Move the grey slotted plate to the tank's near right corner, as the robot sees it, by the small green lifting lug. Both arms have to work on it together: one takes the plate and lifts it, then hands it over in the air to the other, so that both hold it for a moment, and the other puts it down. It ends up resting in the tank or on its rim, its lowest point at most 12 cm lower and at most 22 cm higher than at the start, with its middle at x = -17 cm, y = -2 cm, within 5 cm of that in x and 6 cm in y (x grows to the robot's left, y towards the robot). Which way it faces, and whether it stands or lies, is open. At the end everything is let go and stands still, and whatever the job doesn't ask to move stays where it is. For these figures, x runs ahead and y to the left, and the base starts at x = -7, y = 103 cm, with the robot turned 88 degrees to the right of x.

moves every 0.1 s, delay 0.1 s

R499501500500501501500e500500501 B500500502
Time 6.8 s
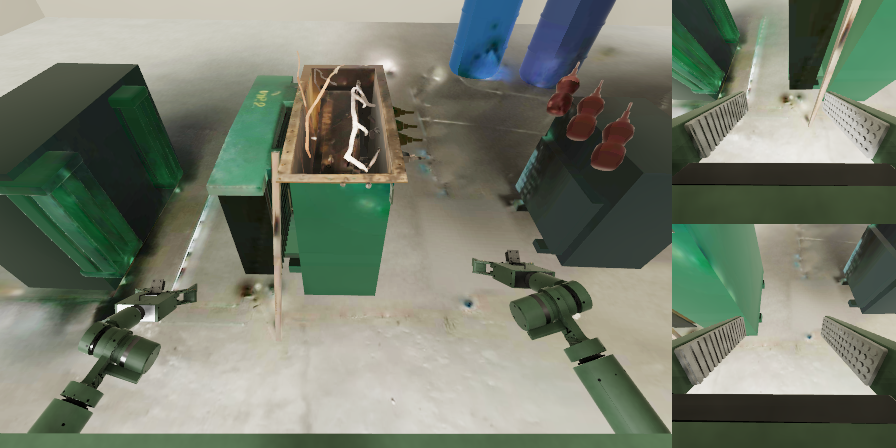C547 R607687389503568573600500496085e610639251 L385699375495567574600505502086e385642235 E500547

R496501500499502504500e498500502
R491501500498504507500e496500505
R486501500497507511500e495499507
R481502499496508514500e494499509
R477501499495510516500e492498510
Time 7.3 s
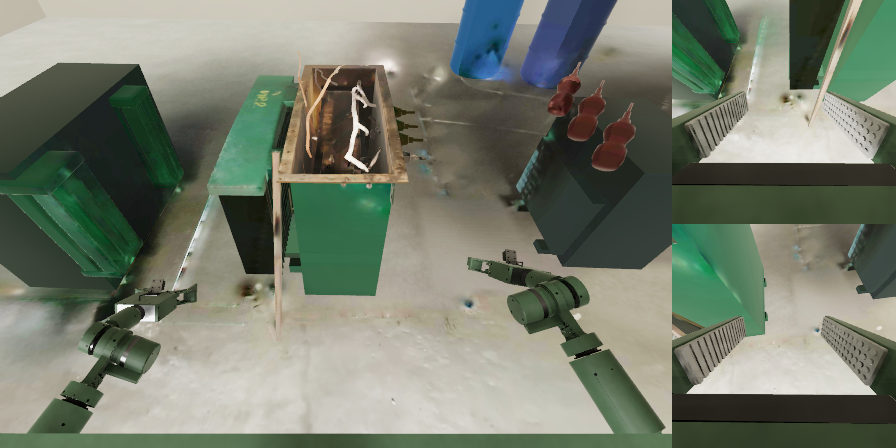C547 R601689388498572569598516485085e608639254 L385699375495567574600505502086e385642235 E500547

R473501498494512518500e491498512
R468499497493512520500e490497513
R463498495491513522500e489497515
R459496494490514523500e488496516
R456494492489514523500e487495516
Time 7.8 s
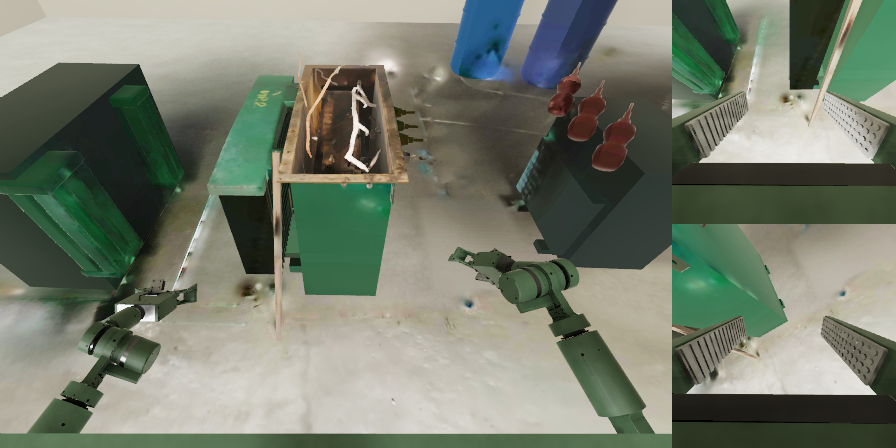C547 R585689385486579560581544460085e603637260 L385699375495567574600505502086e385642235 E500547

R453491490487514522500e487494517
R451488489486514522500e487493518
R450485487485514521500e486493517
R450483483484513520500e486492517
R450481482483512519500e487491516
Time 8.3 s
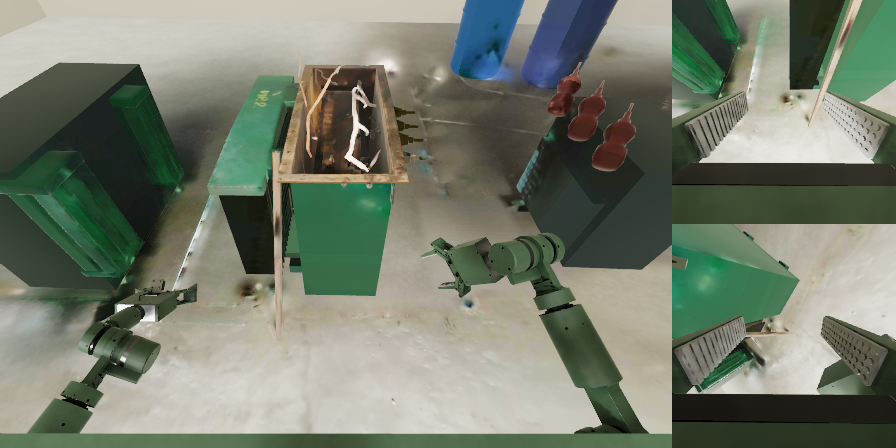C547 R557683376464584541539553425085e595633269 L385699375495567574600505502086e385642235 E500547

R451479480482511517500e487490517
R454476478483510515500e487490515
R457475477483509514500e487491513
R461475477483507512500e488490514
R465476477484506509500e489490513
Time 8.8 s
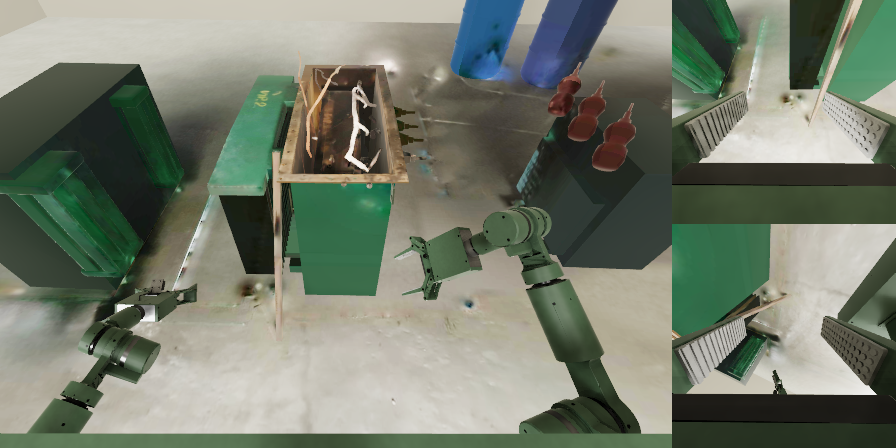C547 R533671363447582520511530405085e589629277 L385699375495567574600505502086e385642235 E500547

R469477477485506507500e489491511
R473479478486505506500e490492510
R478481481488503505500e492492509
R483483484490503504500e493493508
R487486487492502503500e494495506
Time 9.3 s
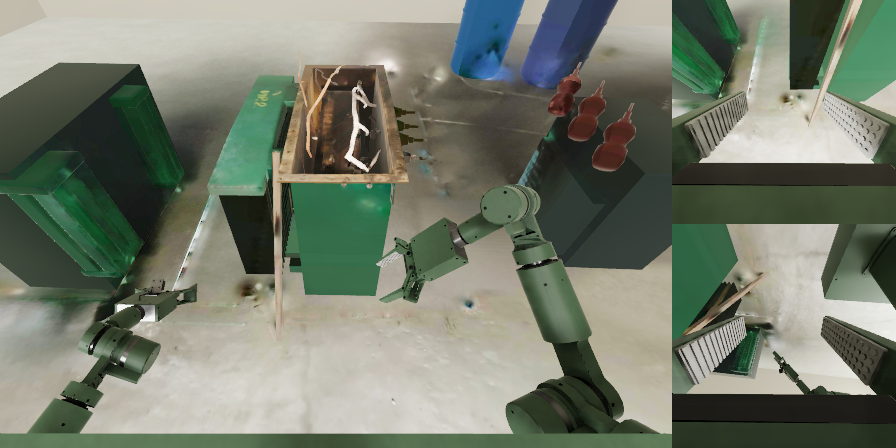C547 R520661352440580505501508400085e584625281 L385699375495567574600505502086e385642235 E500547

R490490490494501502500e496496505
R494494495497501501500e497497503
R498498499e499499501
hold
hold
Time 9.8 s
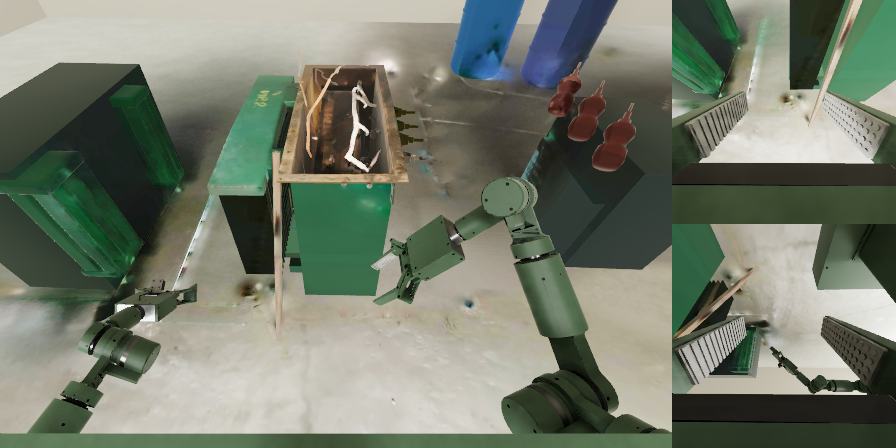C547 R517658349438579501499500400085e583623283 L385699375495567574600505502086e385642235 E500547

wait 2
L504500502500501500500e500500503
L517498507499503498500e501500510
L535494514497507497500e501499521
L552488520496512496500e501498531
L566482522496516496500e502495539
L578476520496519496500e503492544
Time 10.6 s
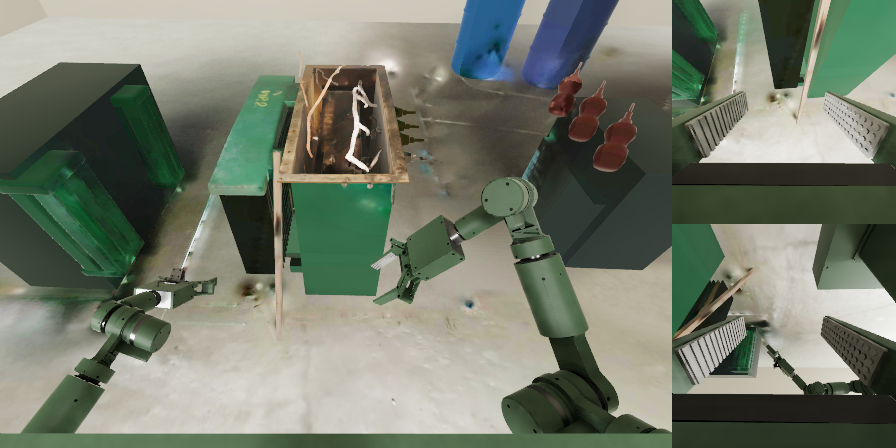C547 R517658349438579501499500400085e583623283 L403696381509571570599500487086e386641246 E500547

L586470515496524497500e503488549
L590464506496528499500e503483553
L590459496496531501500e504477555
L585456485496533503500e505472555
L575456474497534505500e505468553
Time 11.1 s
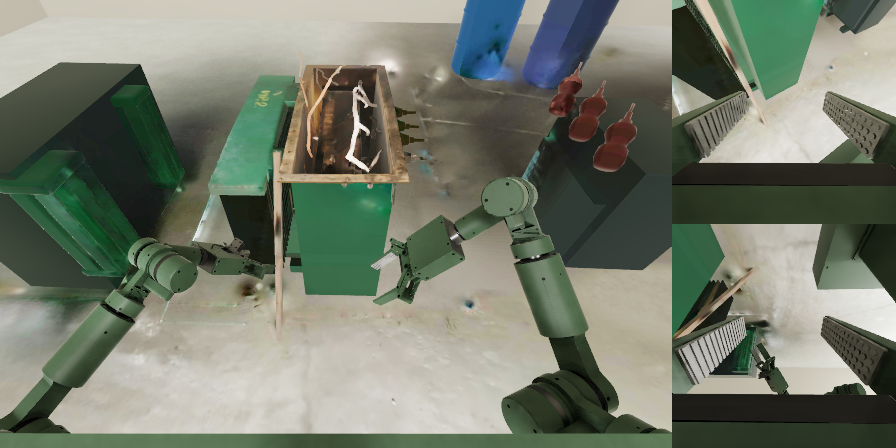C547 R517658349438579501499500400085e583623283 L450679382541577548580495440086e387632272 E500547

L562458466498535507500e504465548
L547462461499534508500e504463544
L532466459500532509500e504463538
L520471460499530509500e504464532
L510475465499526509500e504467527
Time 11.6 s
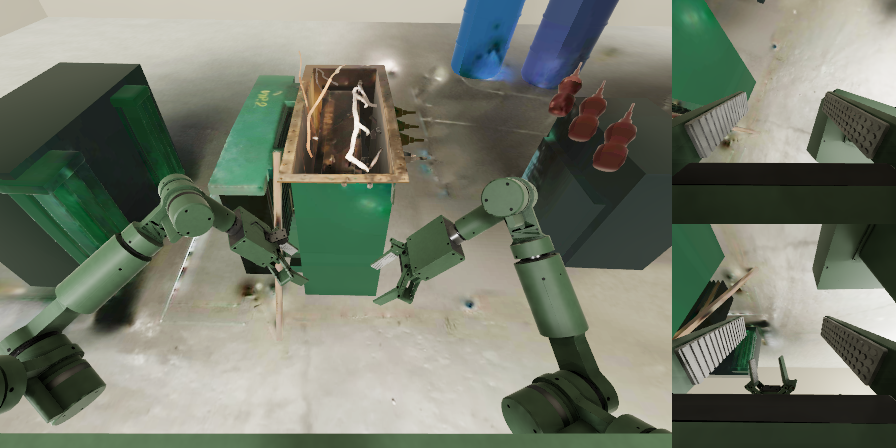C547 R517658349438579501499500400085e583623283 L477660361550586514528499404086e389614295 E500547

L503480472500520508500e503473520
L500487480500514505500e501480513
L499493489500508503500e500489507
L499497496500503502500e501496503
hold
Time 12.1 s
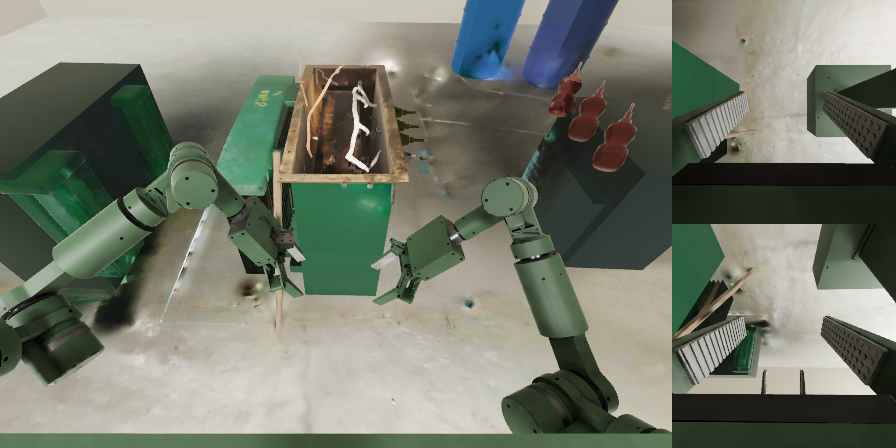C547 R517658349438579501499500400085e583623283 L479652349542591500499500400086e391603304 E500547

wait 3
B505499500
B510499500
B514499500
B518498500
B519498500
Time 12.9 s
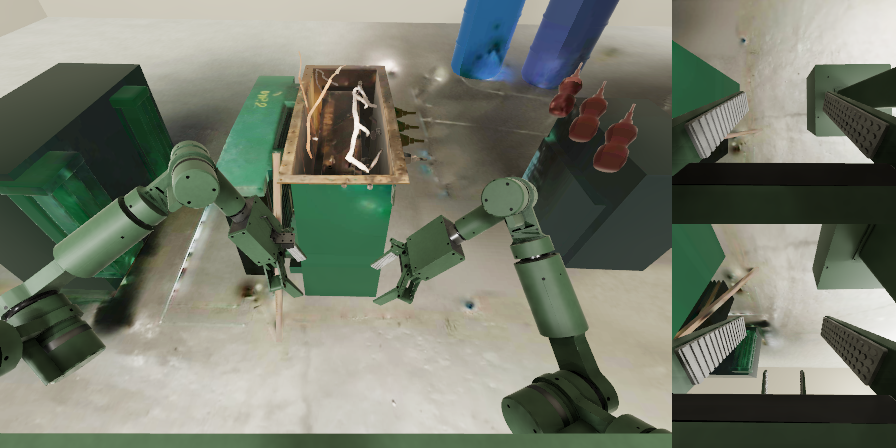C547 R521657354438579501499500400085e586623288 L483652355542591499499500400086e395602310 E500547

B519497500
B519497500
B519497500
B519497500
B519497500
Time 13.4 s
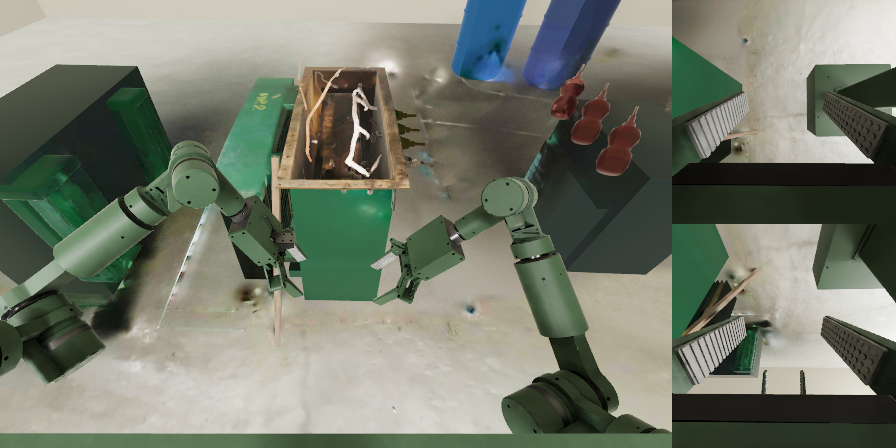C547 R525660351438579504494500400085e587626282 L487655353542591497494500400086e397605312 E500547

B519497500
B519497500
B519497500
B519496500
B519496500
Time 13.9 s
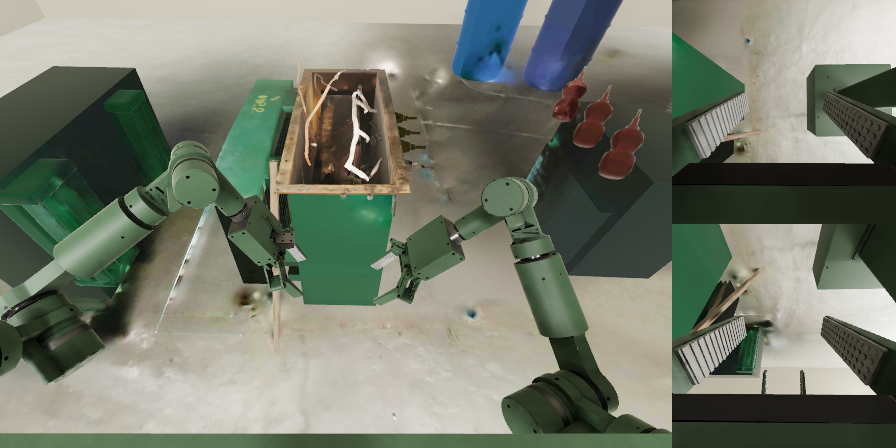C547 R519657349438579501498500400085e584623282 L481652349542591499498500400086e392602305 E500547

B519496499
B519497500
B519497500
B519497500
B519497500
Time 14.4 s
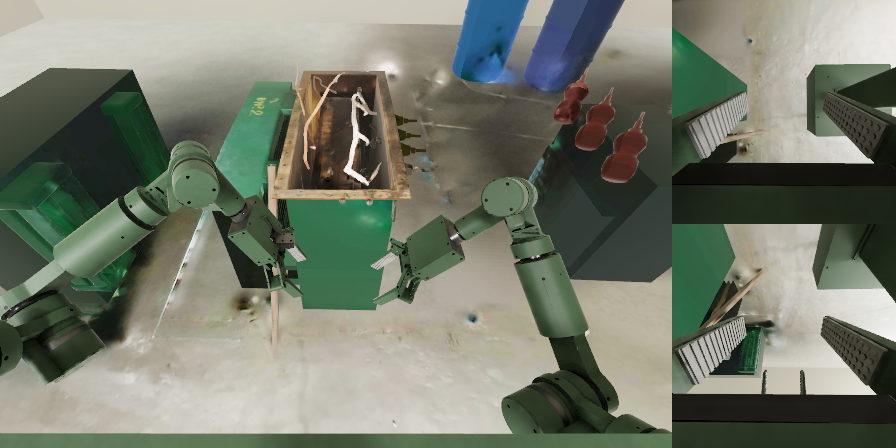C546 R521655352438579501498500400085e586621285 L483650353542591499498500400086e395600309 E500547

B519497500
B519497500
B519497500
B519497500
B519497500
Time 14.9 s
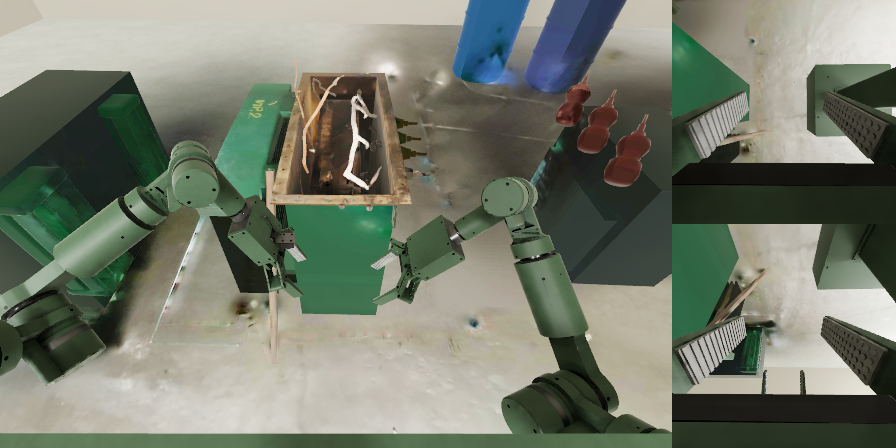C547 R525661349438579501499500400085e591627283 L487656349542591499499500400086e399606304 E500547

B519497500
B519497500
B519496500
B519496500
B519496500
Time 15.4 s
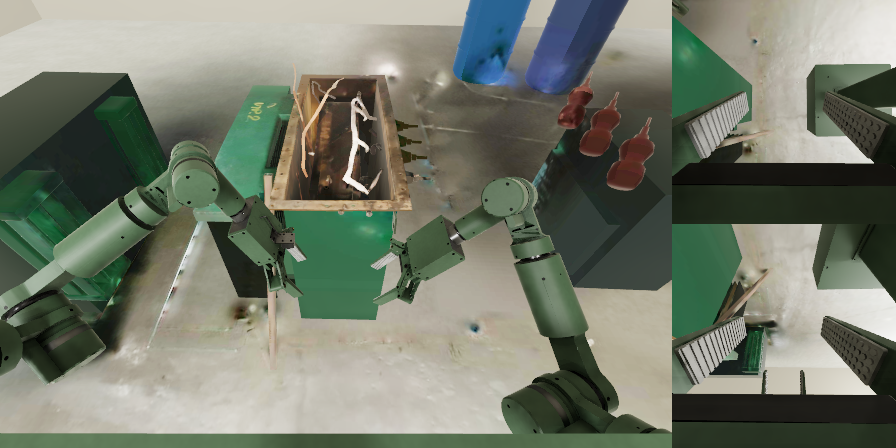C547 R520659348438579500501500400085e587625283 L482654347542591500501500400086e395604301 E500547

B519497500
B519497500
B519497500
B519497500
B519497500
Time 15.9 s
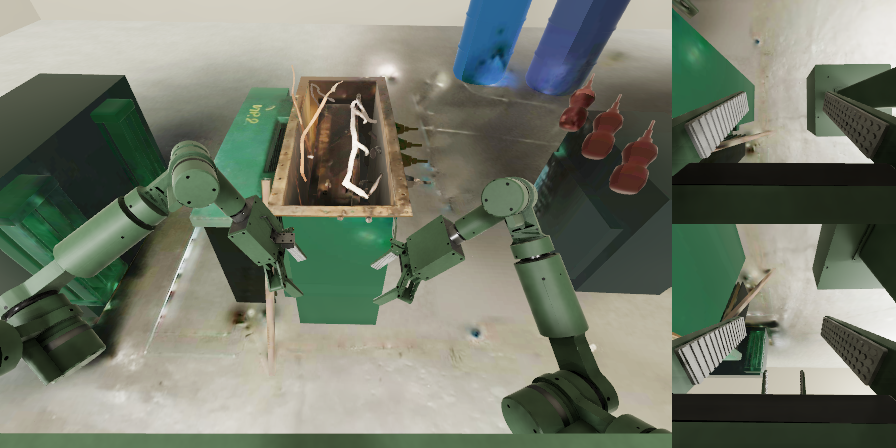C546 R520655355438579501498500400085e585620289 L482649356542591499498500400086e394599312 E500547

B519497500
B519497500
B519497500
B519497500
B519497500
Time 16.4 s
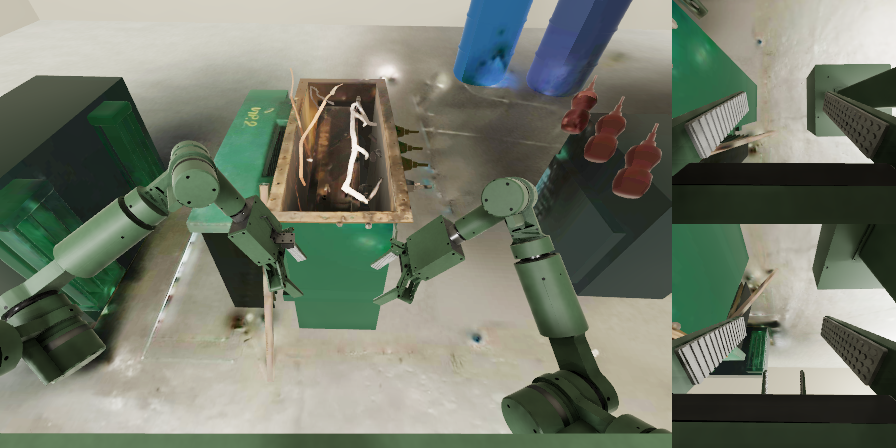C547 R525658349438579501499500400085e590623283 L487652350542591499499500400086e399602305 E500547

B519497500
B519496500
B519496500
B519496500
B519497500
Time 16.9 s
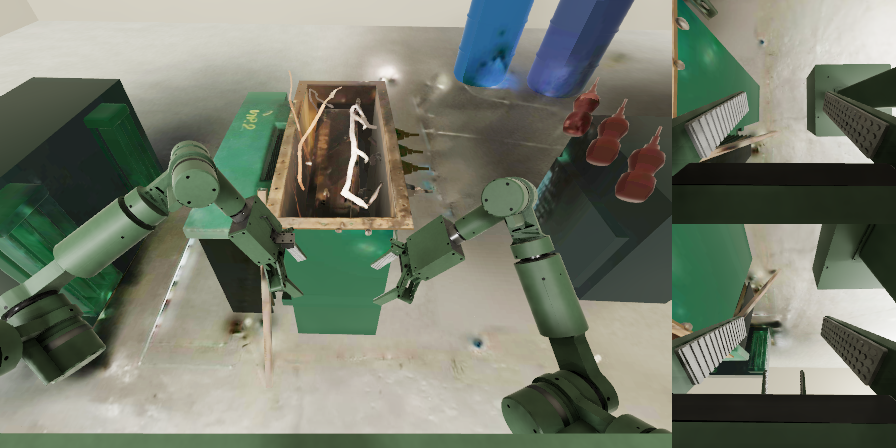C546 R521656352438579501498500400085e586622285 L482651352542591499498500400086e394601308 E500547

B519497500
B519497500
B519497500
B519497500
B519497500
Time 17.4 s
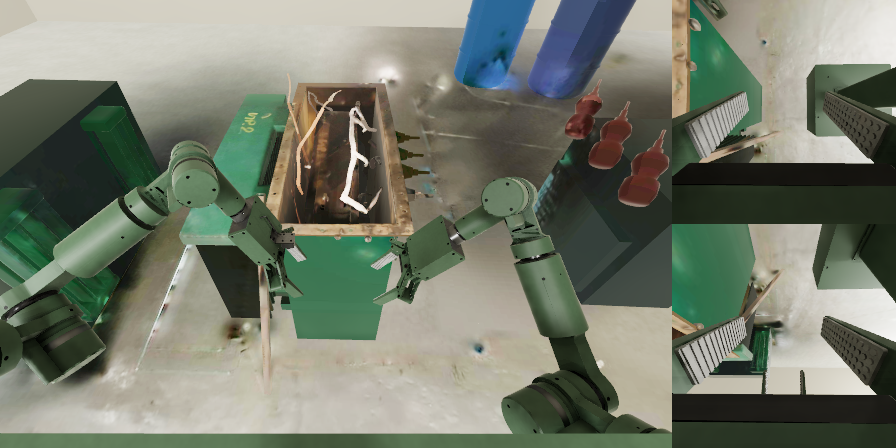C546 R520657353438579501498500400085e585623286 L482652353542591499498500400086e393602309 E500547

B519497500
B519497500
B519497500
B519497500
B519497500
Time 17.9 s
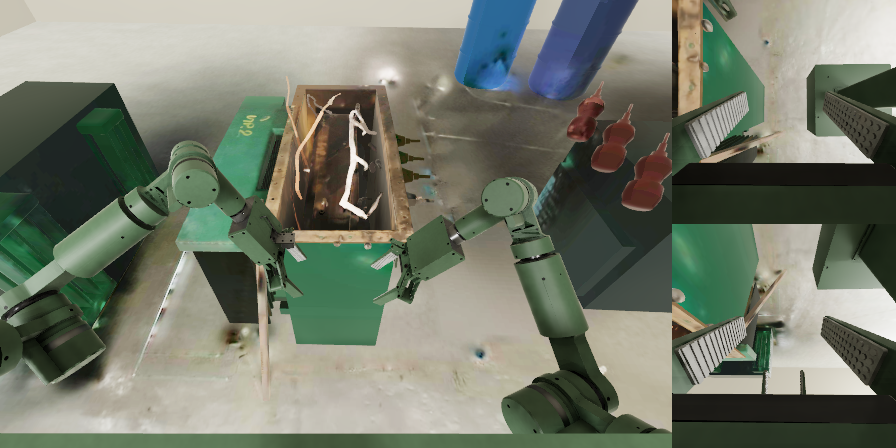C546 R519658346438579501499500400085e585624280 L481653346542591499499500400086e393603301 E500547

B519496500
B519496500
B519496500
B519497500
B519497500
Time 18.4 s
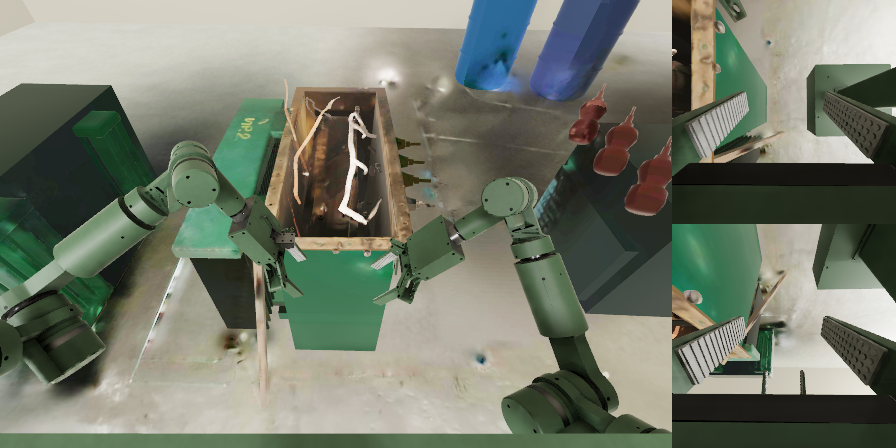C547 R520658351438579501498500400085e585624285 L482653352542591499498500400086e394603307 E500547

B519497500
B519497500
B519497500
B519497500
B519497500
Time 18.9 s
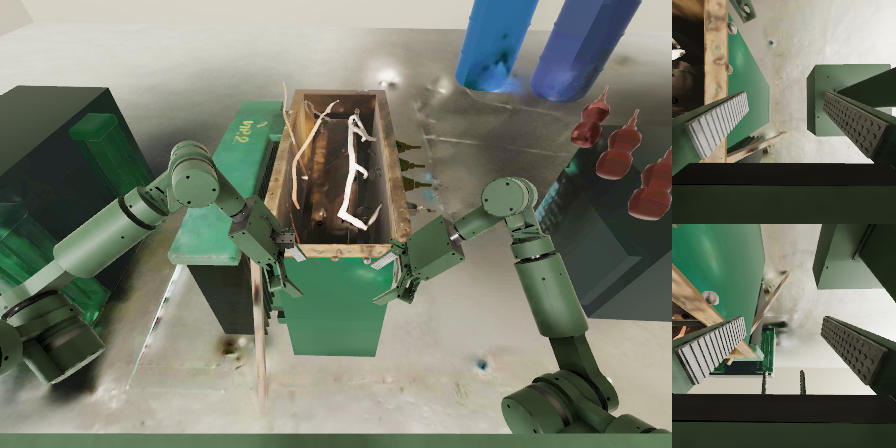C546 R520658352438579501498500400085e585624286 L482652352542591499498500400086e394602308 E500547

B519497500
B519497500
B519497500
B519497500
B519497500
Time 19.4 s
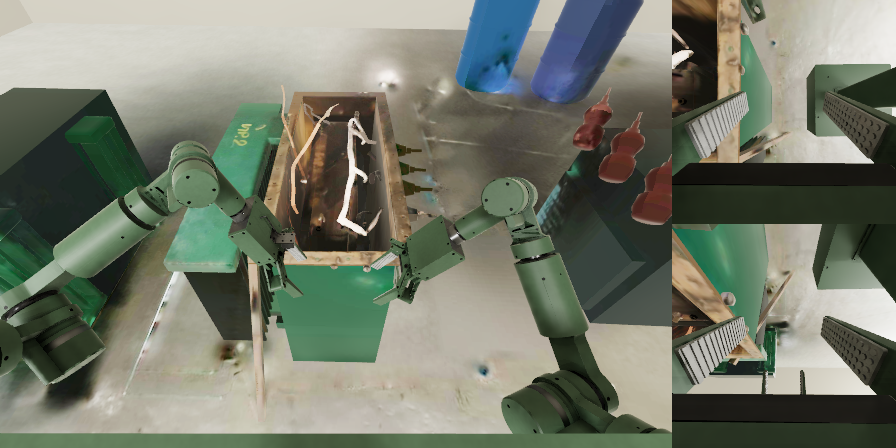C546 R516654357438579501498500400085e581619290 L478648357542591499498500400086e389598313 E500547

B519496500
B519496500
B519496500
B519497500
B519497500
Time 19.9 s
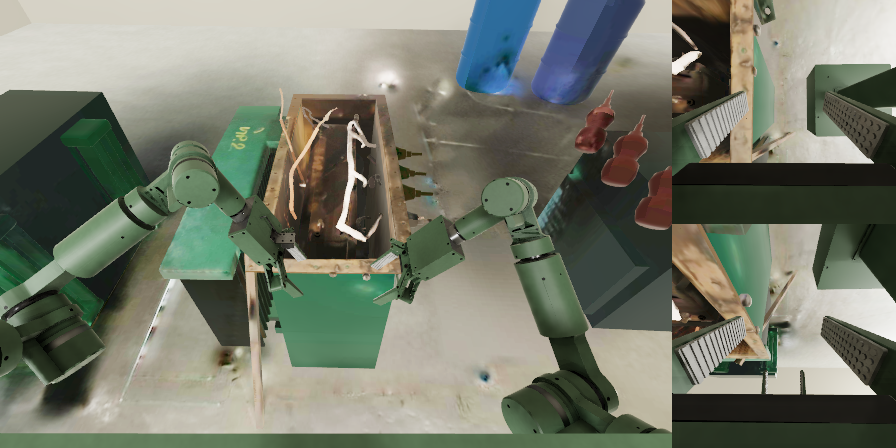C547 R518655354438579501498500400085e583621287 L480649354542591499498500400086e392600310 E500547

B519497500
B519497500
B519497500
B519497500
B519497500
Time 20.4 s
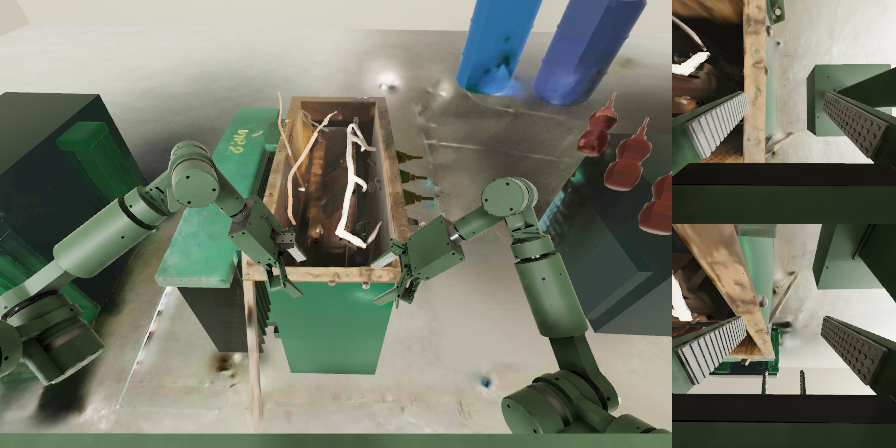C546 R518656351438579501499500400085e584622285 L480651351542591499499500400086e392601306 E500547

B519497500
B519497500
B519497500
B519497500
B519497500
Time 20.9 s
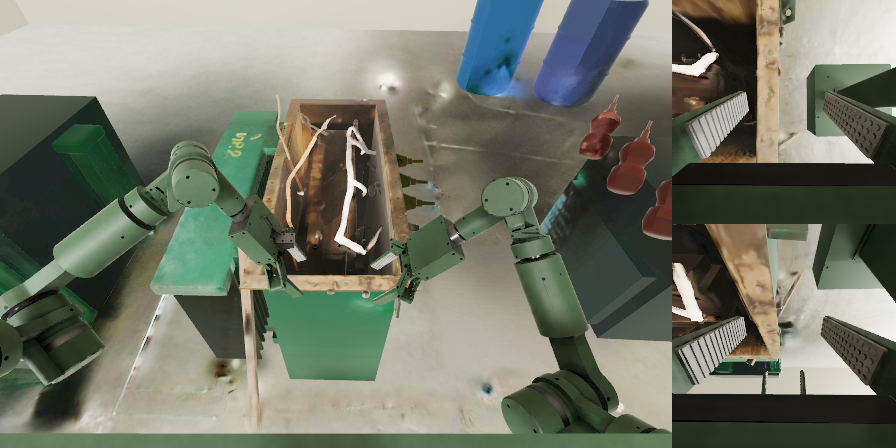C547 R521659352438579501498500400085e586624285 L482653352542591499498500400086e394603308 E500547

B519496500
B519496500
B519496500
B519497500
B519497500
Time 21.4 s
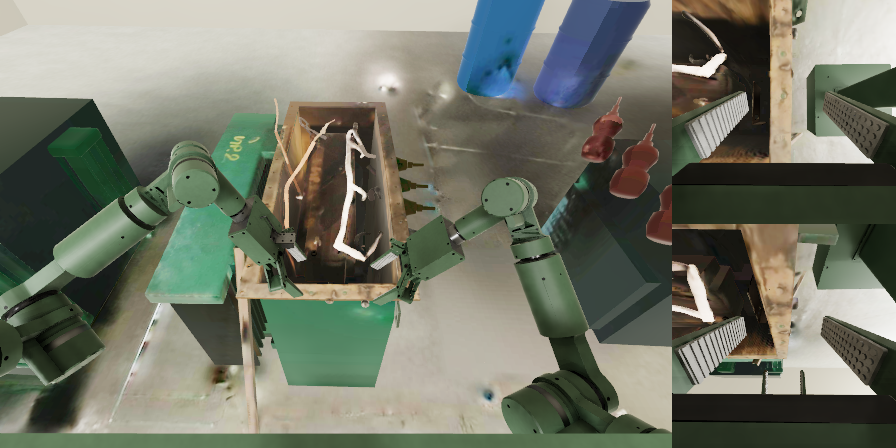C547 R519659349438579502497500400085e583624282 L481653350542591498497500400086e392603307 E500547

B519497500
B519497500
B519497500
B519497500
B519497500
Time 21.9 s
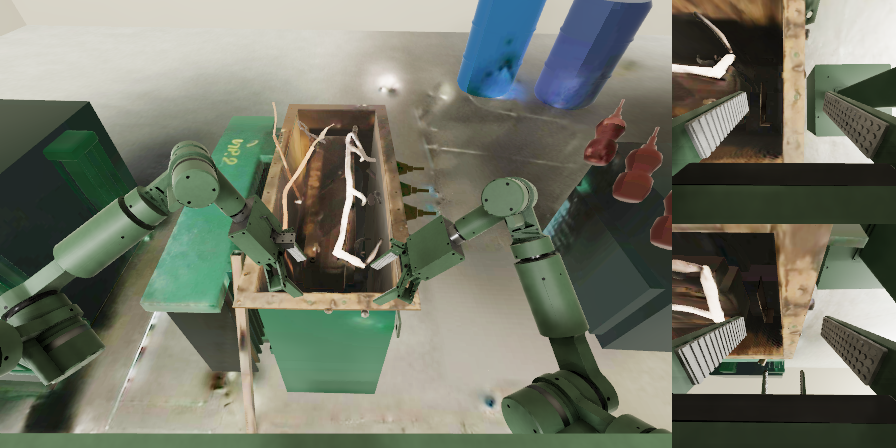C547 R521660350438579501498500400085e586625284 L483654351542591499498500400086e395604306 E500547

B519497500
B519497500
B519497500
B519497500
B519496500
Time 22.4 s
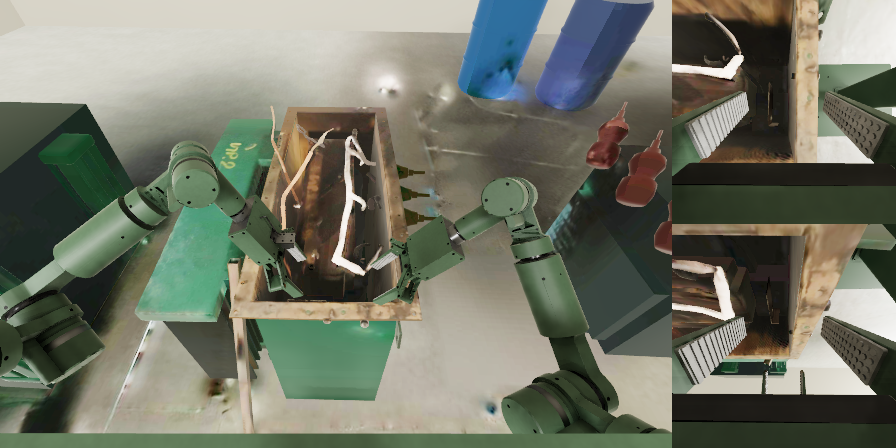C546 R520658352438579501499500400085e585624286 L481653352542591499499500400086e393603307 E500547

B519496500
B519496500
B519497500
B519497500
B519497500
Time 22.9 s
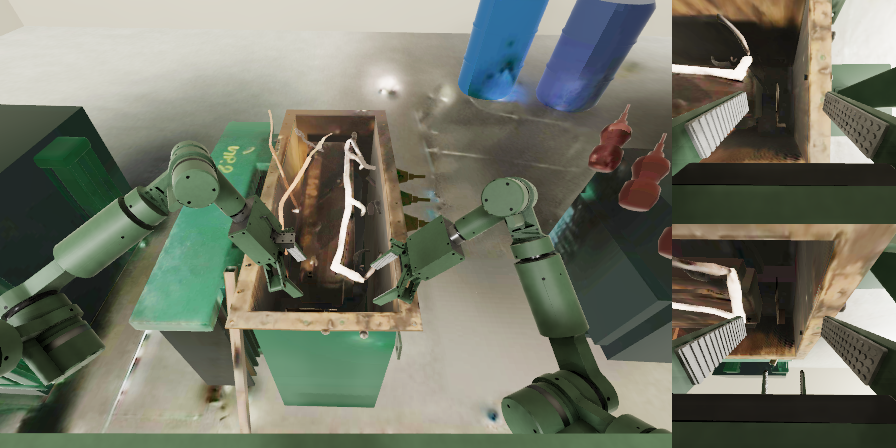C547 R525656347438579501499500400085e591622281 L487651347542591499499500400086e399601302 E500547

B519497500
B519497500
B519497500
B514497500
B509498500
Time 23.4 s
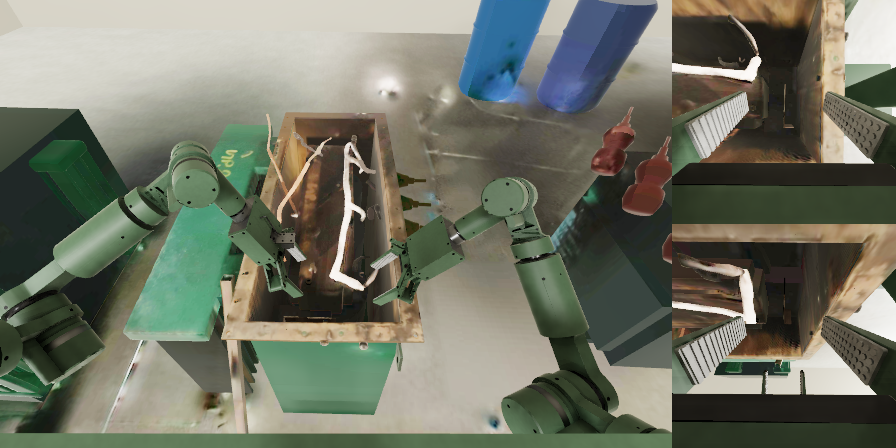C546 R519659349438579501498500400085e584624283 L480653350542591499498500400086e392603305 E500547

hold
hold
hold
hold
R497505499500500499460
R494510498500500499460
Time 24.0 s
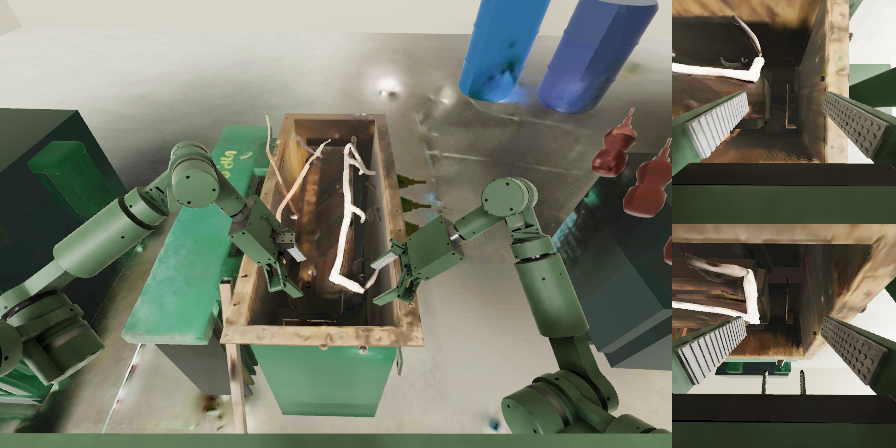C547 R521659351439579500500500400081e587624286 L483653351542591500500500400086e396603305 E500547

R493512497499500500460 L500501499
R493512498499500499471
R493512498500500499490 L501501499
R492512497
R494511498
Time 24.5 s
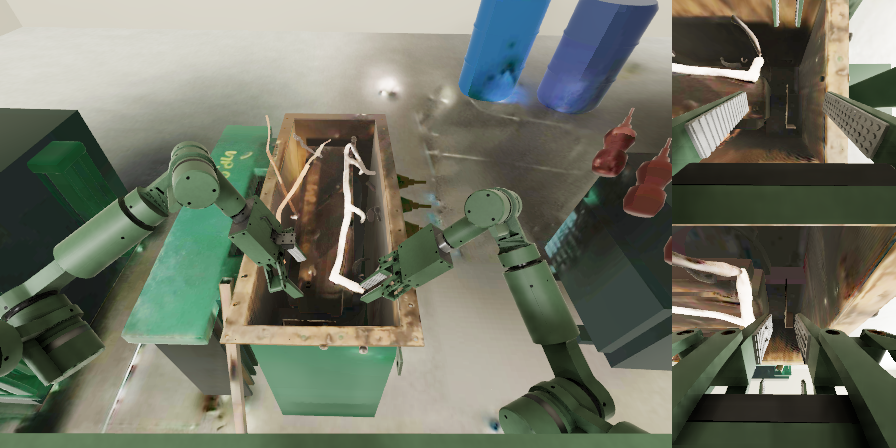C547 R517665350439580500500500400028e586625284 L483653351542591500500500400086e396603305 E500547

R494510498500501499500
R493511498 L500500499
R493512498 L500500498
R493512498
R493512498500500499500 L501501499
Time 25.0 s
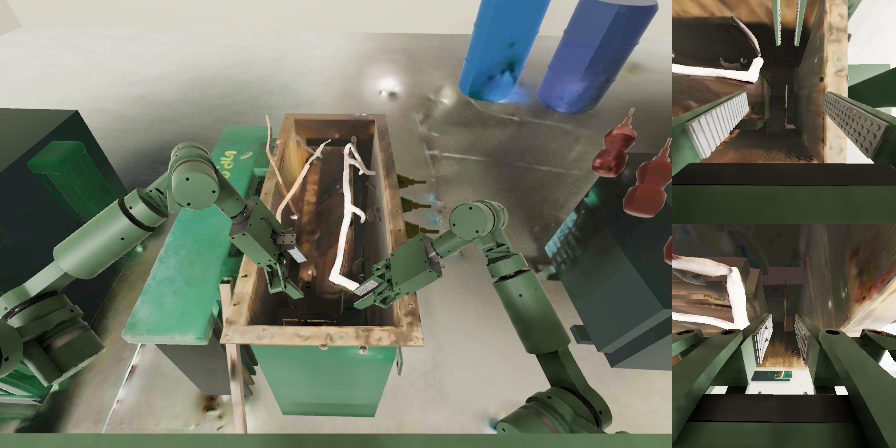C547 R513671349440580501499500400028e584627281 L483653350542591500500500400086e396603305 E500547

R493513498
R494510498
R494510498
R492511499 L500500499500501499500
R492512499
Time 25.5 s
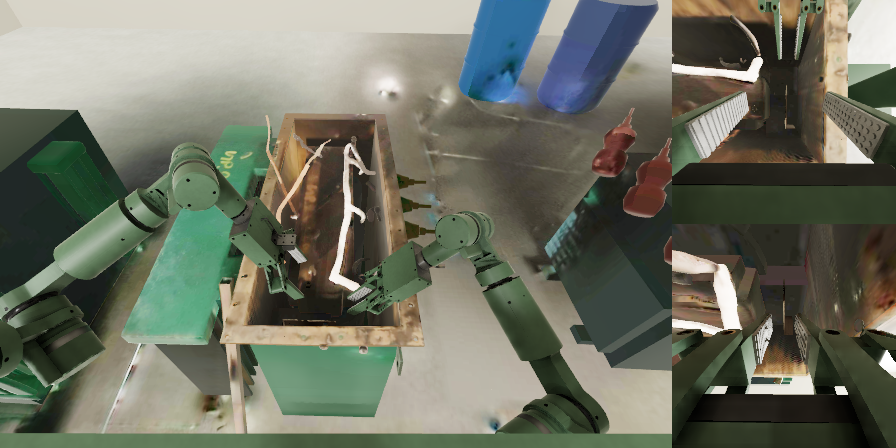C547 R510676348441581501499500400028e583627279 L483653350542591500500500400086e396603304 E500547

R493512499499500499500 L500501499
R493511498
R493510499 L501500499
R494510499
R496506499
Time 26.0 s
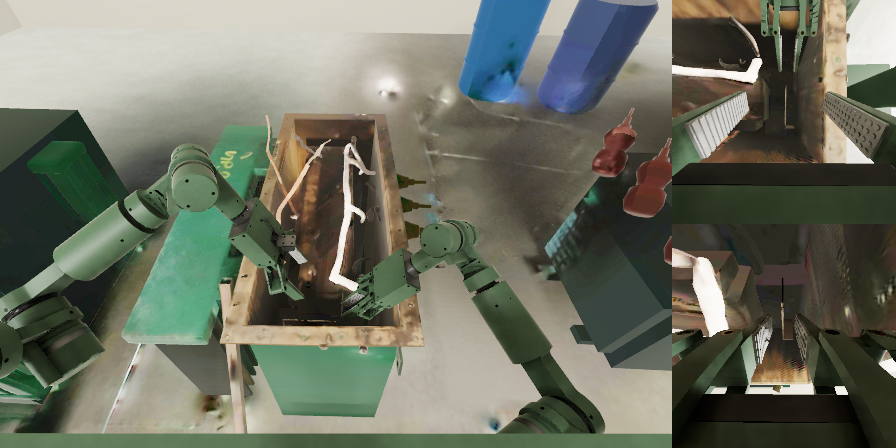C547 R506683348441581500498499400028e581627278 L484653349542591500500500400086e395604304 E500547

R496505500
R496506500 L500500499
R496507500
R496506500
R496505500
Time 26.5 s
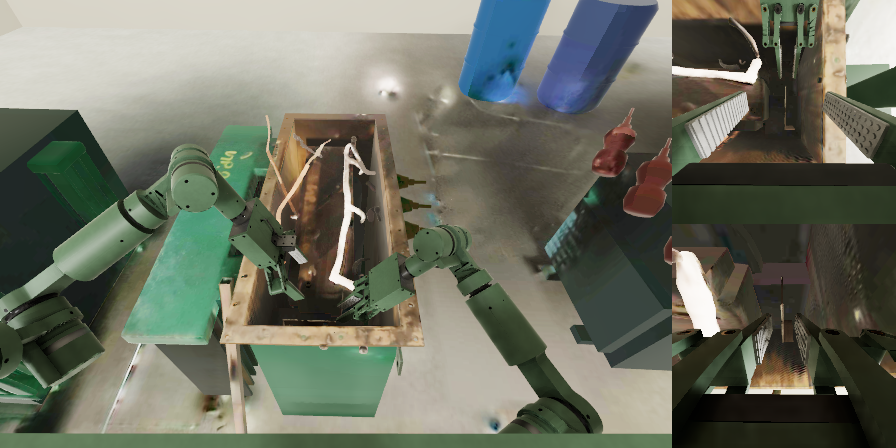C547 R504685348441581500498499400028e580627278 L484653349543591500499500400086e395604304 E500547

R496505500 L500501499
R497505500
R498504500
R498504500 L501500500
R498503500
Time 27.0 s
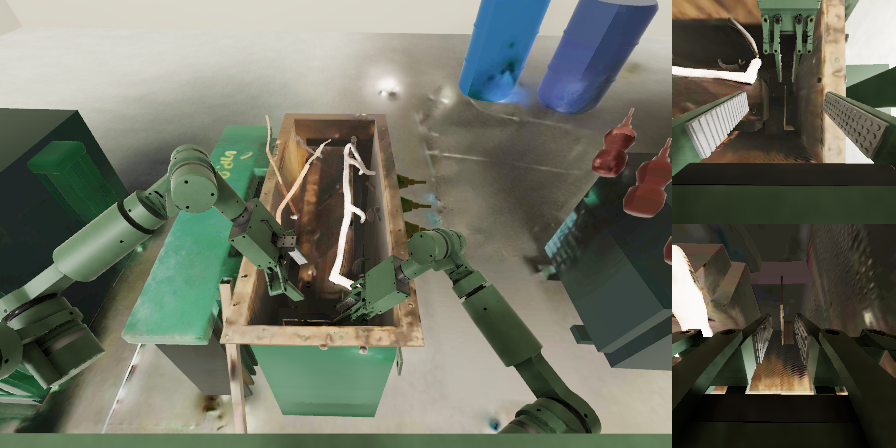C547 R502688348441581500498499400028e579627278 L484653349543590499499500400086e395604304 E500547

R498503500e505501501
R498503500e505501501 L500500499
R499503500
R498502500
R499502500
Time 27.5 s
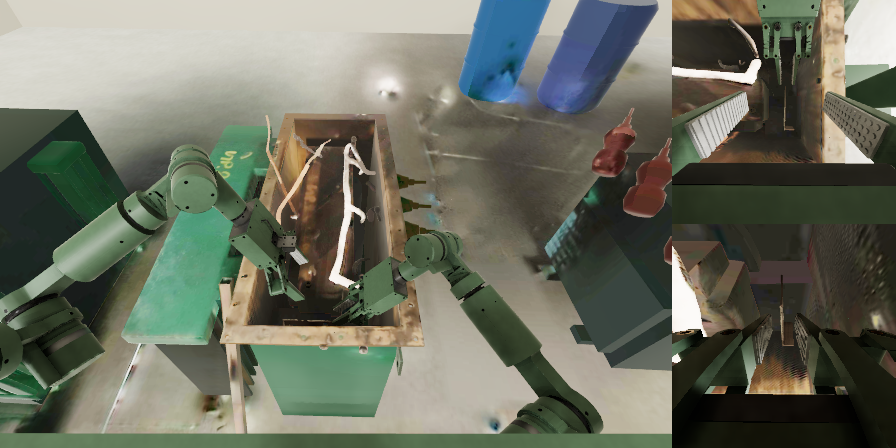C547 R501689348441581500499499400028e580627278 L484653349543590500499500400086e395604304 E500547

R499502500
R499502500
R499502500
R498502500
R498502500
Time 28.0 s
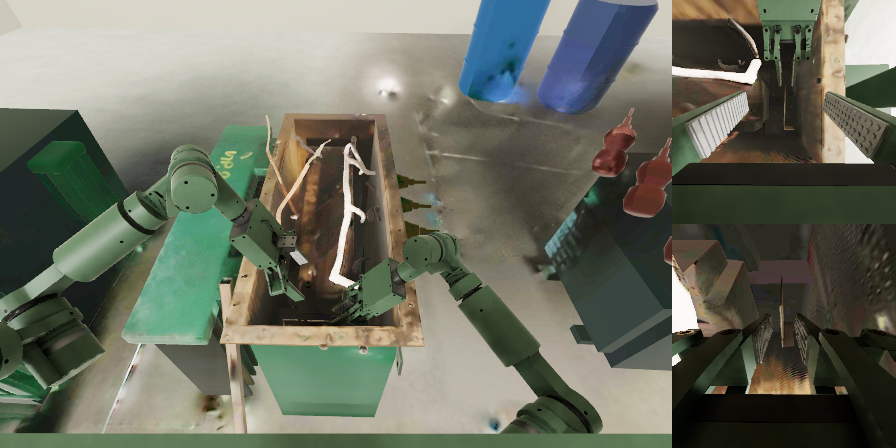C547 R500690348441581500498499400028e580627278 L484653349543590500499500400086e395604304 E500547

R499502500
R499502500
R499503500
hold
hold
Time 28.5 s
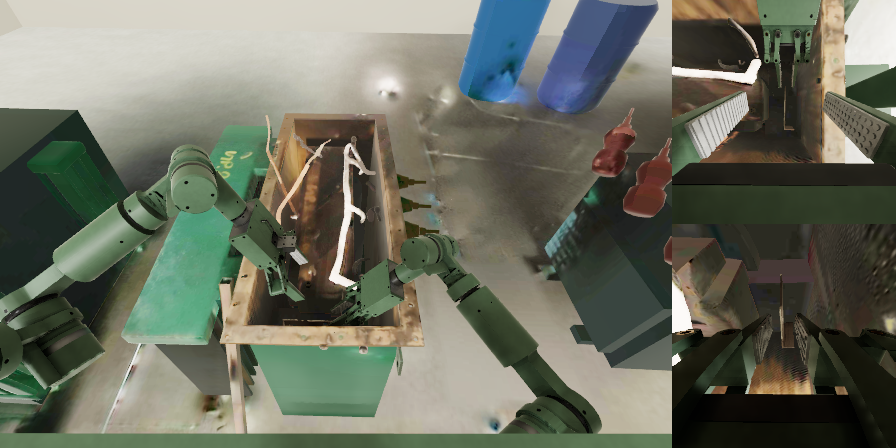C547 R500691348441581500498499400028e580626278 L484653349543590500499500400086e395604304 E500547

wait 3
R496505500
R493510500
R492511500
R492511500
R492511500
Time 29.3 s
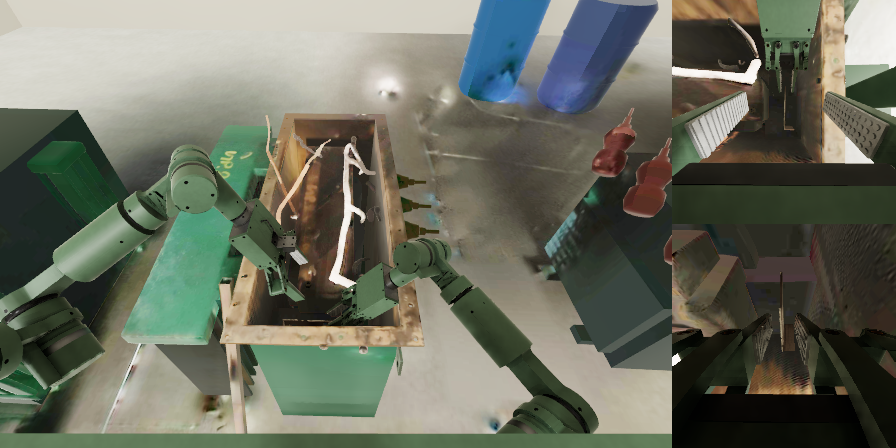C547 R497695348441581500499499400028e578626279 L484653349543590500499500400086e395604304 E500547

R492511500
R494508500
R496506500
R496505500
R496505500500500500493
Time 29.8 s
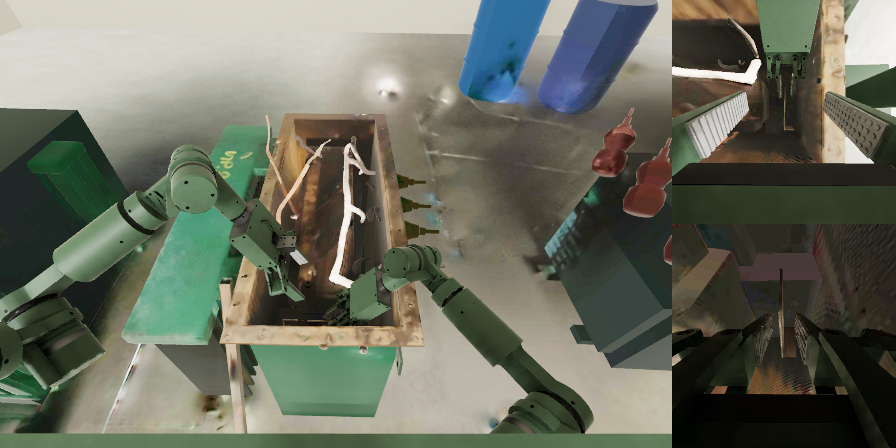C547 R493700348442581500499499400028e577624280 L484653349543590500499500400086e395604304 E500547

R495506500500500500493
R495506499500500500489e503499503
R496506499500500500495e504499503
R500504500
R500501500
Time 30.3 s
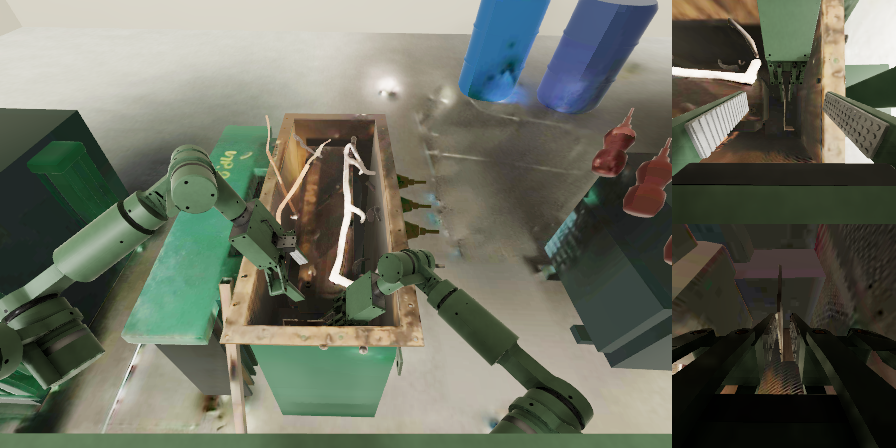C547 R491703348442581500499499400016e577624281 L484653349543590500499500400086e395604304 E500547

R500500500500500500484
R500500500500500500484
R500500500500500500492
hold
hold
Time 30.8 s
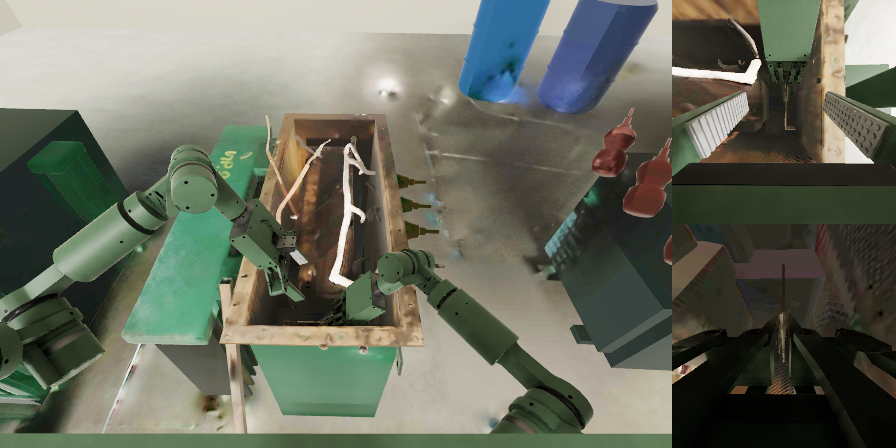C547 R491703348442581500499499400004e577624281 L484653349543590500499500400086e395604304 E500547

hold
R500494500 L500500500500500500460
R501488501 L500500500500500500460
R501487501 L500500500500500500460
R501487501 L500500500500500500472
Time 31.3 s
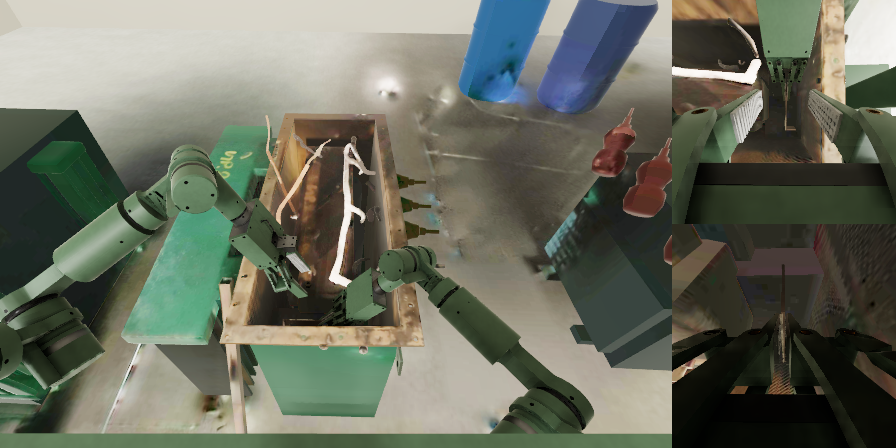C547 R492699348442581500499499400004e577624281 L484653349543590500499500400038e395604304 E500547

R501486500 L500501500500500500492
R502486500
R501489501
R502490501
R504488501
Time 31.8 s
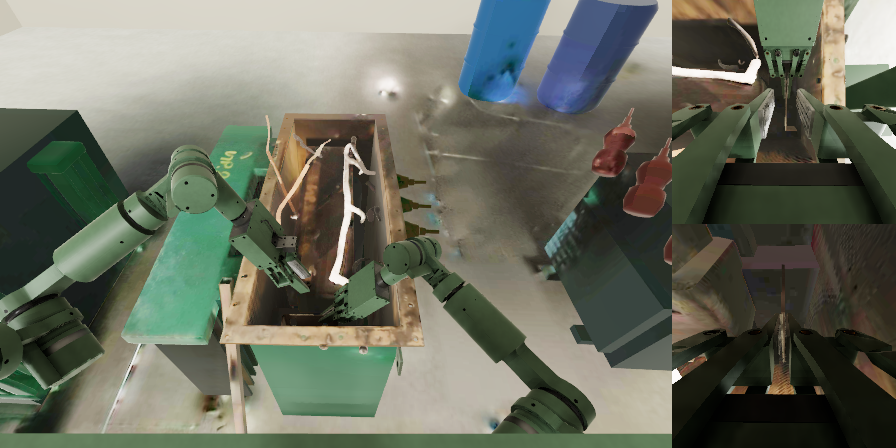C547 R493693348442581500499499400004e578624281 L484653349543590500499500400028e395604304 E500547

R504487501
R504487500e508501503
R504486501e509501504
R505487501
R504490501
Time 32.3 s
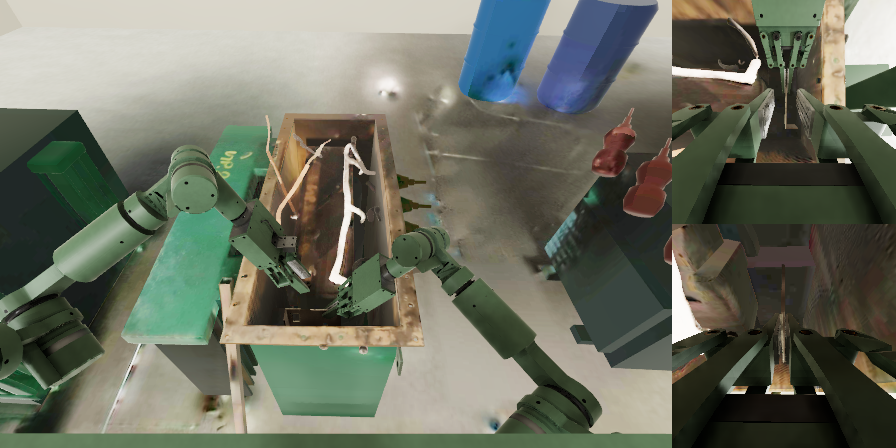C547 R495685348442581500499499400004e581624282 L484653349543590500499500400028e395604304 E500547

R504490501
R504488500
R505487500
R505487501
R505487501
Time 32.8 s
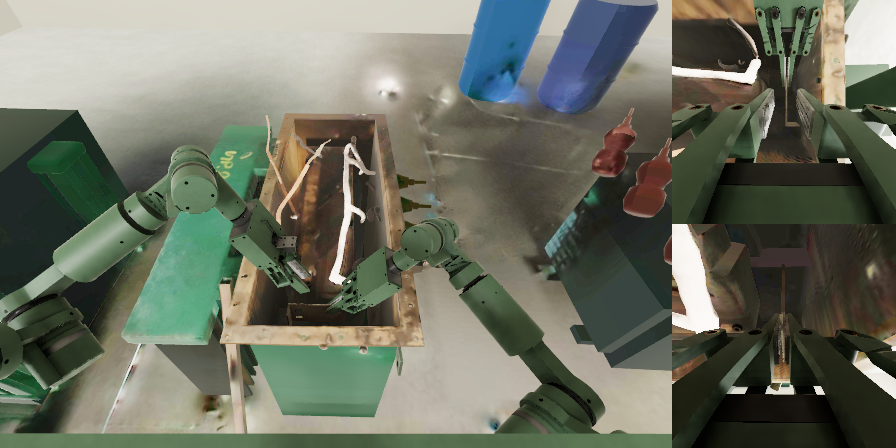C547 R498679348442581500499499400004e582624283 L484653349543590500499500400028e395604304 E500547

R504488501
R504489501
R502494501
R502495501
R503493500
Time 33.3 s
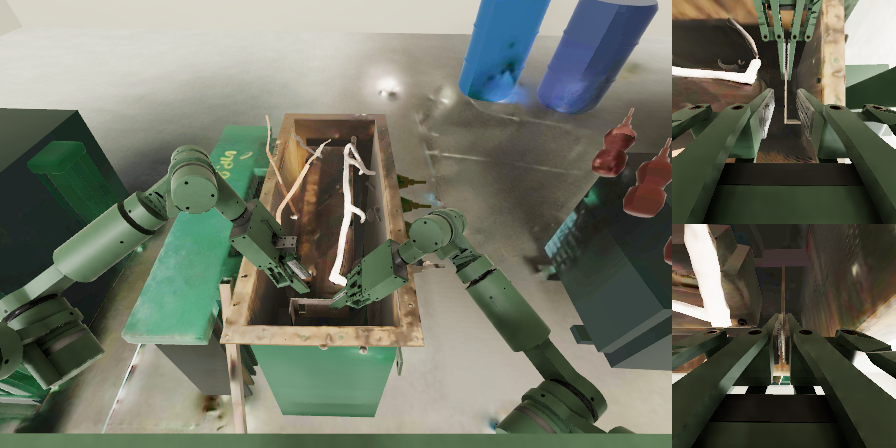C547 R500674348442581500499499400004e583624284 L484653349543590500499500400028e395604304 E500547

R503492500
R502493500
R502494501
R502494501
R502495500
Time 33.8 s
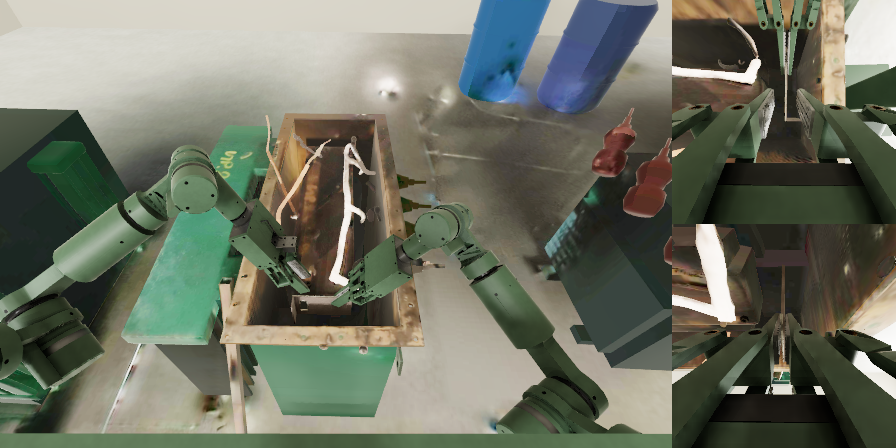C547 R501671348442581500499499400004e583624284 L484653349543590500499500400028e395604304 E500547

R502496500
R501496500
R501496500
R501496500
R501497501
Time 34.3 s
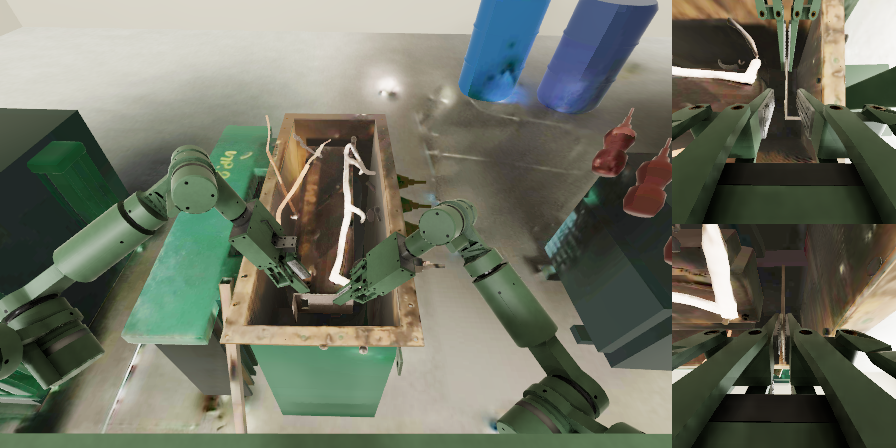C547 R502669348442581500499499400004e583623285 L484653349543590500499500400028e395604304 E500547

R501497501
R501497500
R501498500
R501498500
R501498500
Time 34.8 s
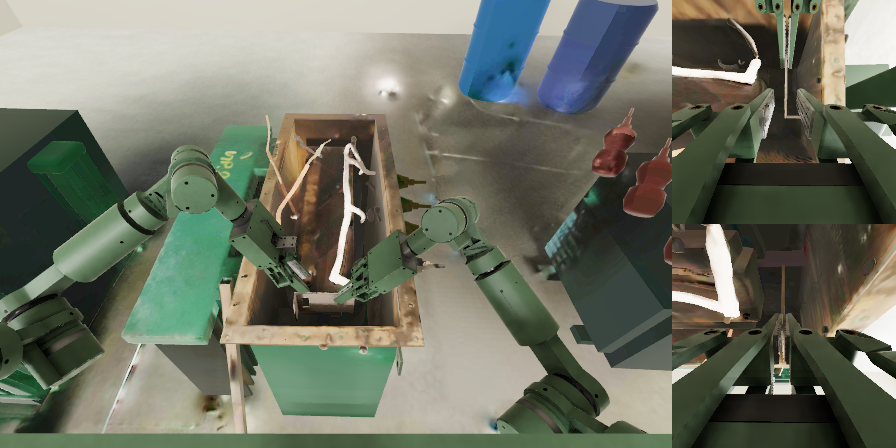C547 R502668348442581500499499400004e584623285 L484653349543590500499500400028e395604304 E500547

R500497500
R500497500
R501498501
R501498501
R501498500
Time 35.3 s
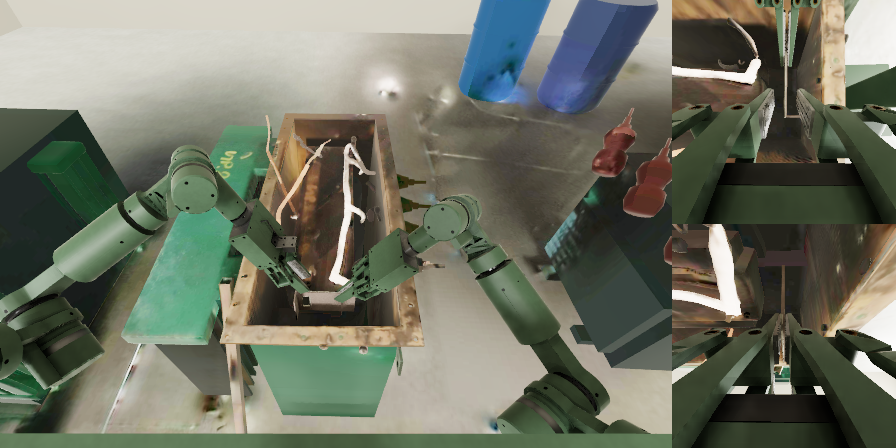C547 R503666348442581500499499400004e584623285 L484653349543590500499500400028e395604304 E500547

R501498500
hold
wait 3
L503505500
L505511499
L505513499
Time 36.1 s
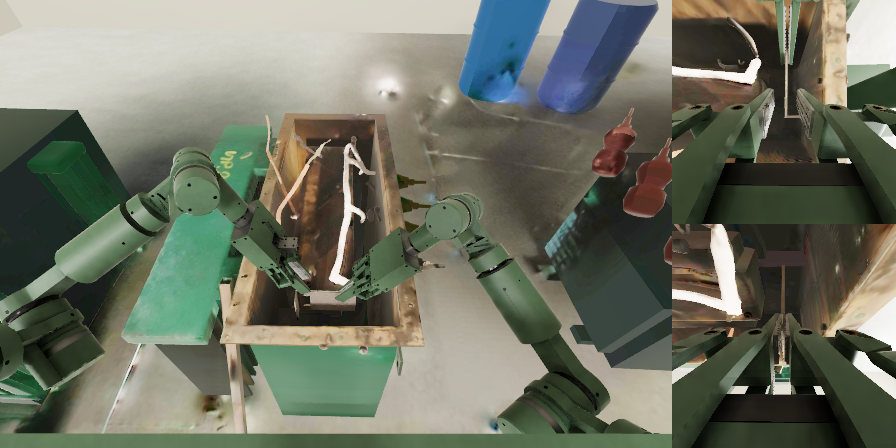C547 R503666348442581500499499400004e584623285 L485655349543590500499500400028e396605304 E500547

L505513499
L506513499
L506513499
L505513499
L504511499
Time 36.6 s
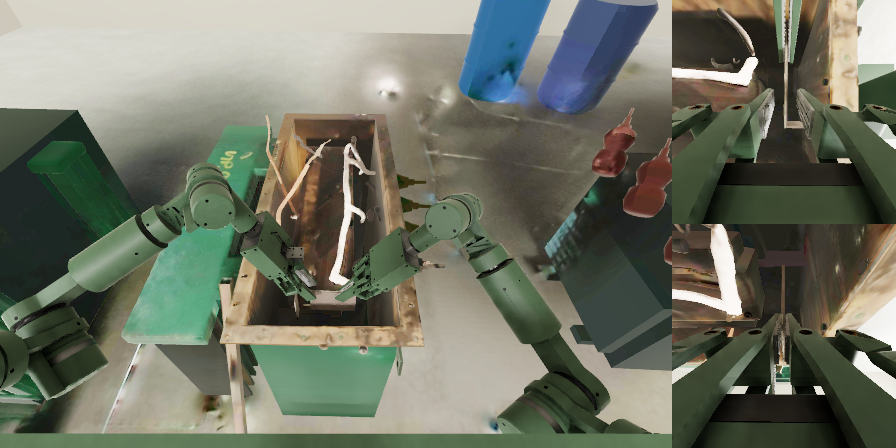C547 R503666348442581500499499400004e584623285 L488662349543590500499500400028e398607302 E500547

L504509500
L503507500e506507496
L502504499e506507496
L502503499
L501502500500500500472
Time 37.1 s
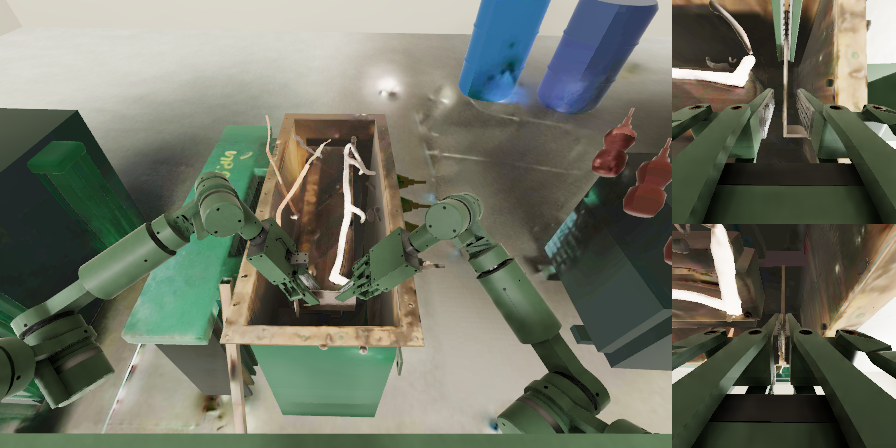C547 R503666348442581500499499400004e584623285 L489665348543591500499500400028e400610301 E500547

L500500500500500500472
L500500500500500500483
hold
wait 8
R500500500500499500525
R500500500500499500525
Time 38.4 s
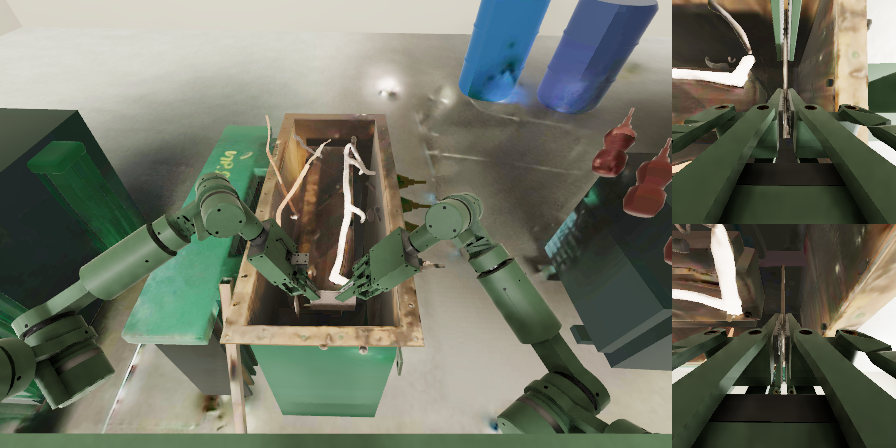C547 R503666348442581500499499400005e584623286 L489666348542591499499500400004e400610300 E500547

R500500500501500500522
R500500500500500500508
hold
hold
hold
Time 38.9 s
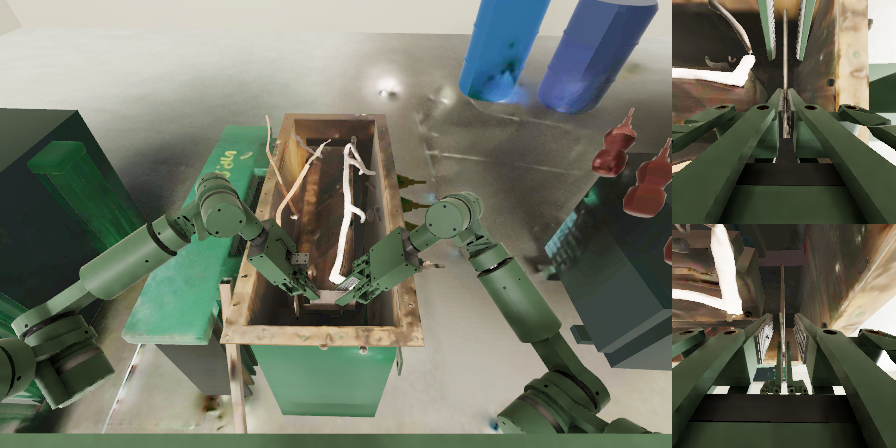C547 R503665349442581500499499400026e584623286 L489666349542591500499500400004e400610300 E500547

R503495500
R507491500
R508489500
R508489500
R507489500
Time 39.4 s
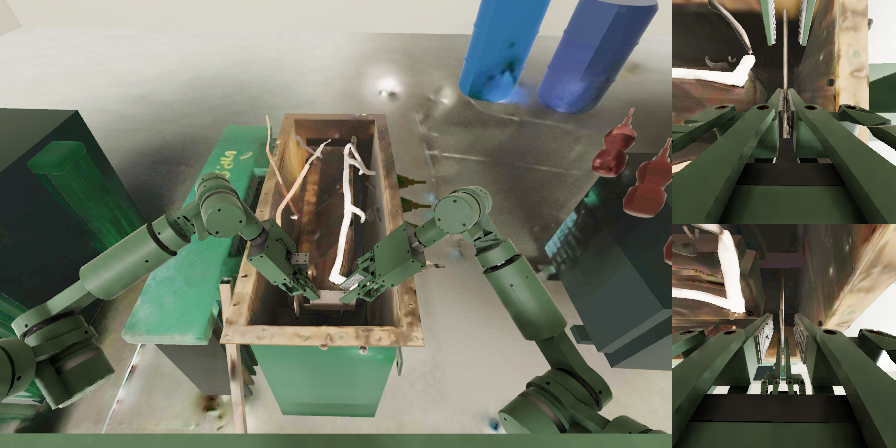C547 R506661348442581500499499400026e585622287 L489666349542591500499500400004e400610300 E500547

R506490500
R506492501
R506493501
R505493500
R504493500
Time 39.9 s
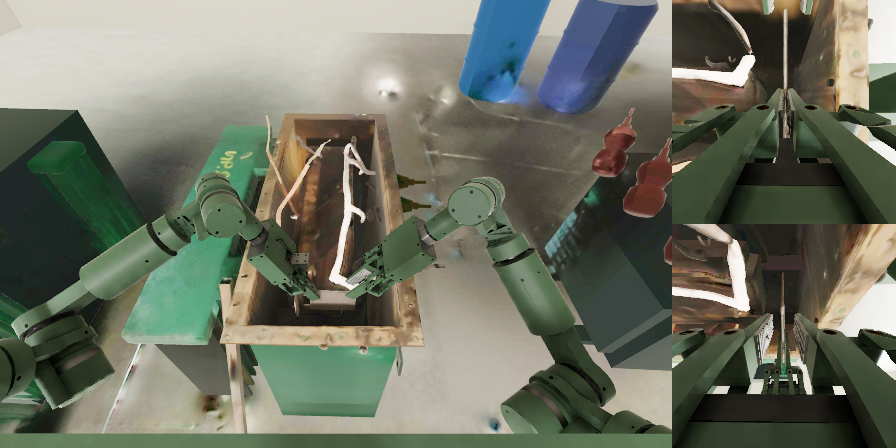C547 R509657348442581500499499400026e586622288 L489666349542591500499500400004e400610300 E500547

R504494500
R504495500
R503496501
R503496501 Le503504497
R503496500 Le503504497
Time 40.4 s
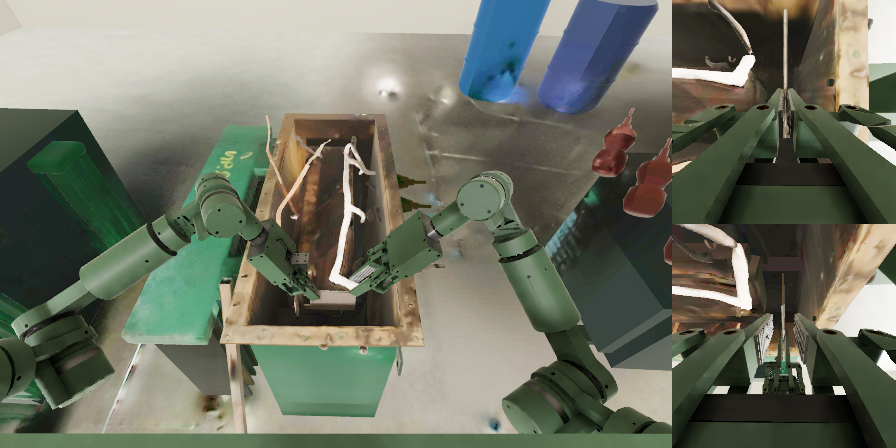C547 R511654348442581500499499400026e587621289 L489666349542591500499500400004e400610300 E500547

R502497500
R502497500
R502497500
R501498500
R501498500
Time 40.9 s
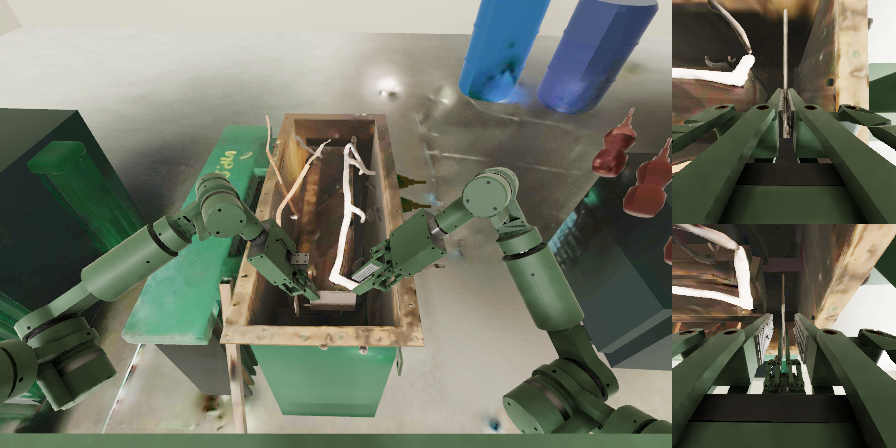C547 R512653348442581500499499400026e588621289 L489666348542591500499500400004e401611300 E500547

R502498500
R502498500
R501498500
R501498500
R501498500
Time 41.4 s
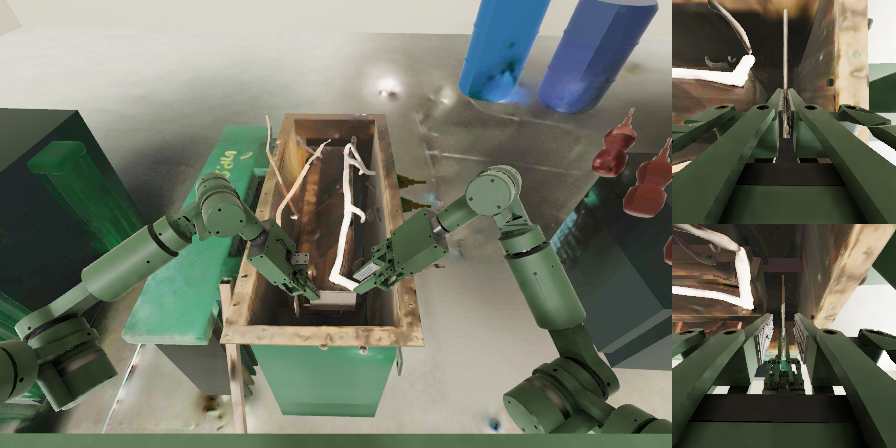C547 R513652348442581500499499400026e588621290 L489666348542591499499500400004e401611300 E500547

R501498501
R502498501
R502498500
R501498500
R501498500
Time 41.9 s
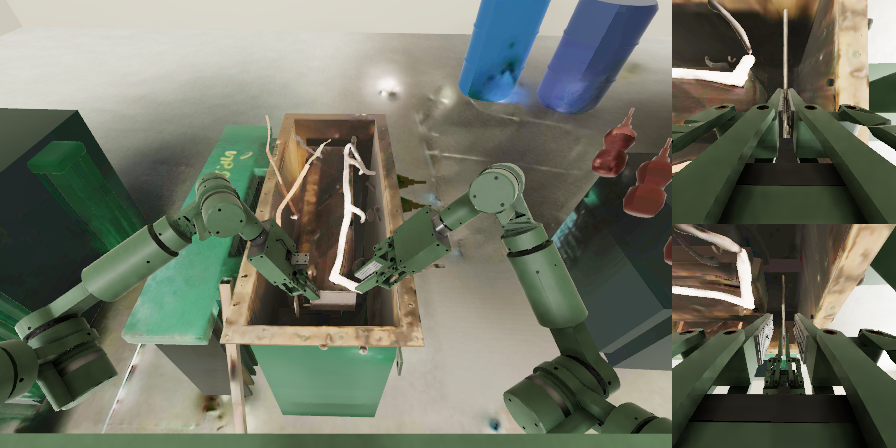C547 R514651348442581500499499400026e588620290 L489666348542591499499500400004e401611300 E500547

hold
hold
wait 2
R506500500 L504504500
R512499500 L508509500
R514499500501500501500 L509511499
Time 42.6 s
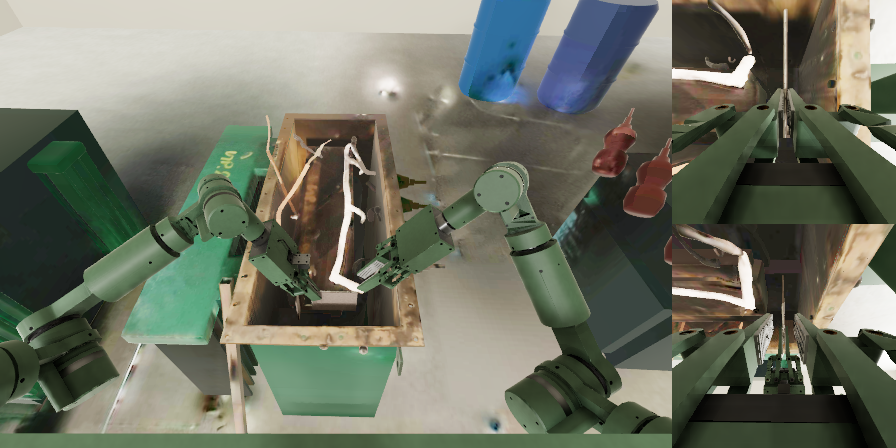C547 R516650348442581500499499400026e589620290 L490667349542591500499500400004e402611300 E500547

R513499500 L508510499
R514499499 L508510500
R514499500 L508511500
R508500500 L505507499
R509500500500500501500 L505506499
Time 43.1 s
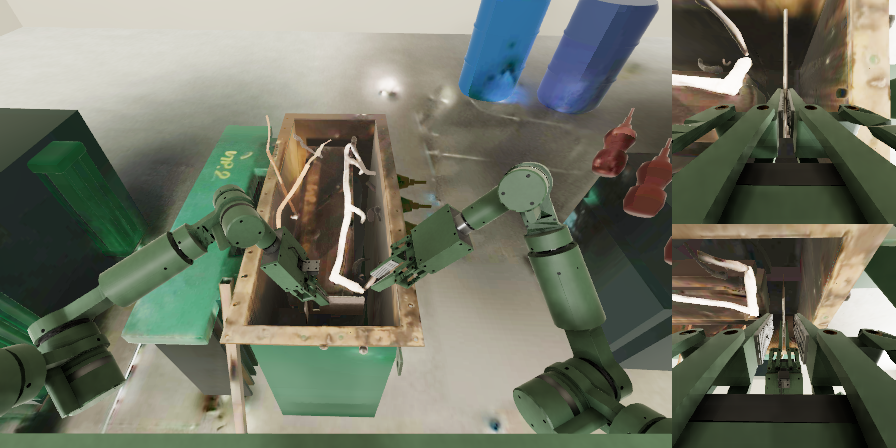C547 R523649348441581501499500400026e594622290 L495672348542591500499500400004e406612299 E500547

R512499499 L508509500
R514499500 L509511499e511505495
R514499500500499501500 L508511499e511506494
R514499500 L509510499
R514499500 L509510500
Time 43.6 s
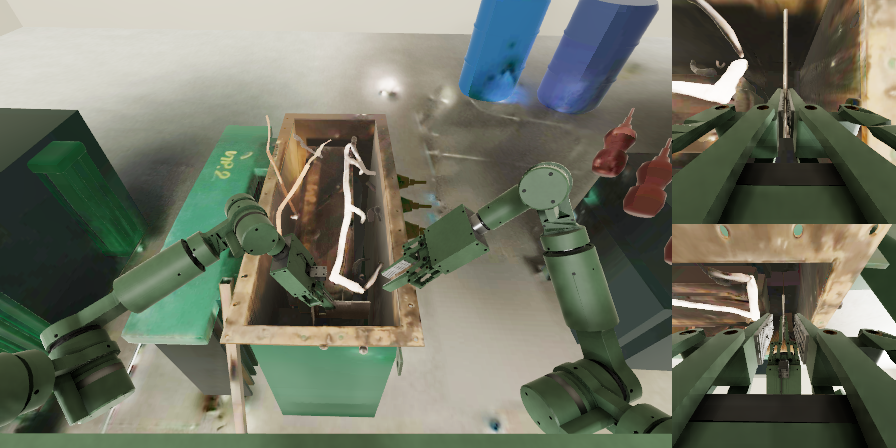C547 R529649348440580500499499400026e597623289 L499677349542591500499500400004e409613297 E500547

R509499500 L506506499
R503500500 L506507499
L508510500
L508511499
L508511499
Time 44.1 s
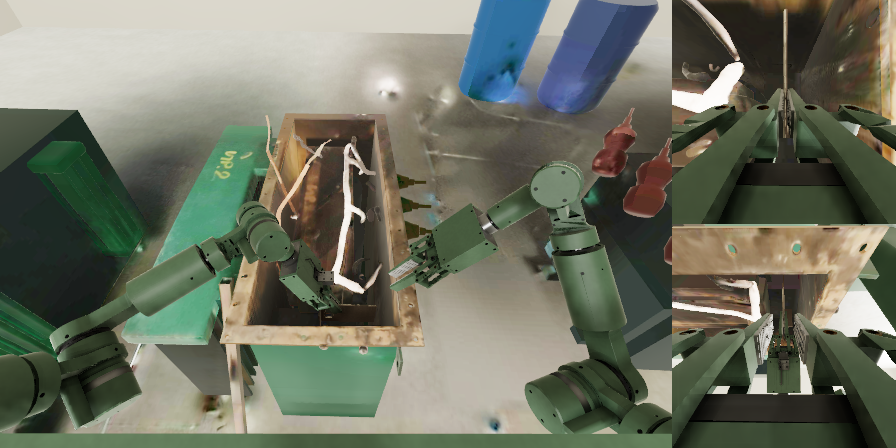C547 R532649348439580500499499400026e599623290 L503682349542591500499500400004e413614297 E500547

L509511500
L509510500e512503495
L508510499e511504494
L508511498
L508512499
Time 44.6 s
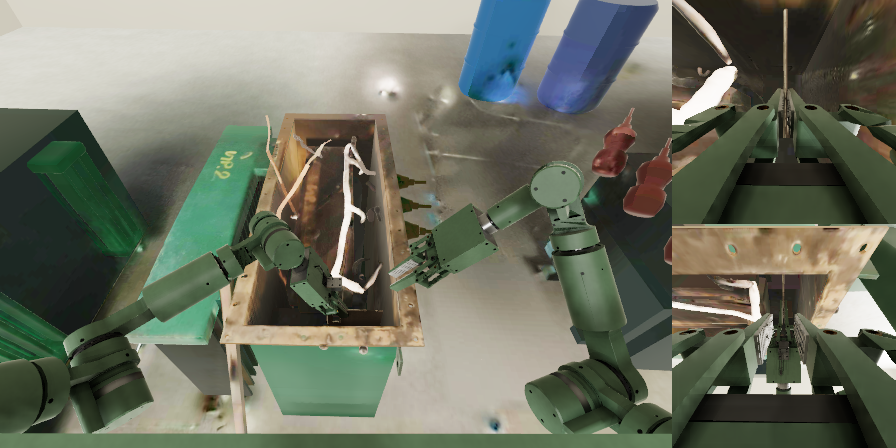C547 R532649348439580500500500400026e599623290 L507688348542591500499500400004e418614295 E500547

L508512500
L508511500
L506509499
L504510499
L503513500
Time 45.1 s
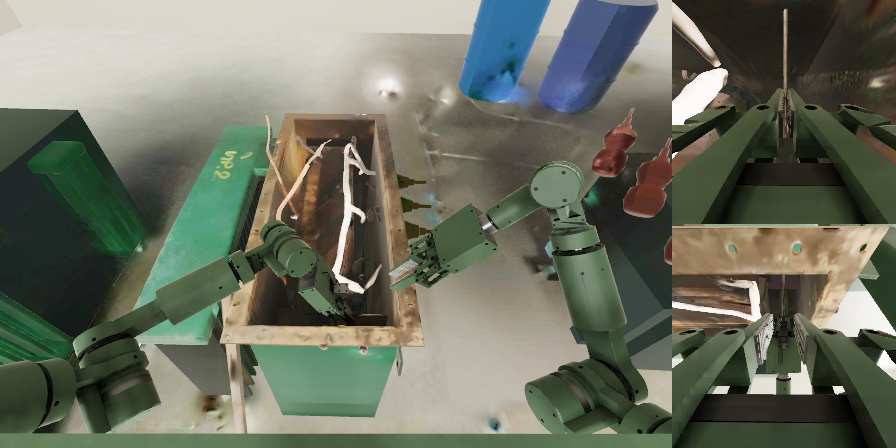C547 R532649348439580500500500400026e599623290 L511693348543591500499500400004e422614294 E500547

L504514500
L504514500
L503513499
L502510499
L501511500
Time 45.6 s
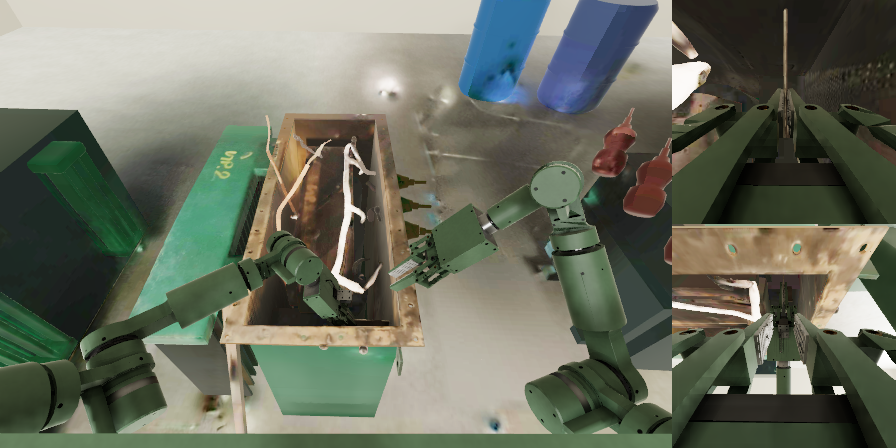C547 R532649348439580500500500400026e599623290 L512701348542591500499500400004e425613294 E500547

L500513500
L500514500
L501514500
L501513500
L500512500
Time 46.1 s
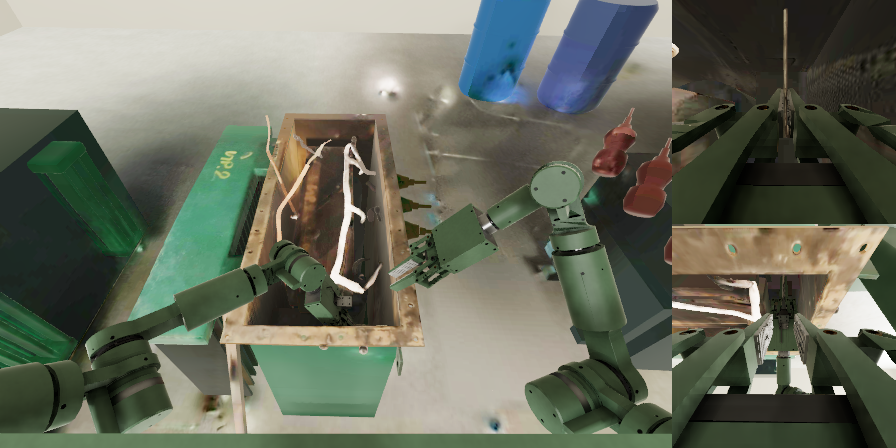C547 R532649348439580500500500400026e599623290 L513709348542591500499500400004e427612293 E500547

L500513500
L500514500
L500513500
L500512500
L501511500
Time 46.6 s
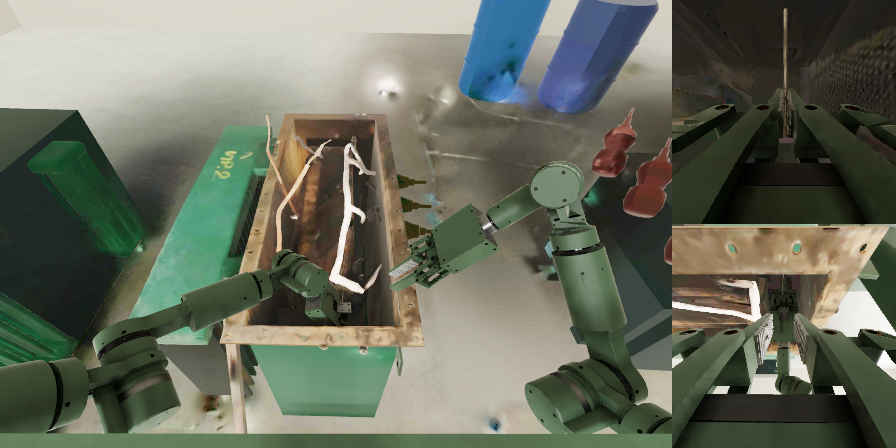C547 R532649348439580500500500400026e599623290 L512715348542591500499500400004e431610294 E500547

L501510500
L501507500
L500507500
L500507501
L501506501
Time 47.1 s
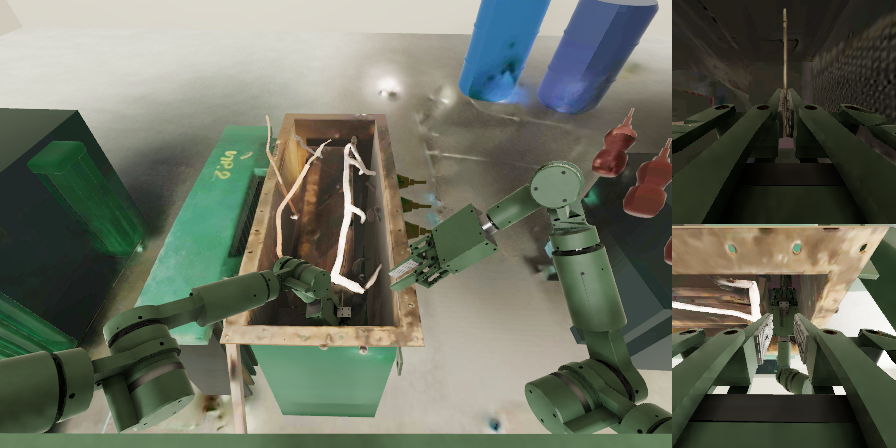C547 R532649348439580500500500400026e599623290 L513720348542591500499500400004e436604295 E500547

L500507501e503499502
L500506500
L500506501
R500498500 L500505500
L500505501
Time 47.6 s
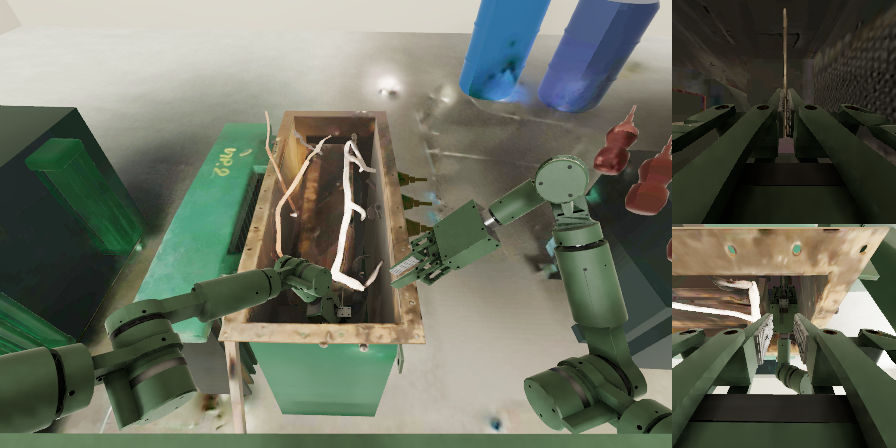C546 R532645348439580501498500400026e596621290 L512719349543591499497500400004e436601298 E500547

R500498500 L500504500
R500498500 L500505500
L500504501
L500503500
L500503500
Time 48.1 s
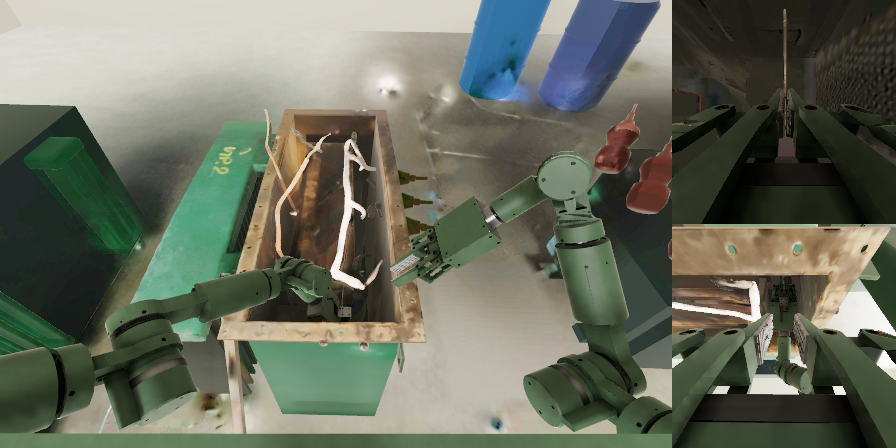C545 R530639350440580502496500400026e594616292 L510715351542591498496500400004e434597301 E500547

L500504500
L500503500
L500503500
L500503500
L499503500
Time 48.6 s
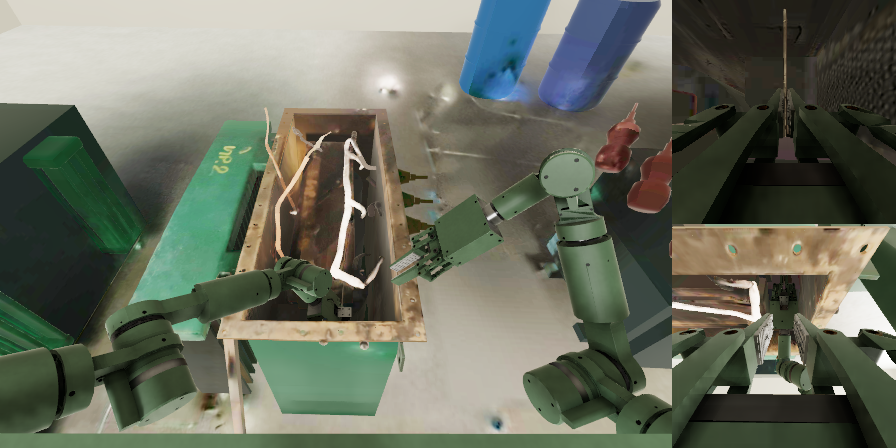C545 R530637350440580502496500400026e594615292 L510715351542591498496500400004e434597301 E500547

L500503501
L500503501
L500503500
L500503500
L500502500
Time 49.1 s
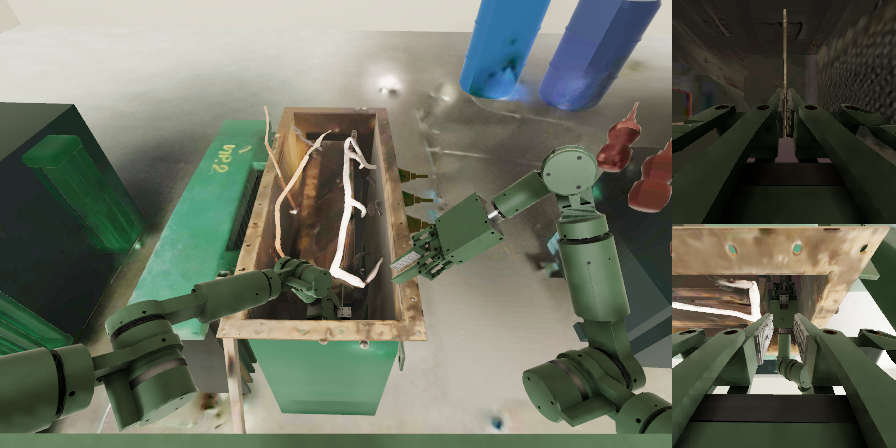C546 R530642349439580500499500400026e595620293 L510720349543590500499500400004e435602296 E500547

hold
L500500500 B500500500
R500500500 B500500500
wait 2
L500500500500500500514
L500500500500500500506
L500501500500500500505
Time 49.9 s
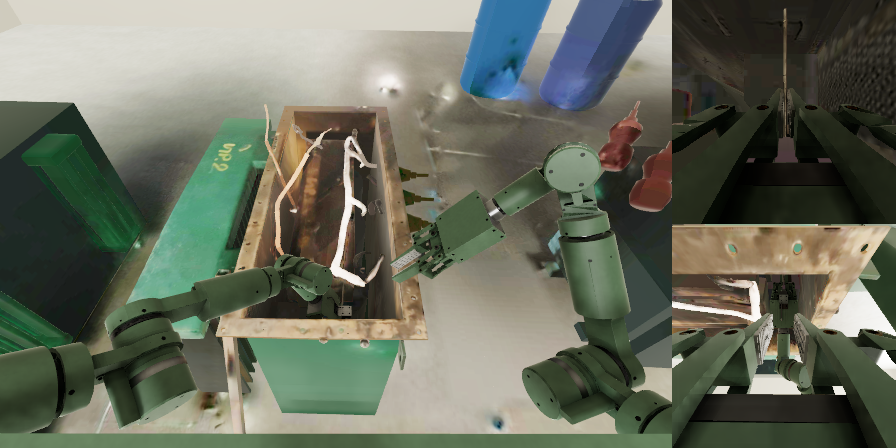C546 R530641349439580500499500400026e595620293 L511719349542591499499500400010e435602297 E500547

hold
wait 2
L500500500500500500513
L500500500500500500513
L500501500500500500510
hold
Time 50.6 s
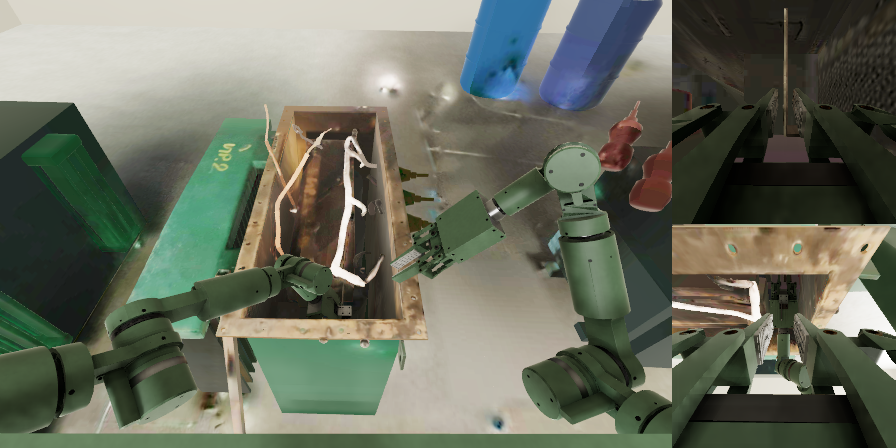C546 R530641349439580500499500400026e595620293 L511719349542591499499500400019e435601297 E500547

hold
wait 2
L497495500
L495489500
L494485501
L494486500
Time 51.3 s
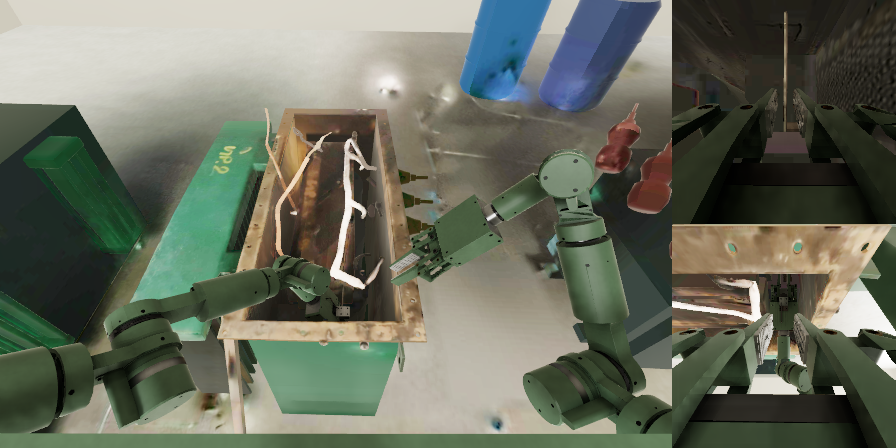C545 R530638350439579502496500400026e594615292 L509714351542591498496500400020e433596301 E500547

R500502500 L494486500
R500504500 L494486500
R500506500 L494486500
R500507499 L496490500
R501507499 L496490500
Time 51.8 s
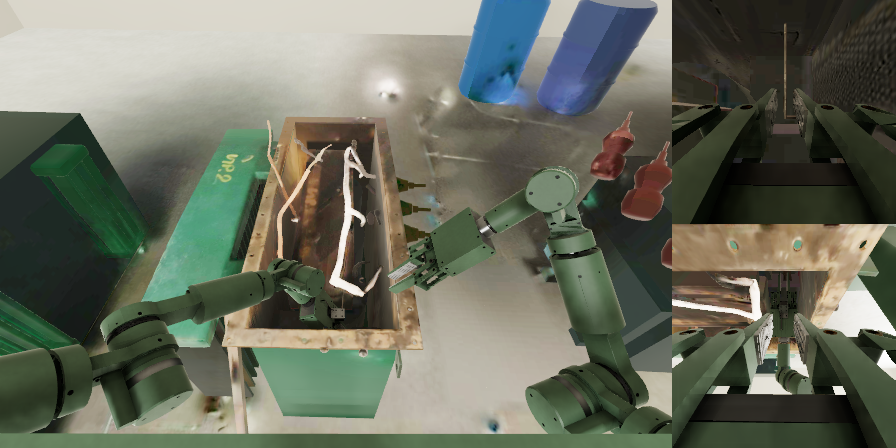C546 R531652352439579501498499400026e596625291 L507723353542591498497500400020e431607301 E500547

R500508500 L495489500
R500506500e500505499 L494486500e461539493
R500506500e500510503 L494486500e456550492
R500508501 L491491498e469534494
R500506500 L493489500
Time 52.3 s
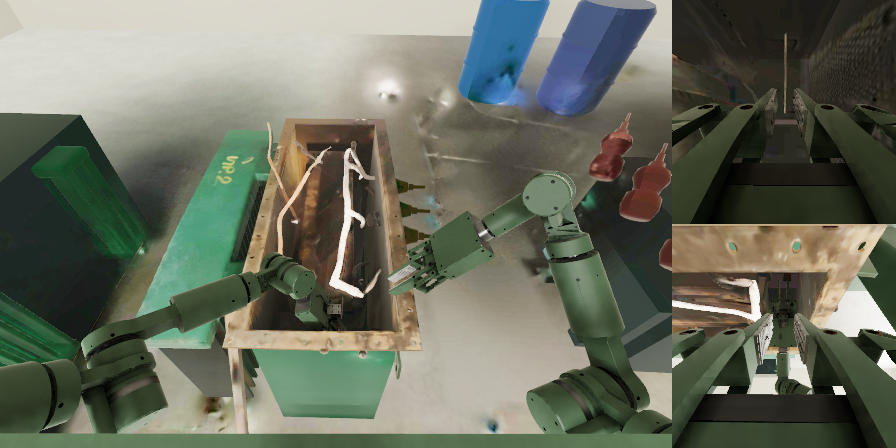C547 R531652346439580500499500400026e598623285 L505715347542591499499500400020e423611292 E500547

L494488500
L496494500
L496493501
L495489500
L494489500
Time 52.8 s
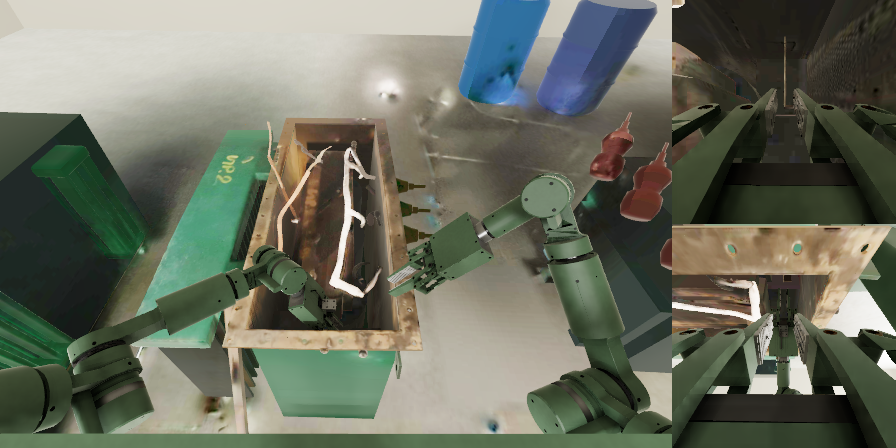C547 R531652346439580500499500400026e598623285 L502708347543590499499500400020e417615292 E500547

L494489501
L494488501
L494488500e495506496
L494488500e496505496
L497493500
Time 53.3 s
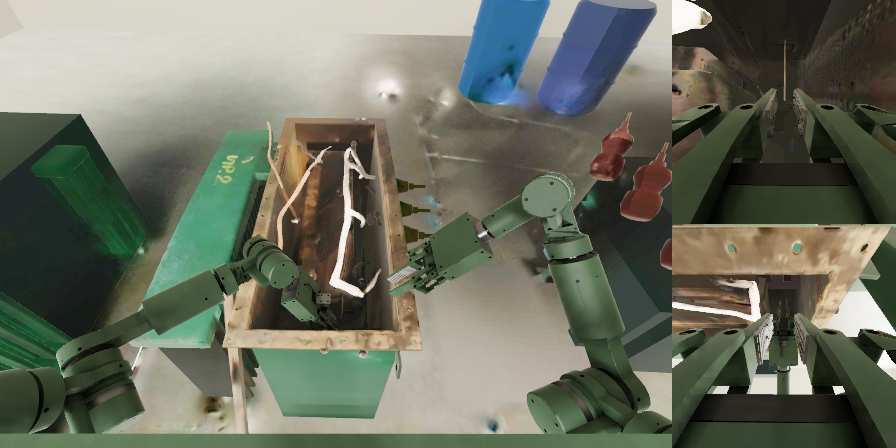C547 R531652346439580500499500400026e598623285 L499702347542591499498500400020e413616291 E500547

L496493501
L495489500
L494488501
L494488501
L494488501
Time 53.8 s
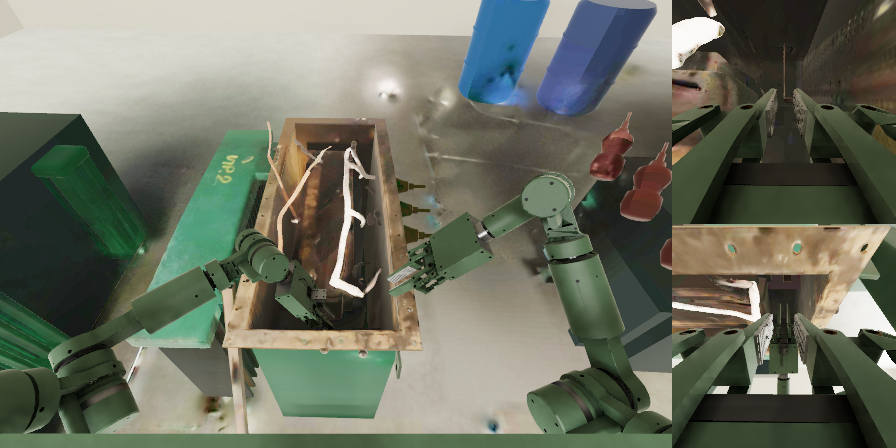C547 R531652346439580500499500400026e598623285 L496697347542591499498500400020e410617291 E500547

L494488501
L494488501
L496492501
L496492501
L495489500
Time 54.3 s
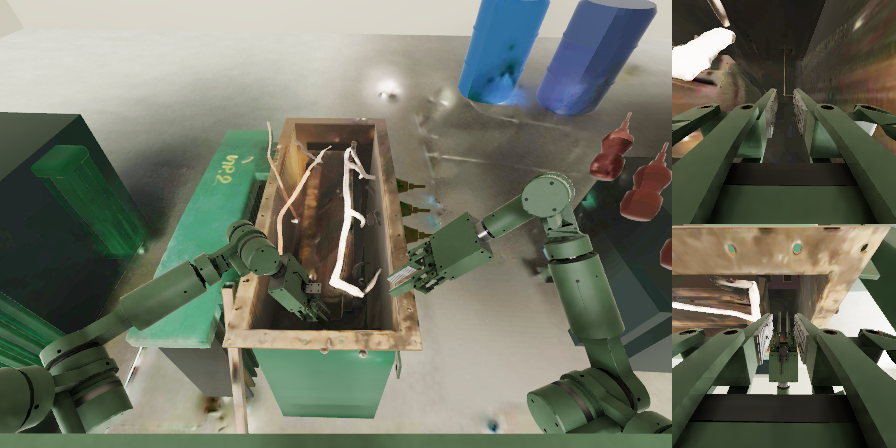C547 R531652346439580500499500400026e598623285 L494691347542591499498500400020e407617292 E500547

L494488500
L494488501
L494488501
L494487501
L494488501
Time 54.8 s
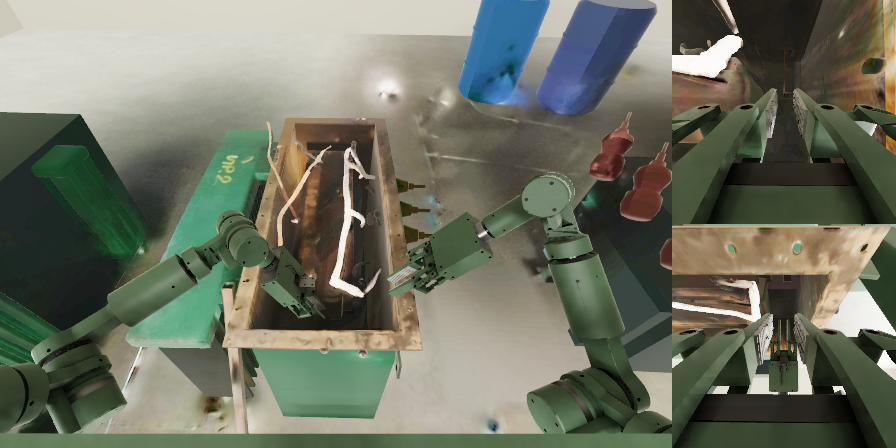C547 R531652346439580500499500400026e598623285 L490684347542591499498500400020e404616292 E500547

L497492501
L499497501
hold
hold
hold
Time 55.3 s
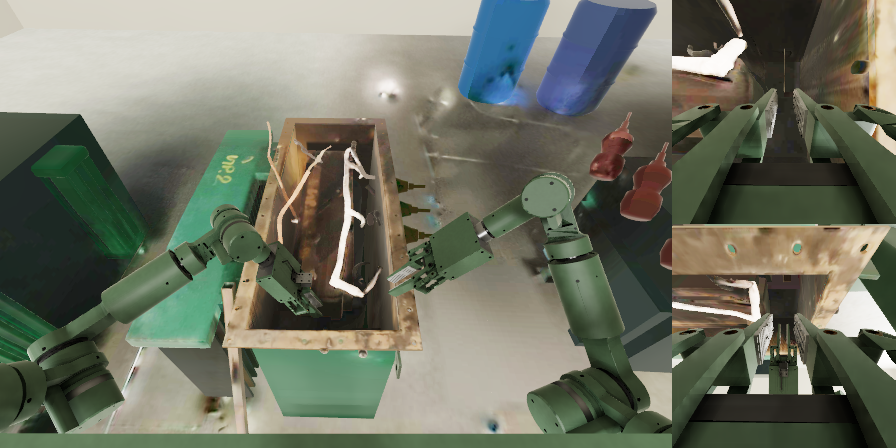C547 R531652346439580500499500400026e598623285 L489682347542591499498500400020e403616293 E500547

hold
hold
hold
hold
hold
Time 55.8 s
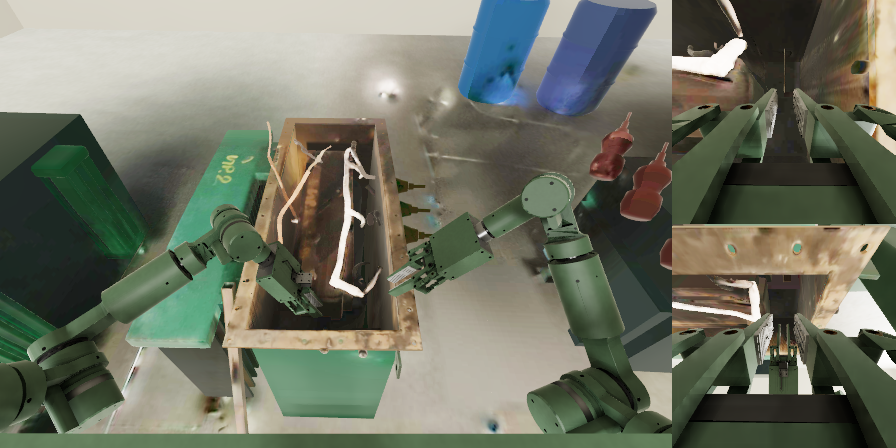C547 R531652346439580500499500400026e598623285 L489682347542591499499500400020e403616293 E500547

hold
hold
hold
hold
hold
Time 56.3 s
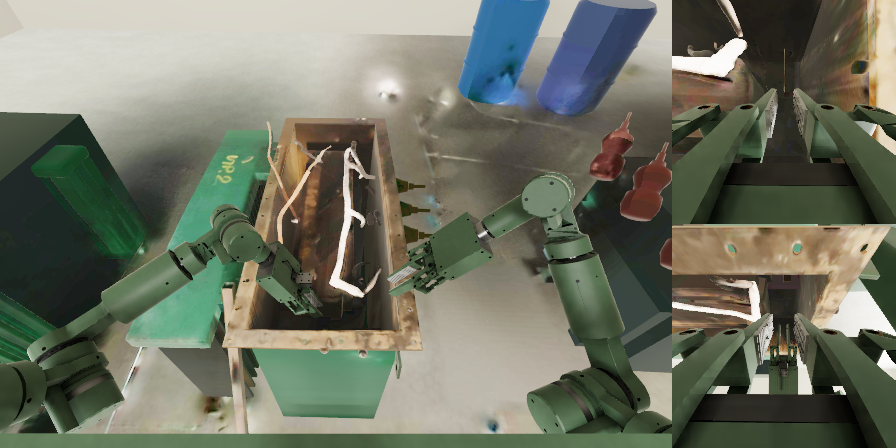C547 R531652346439580500499500400026e598623285 L489682347542591499499500400020e403616293 E500547

done
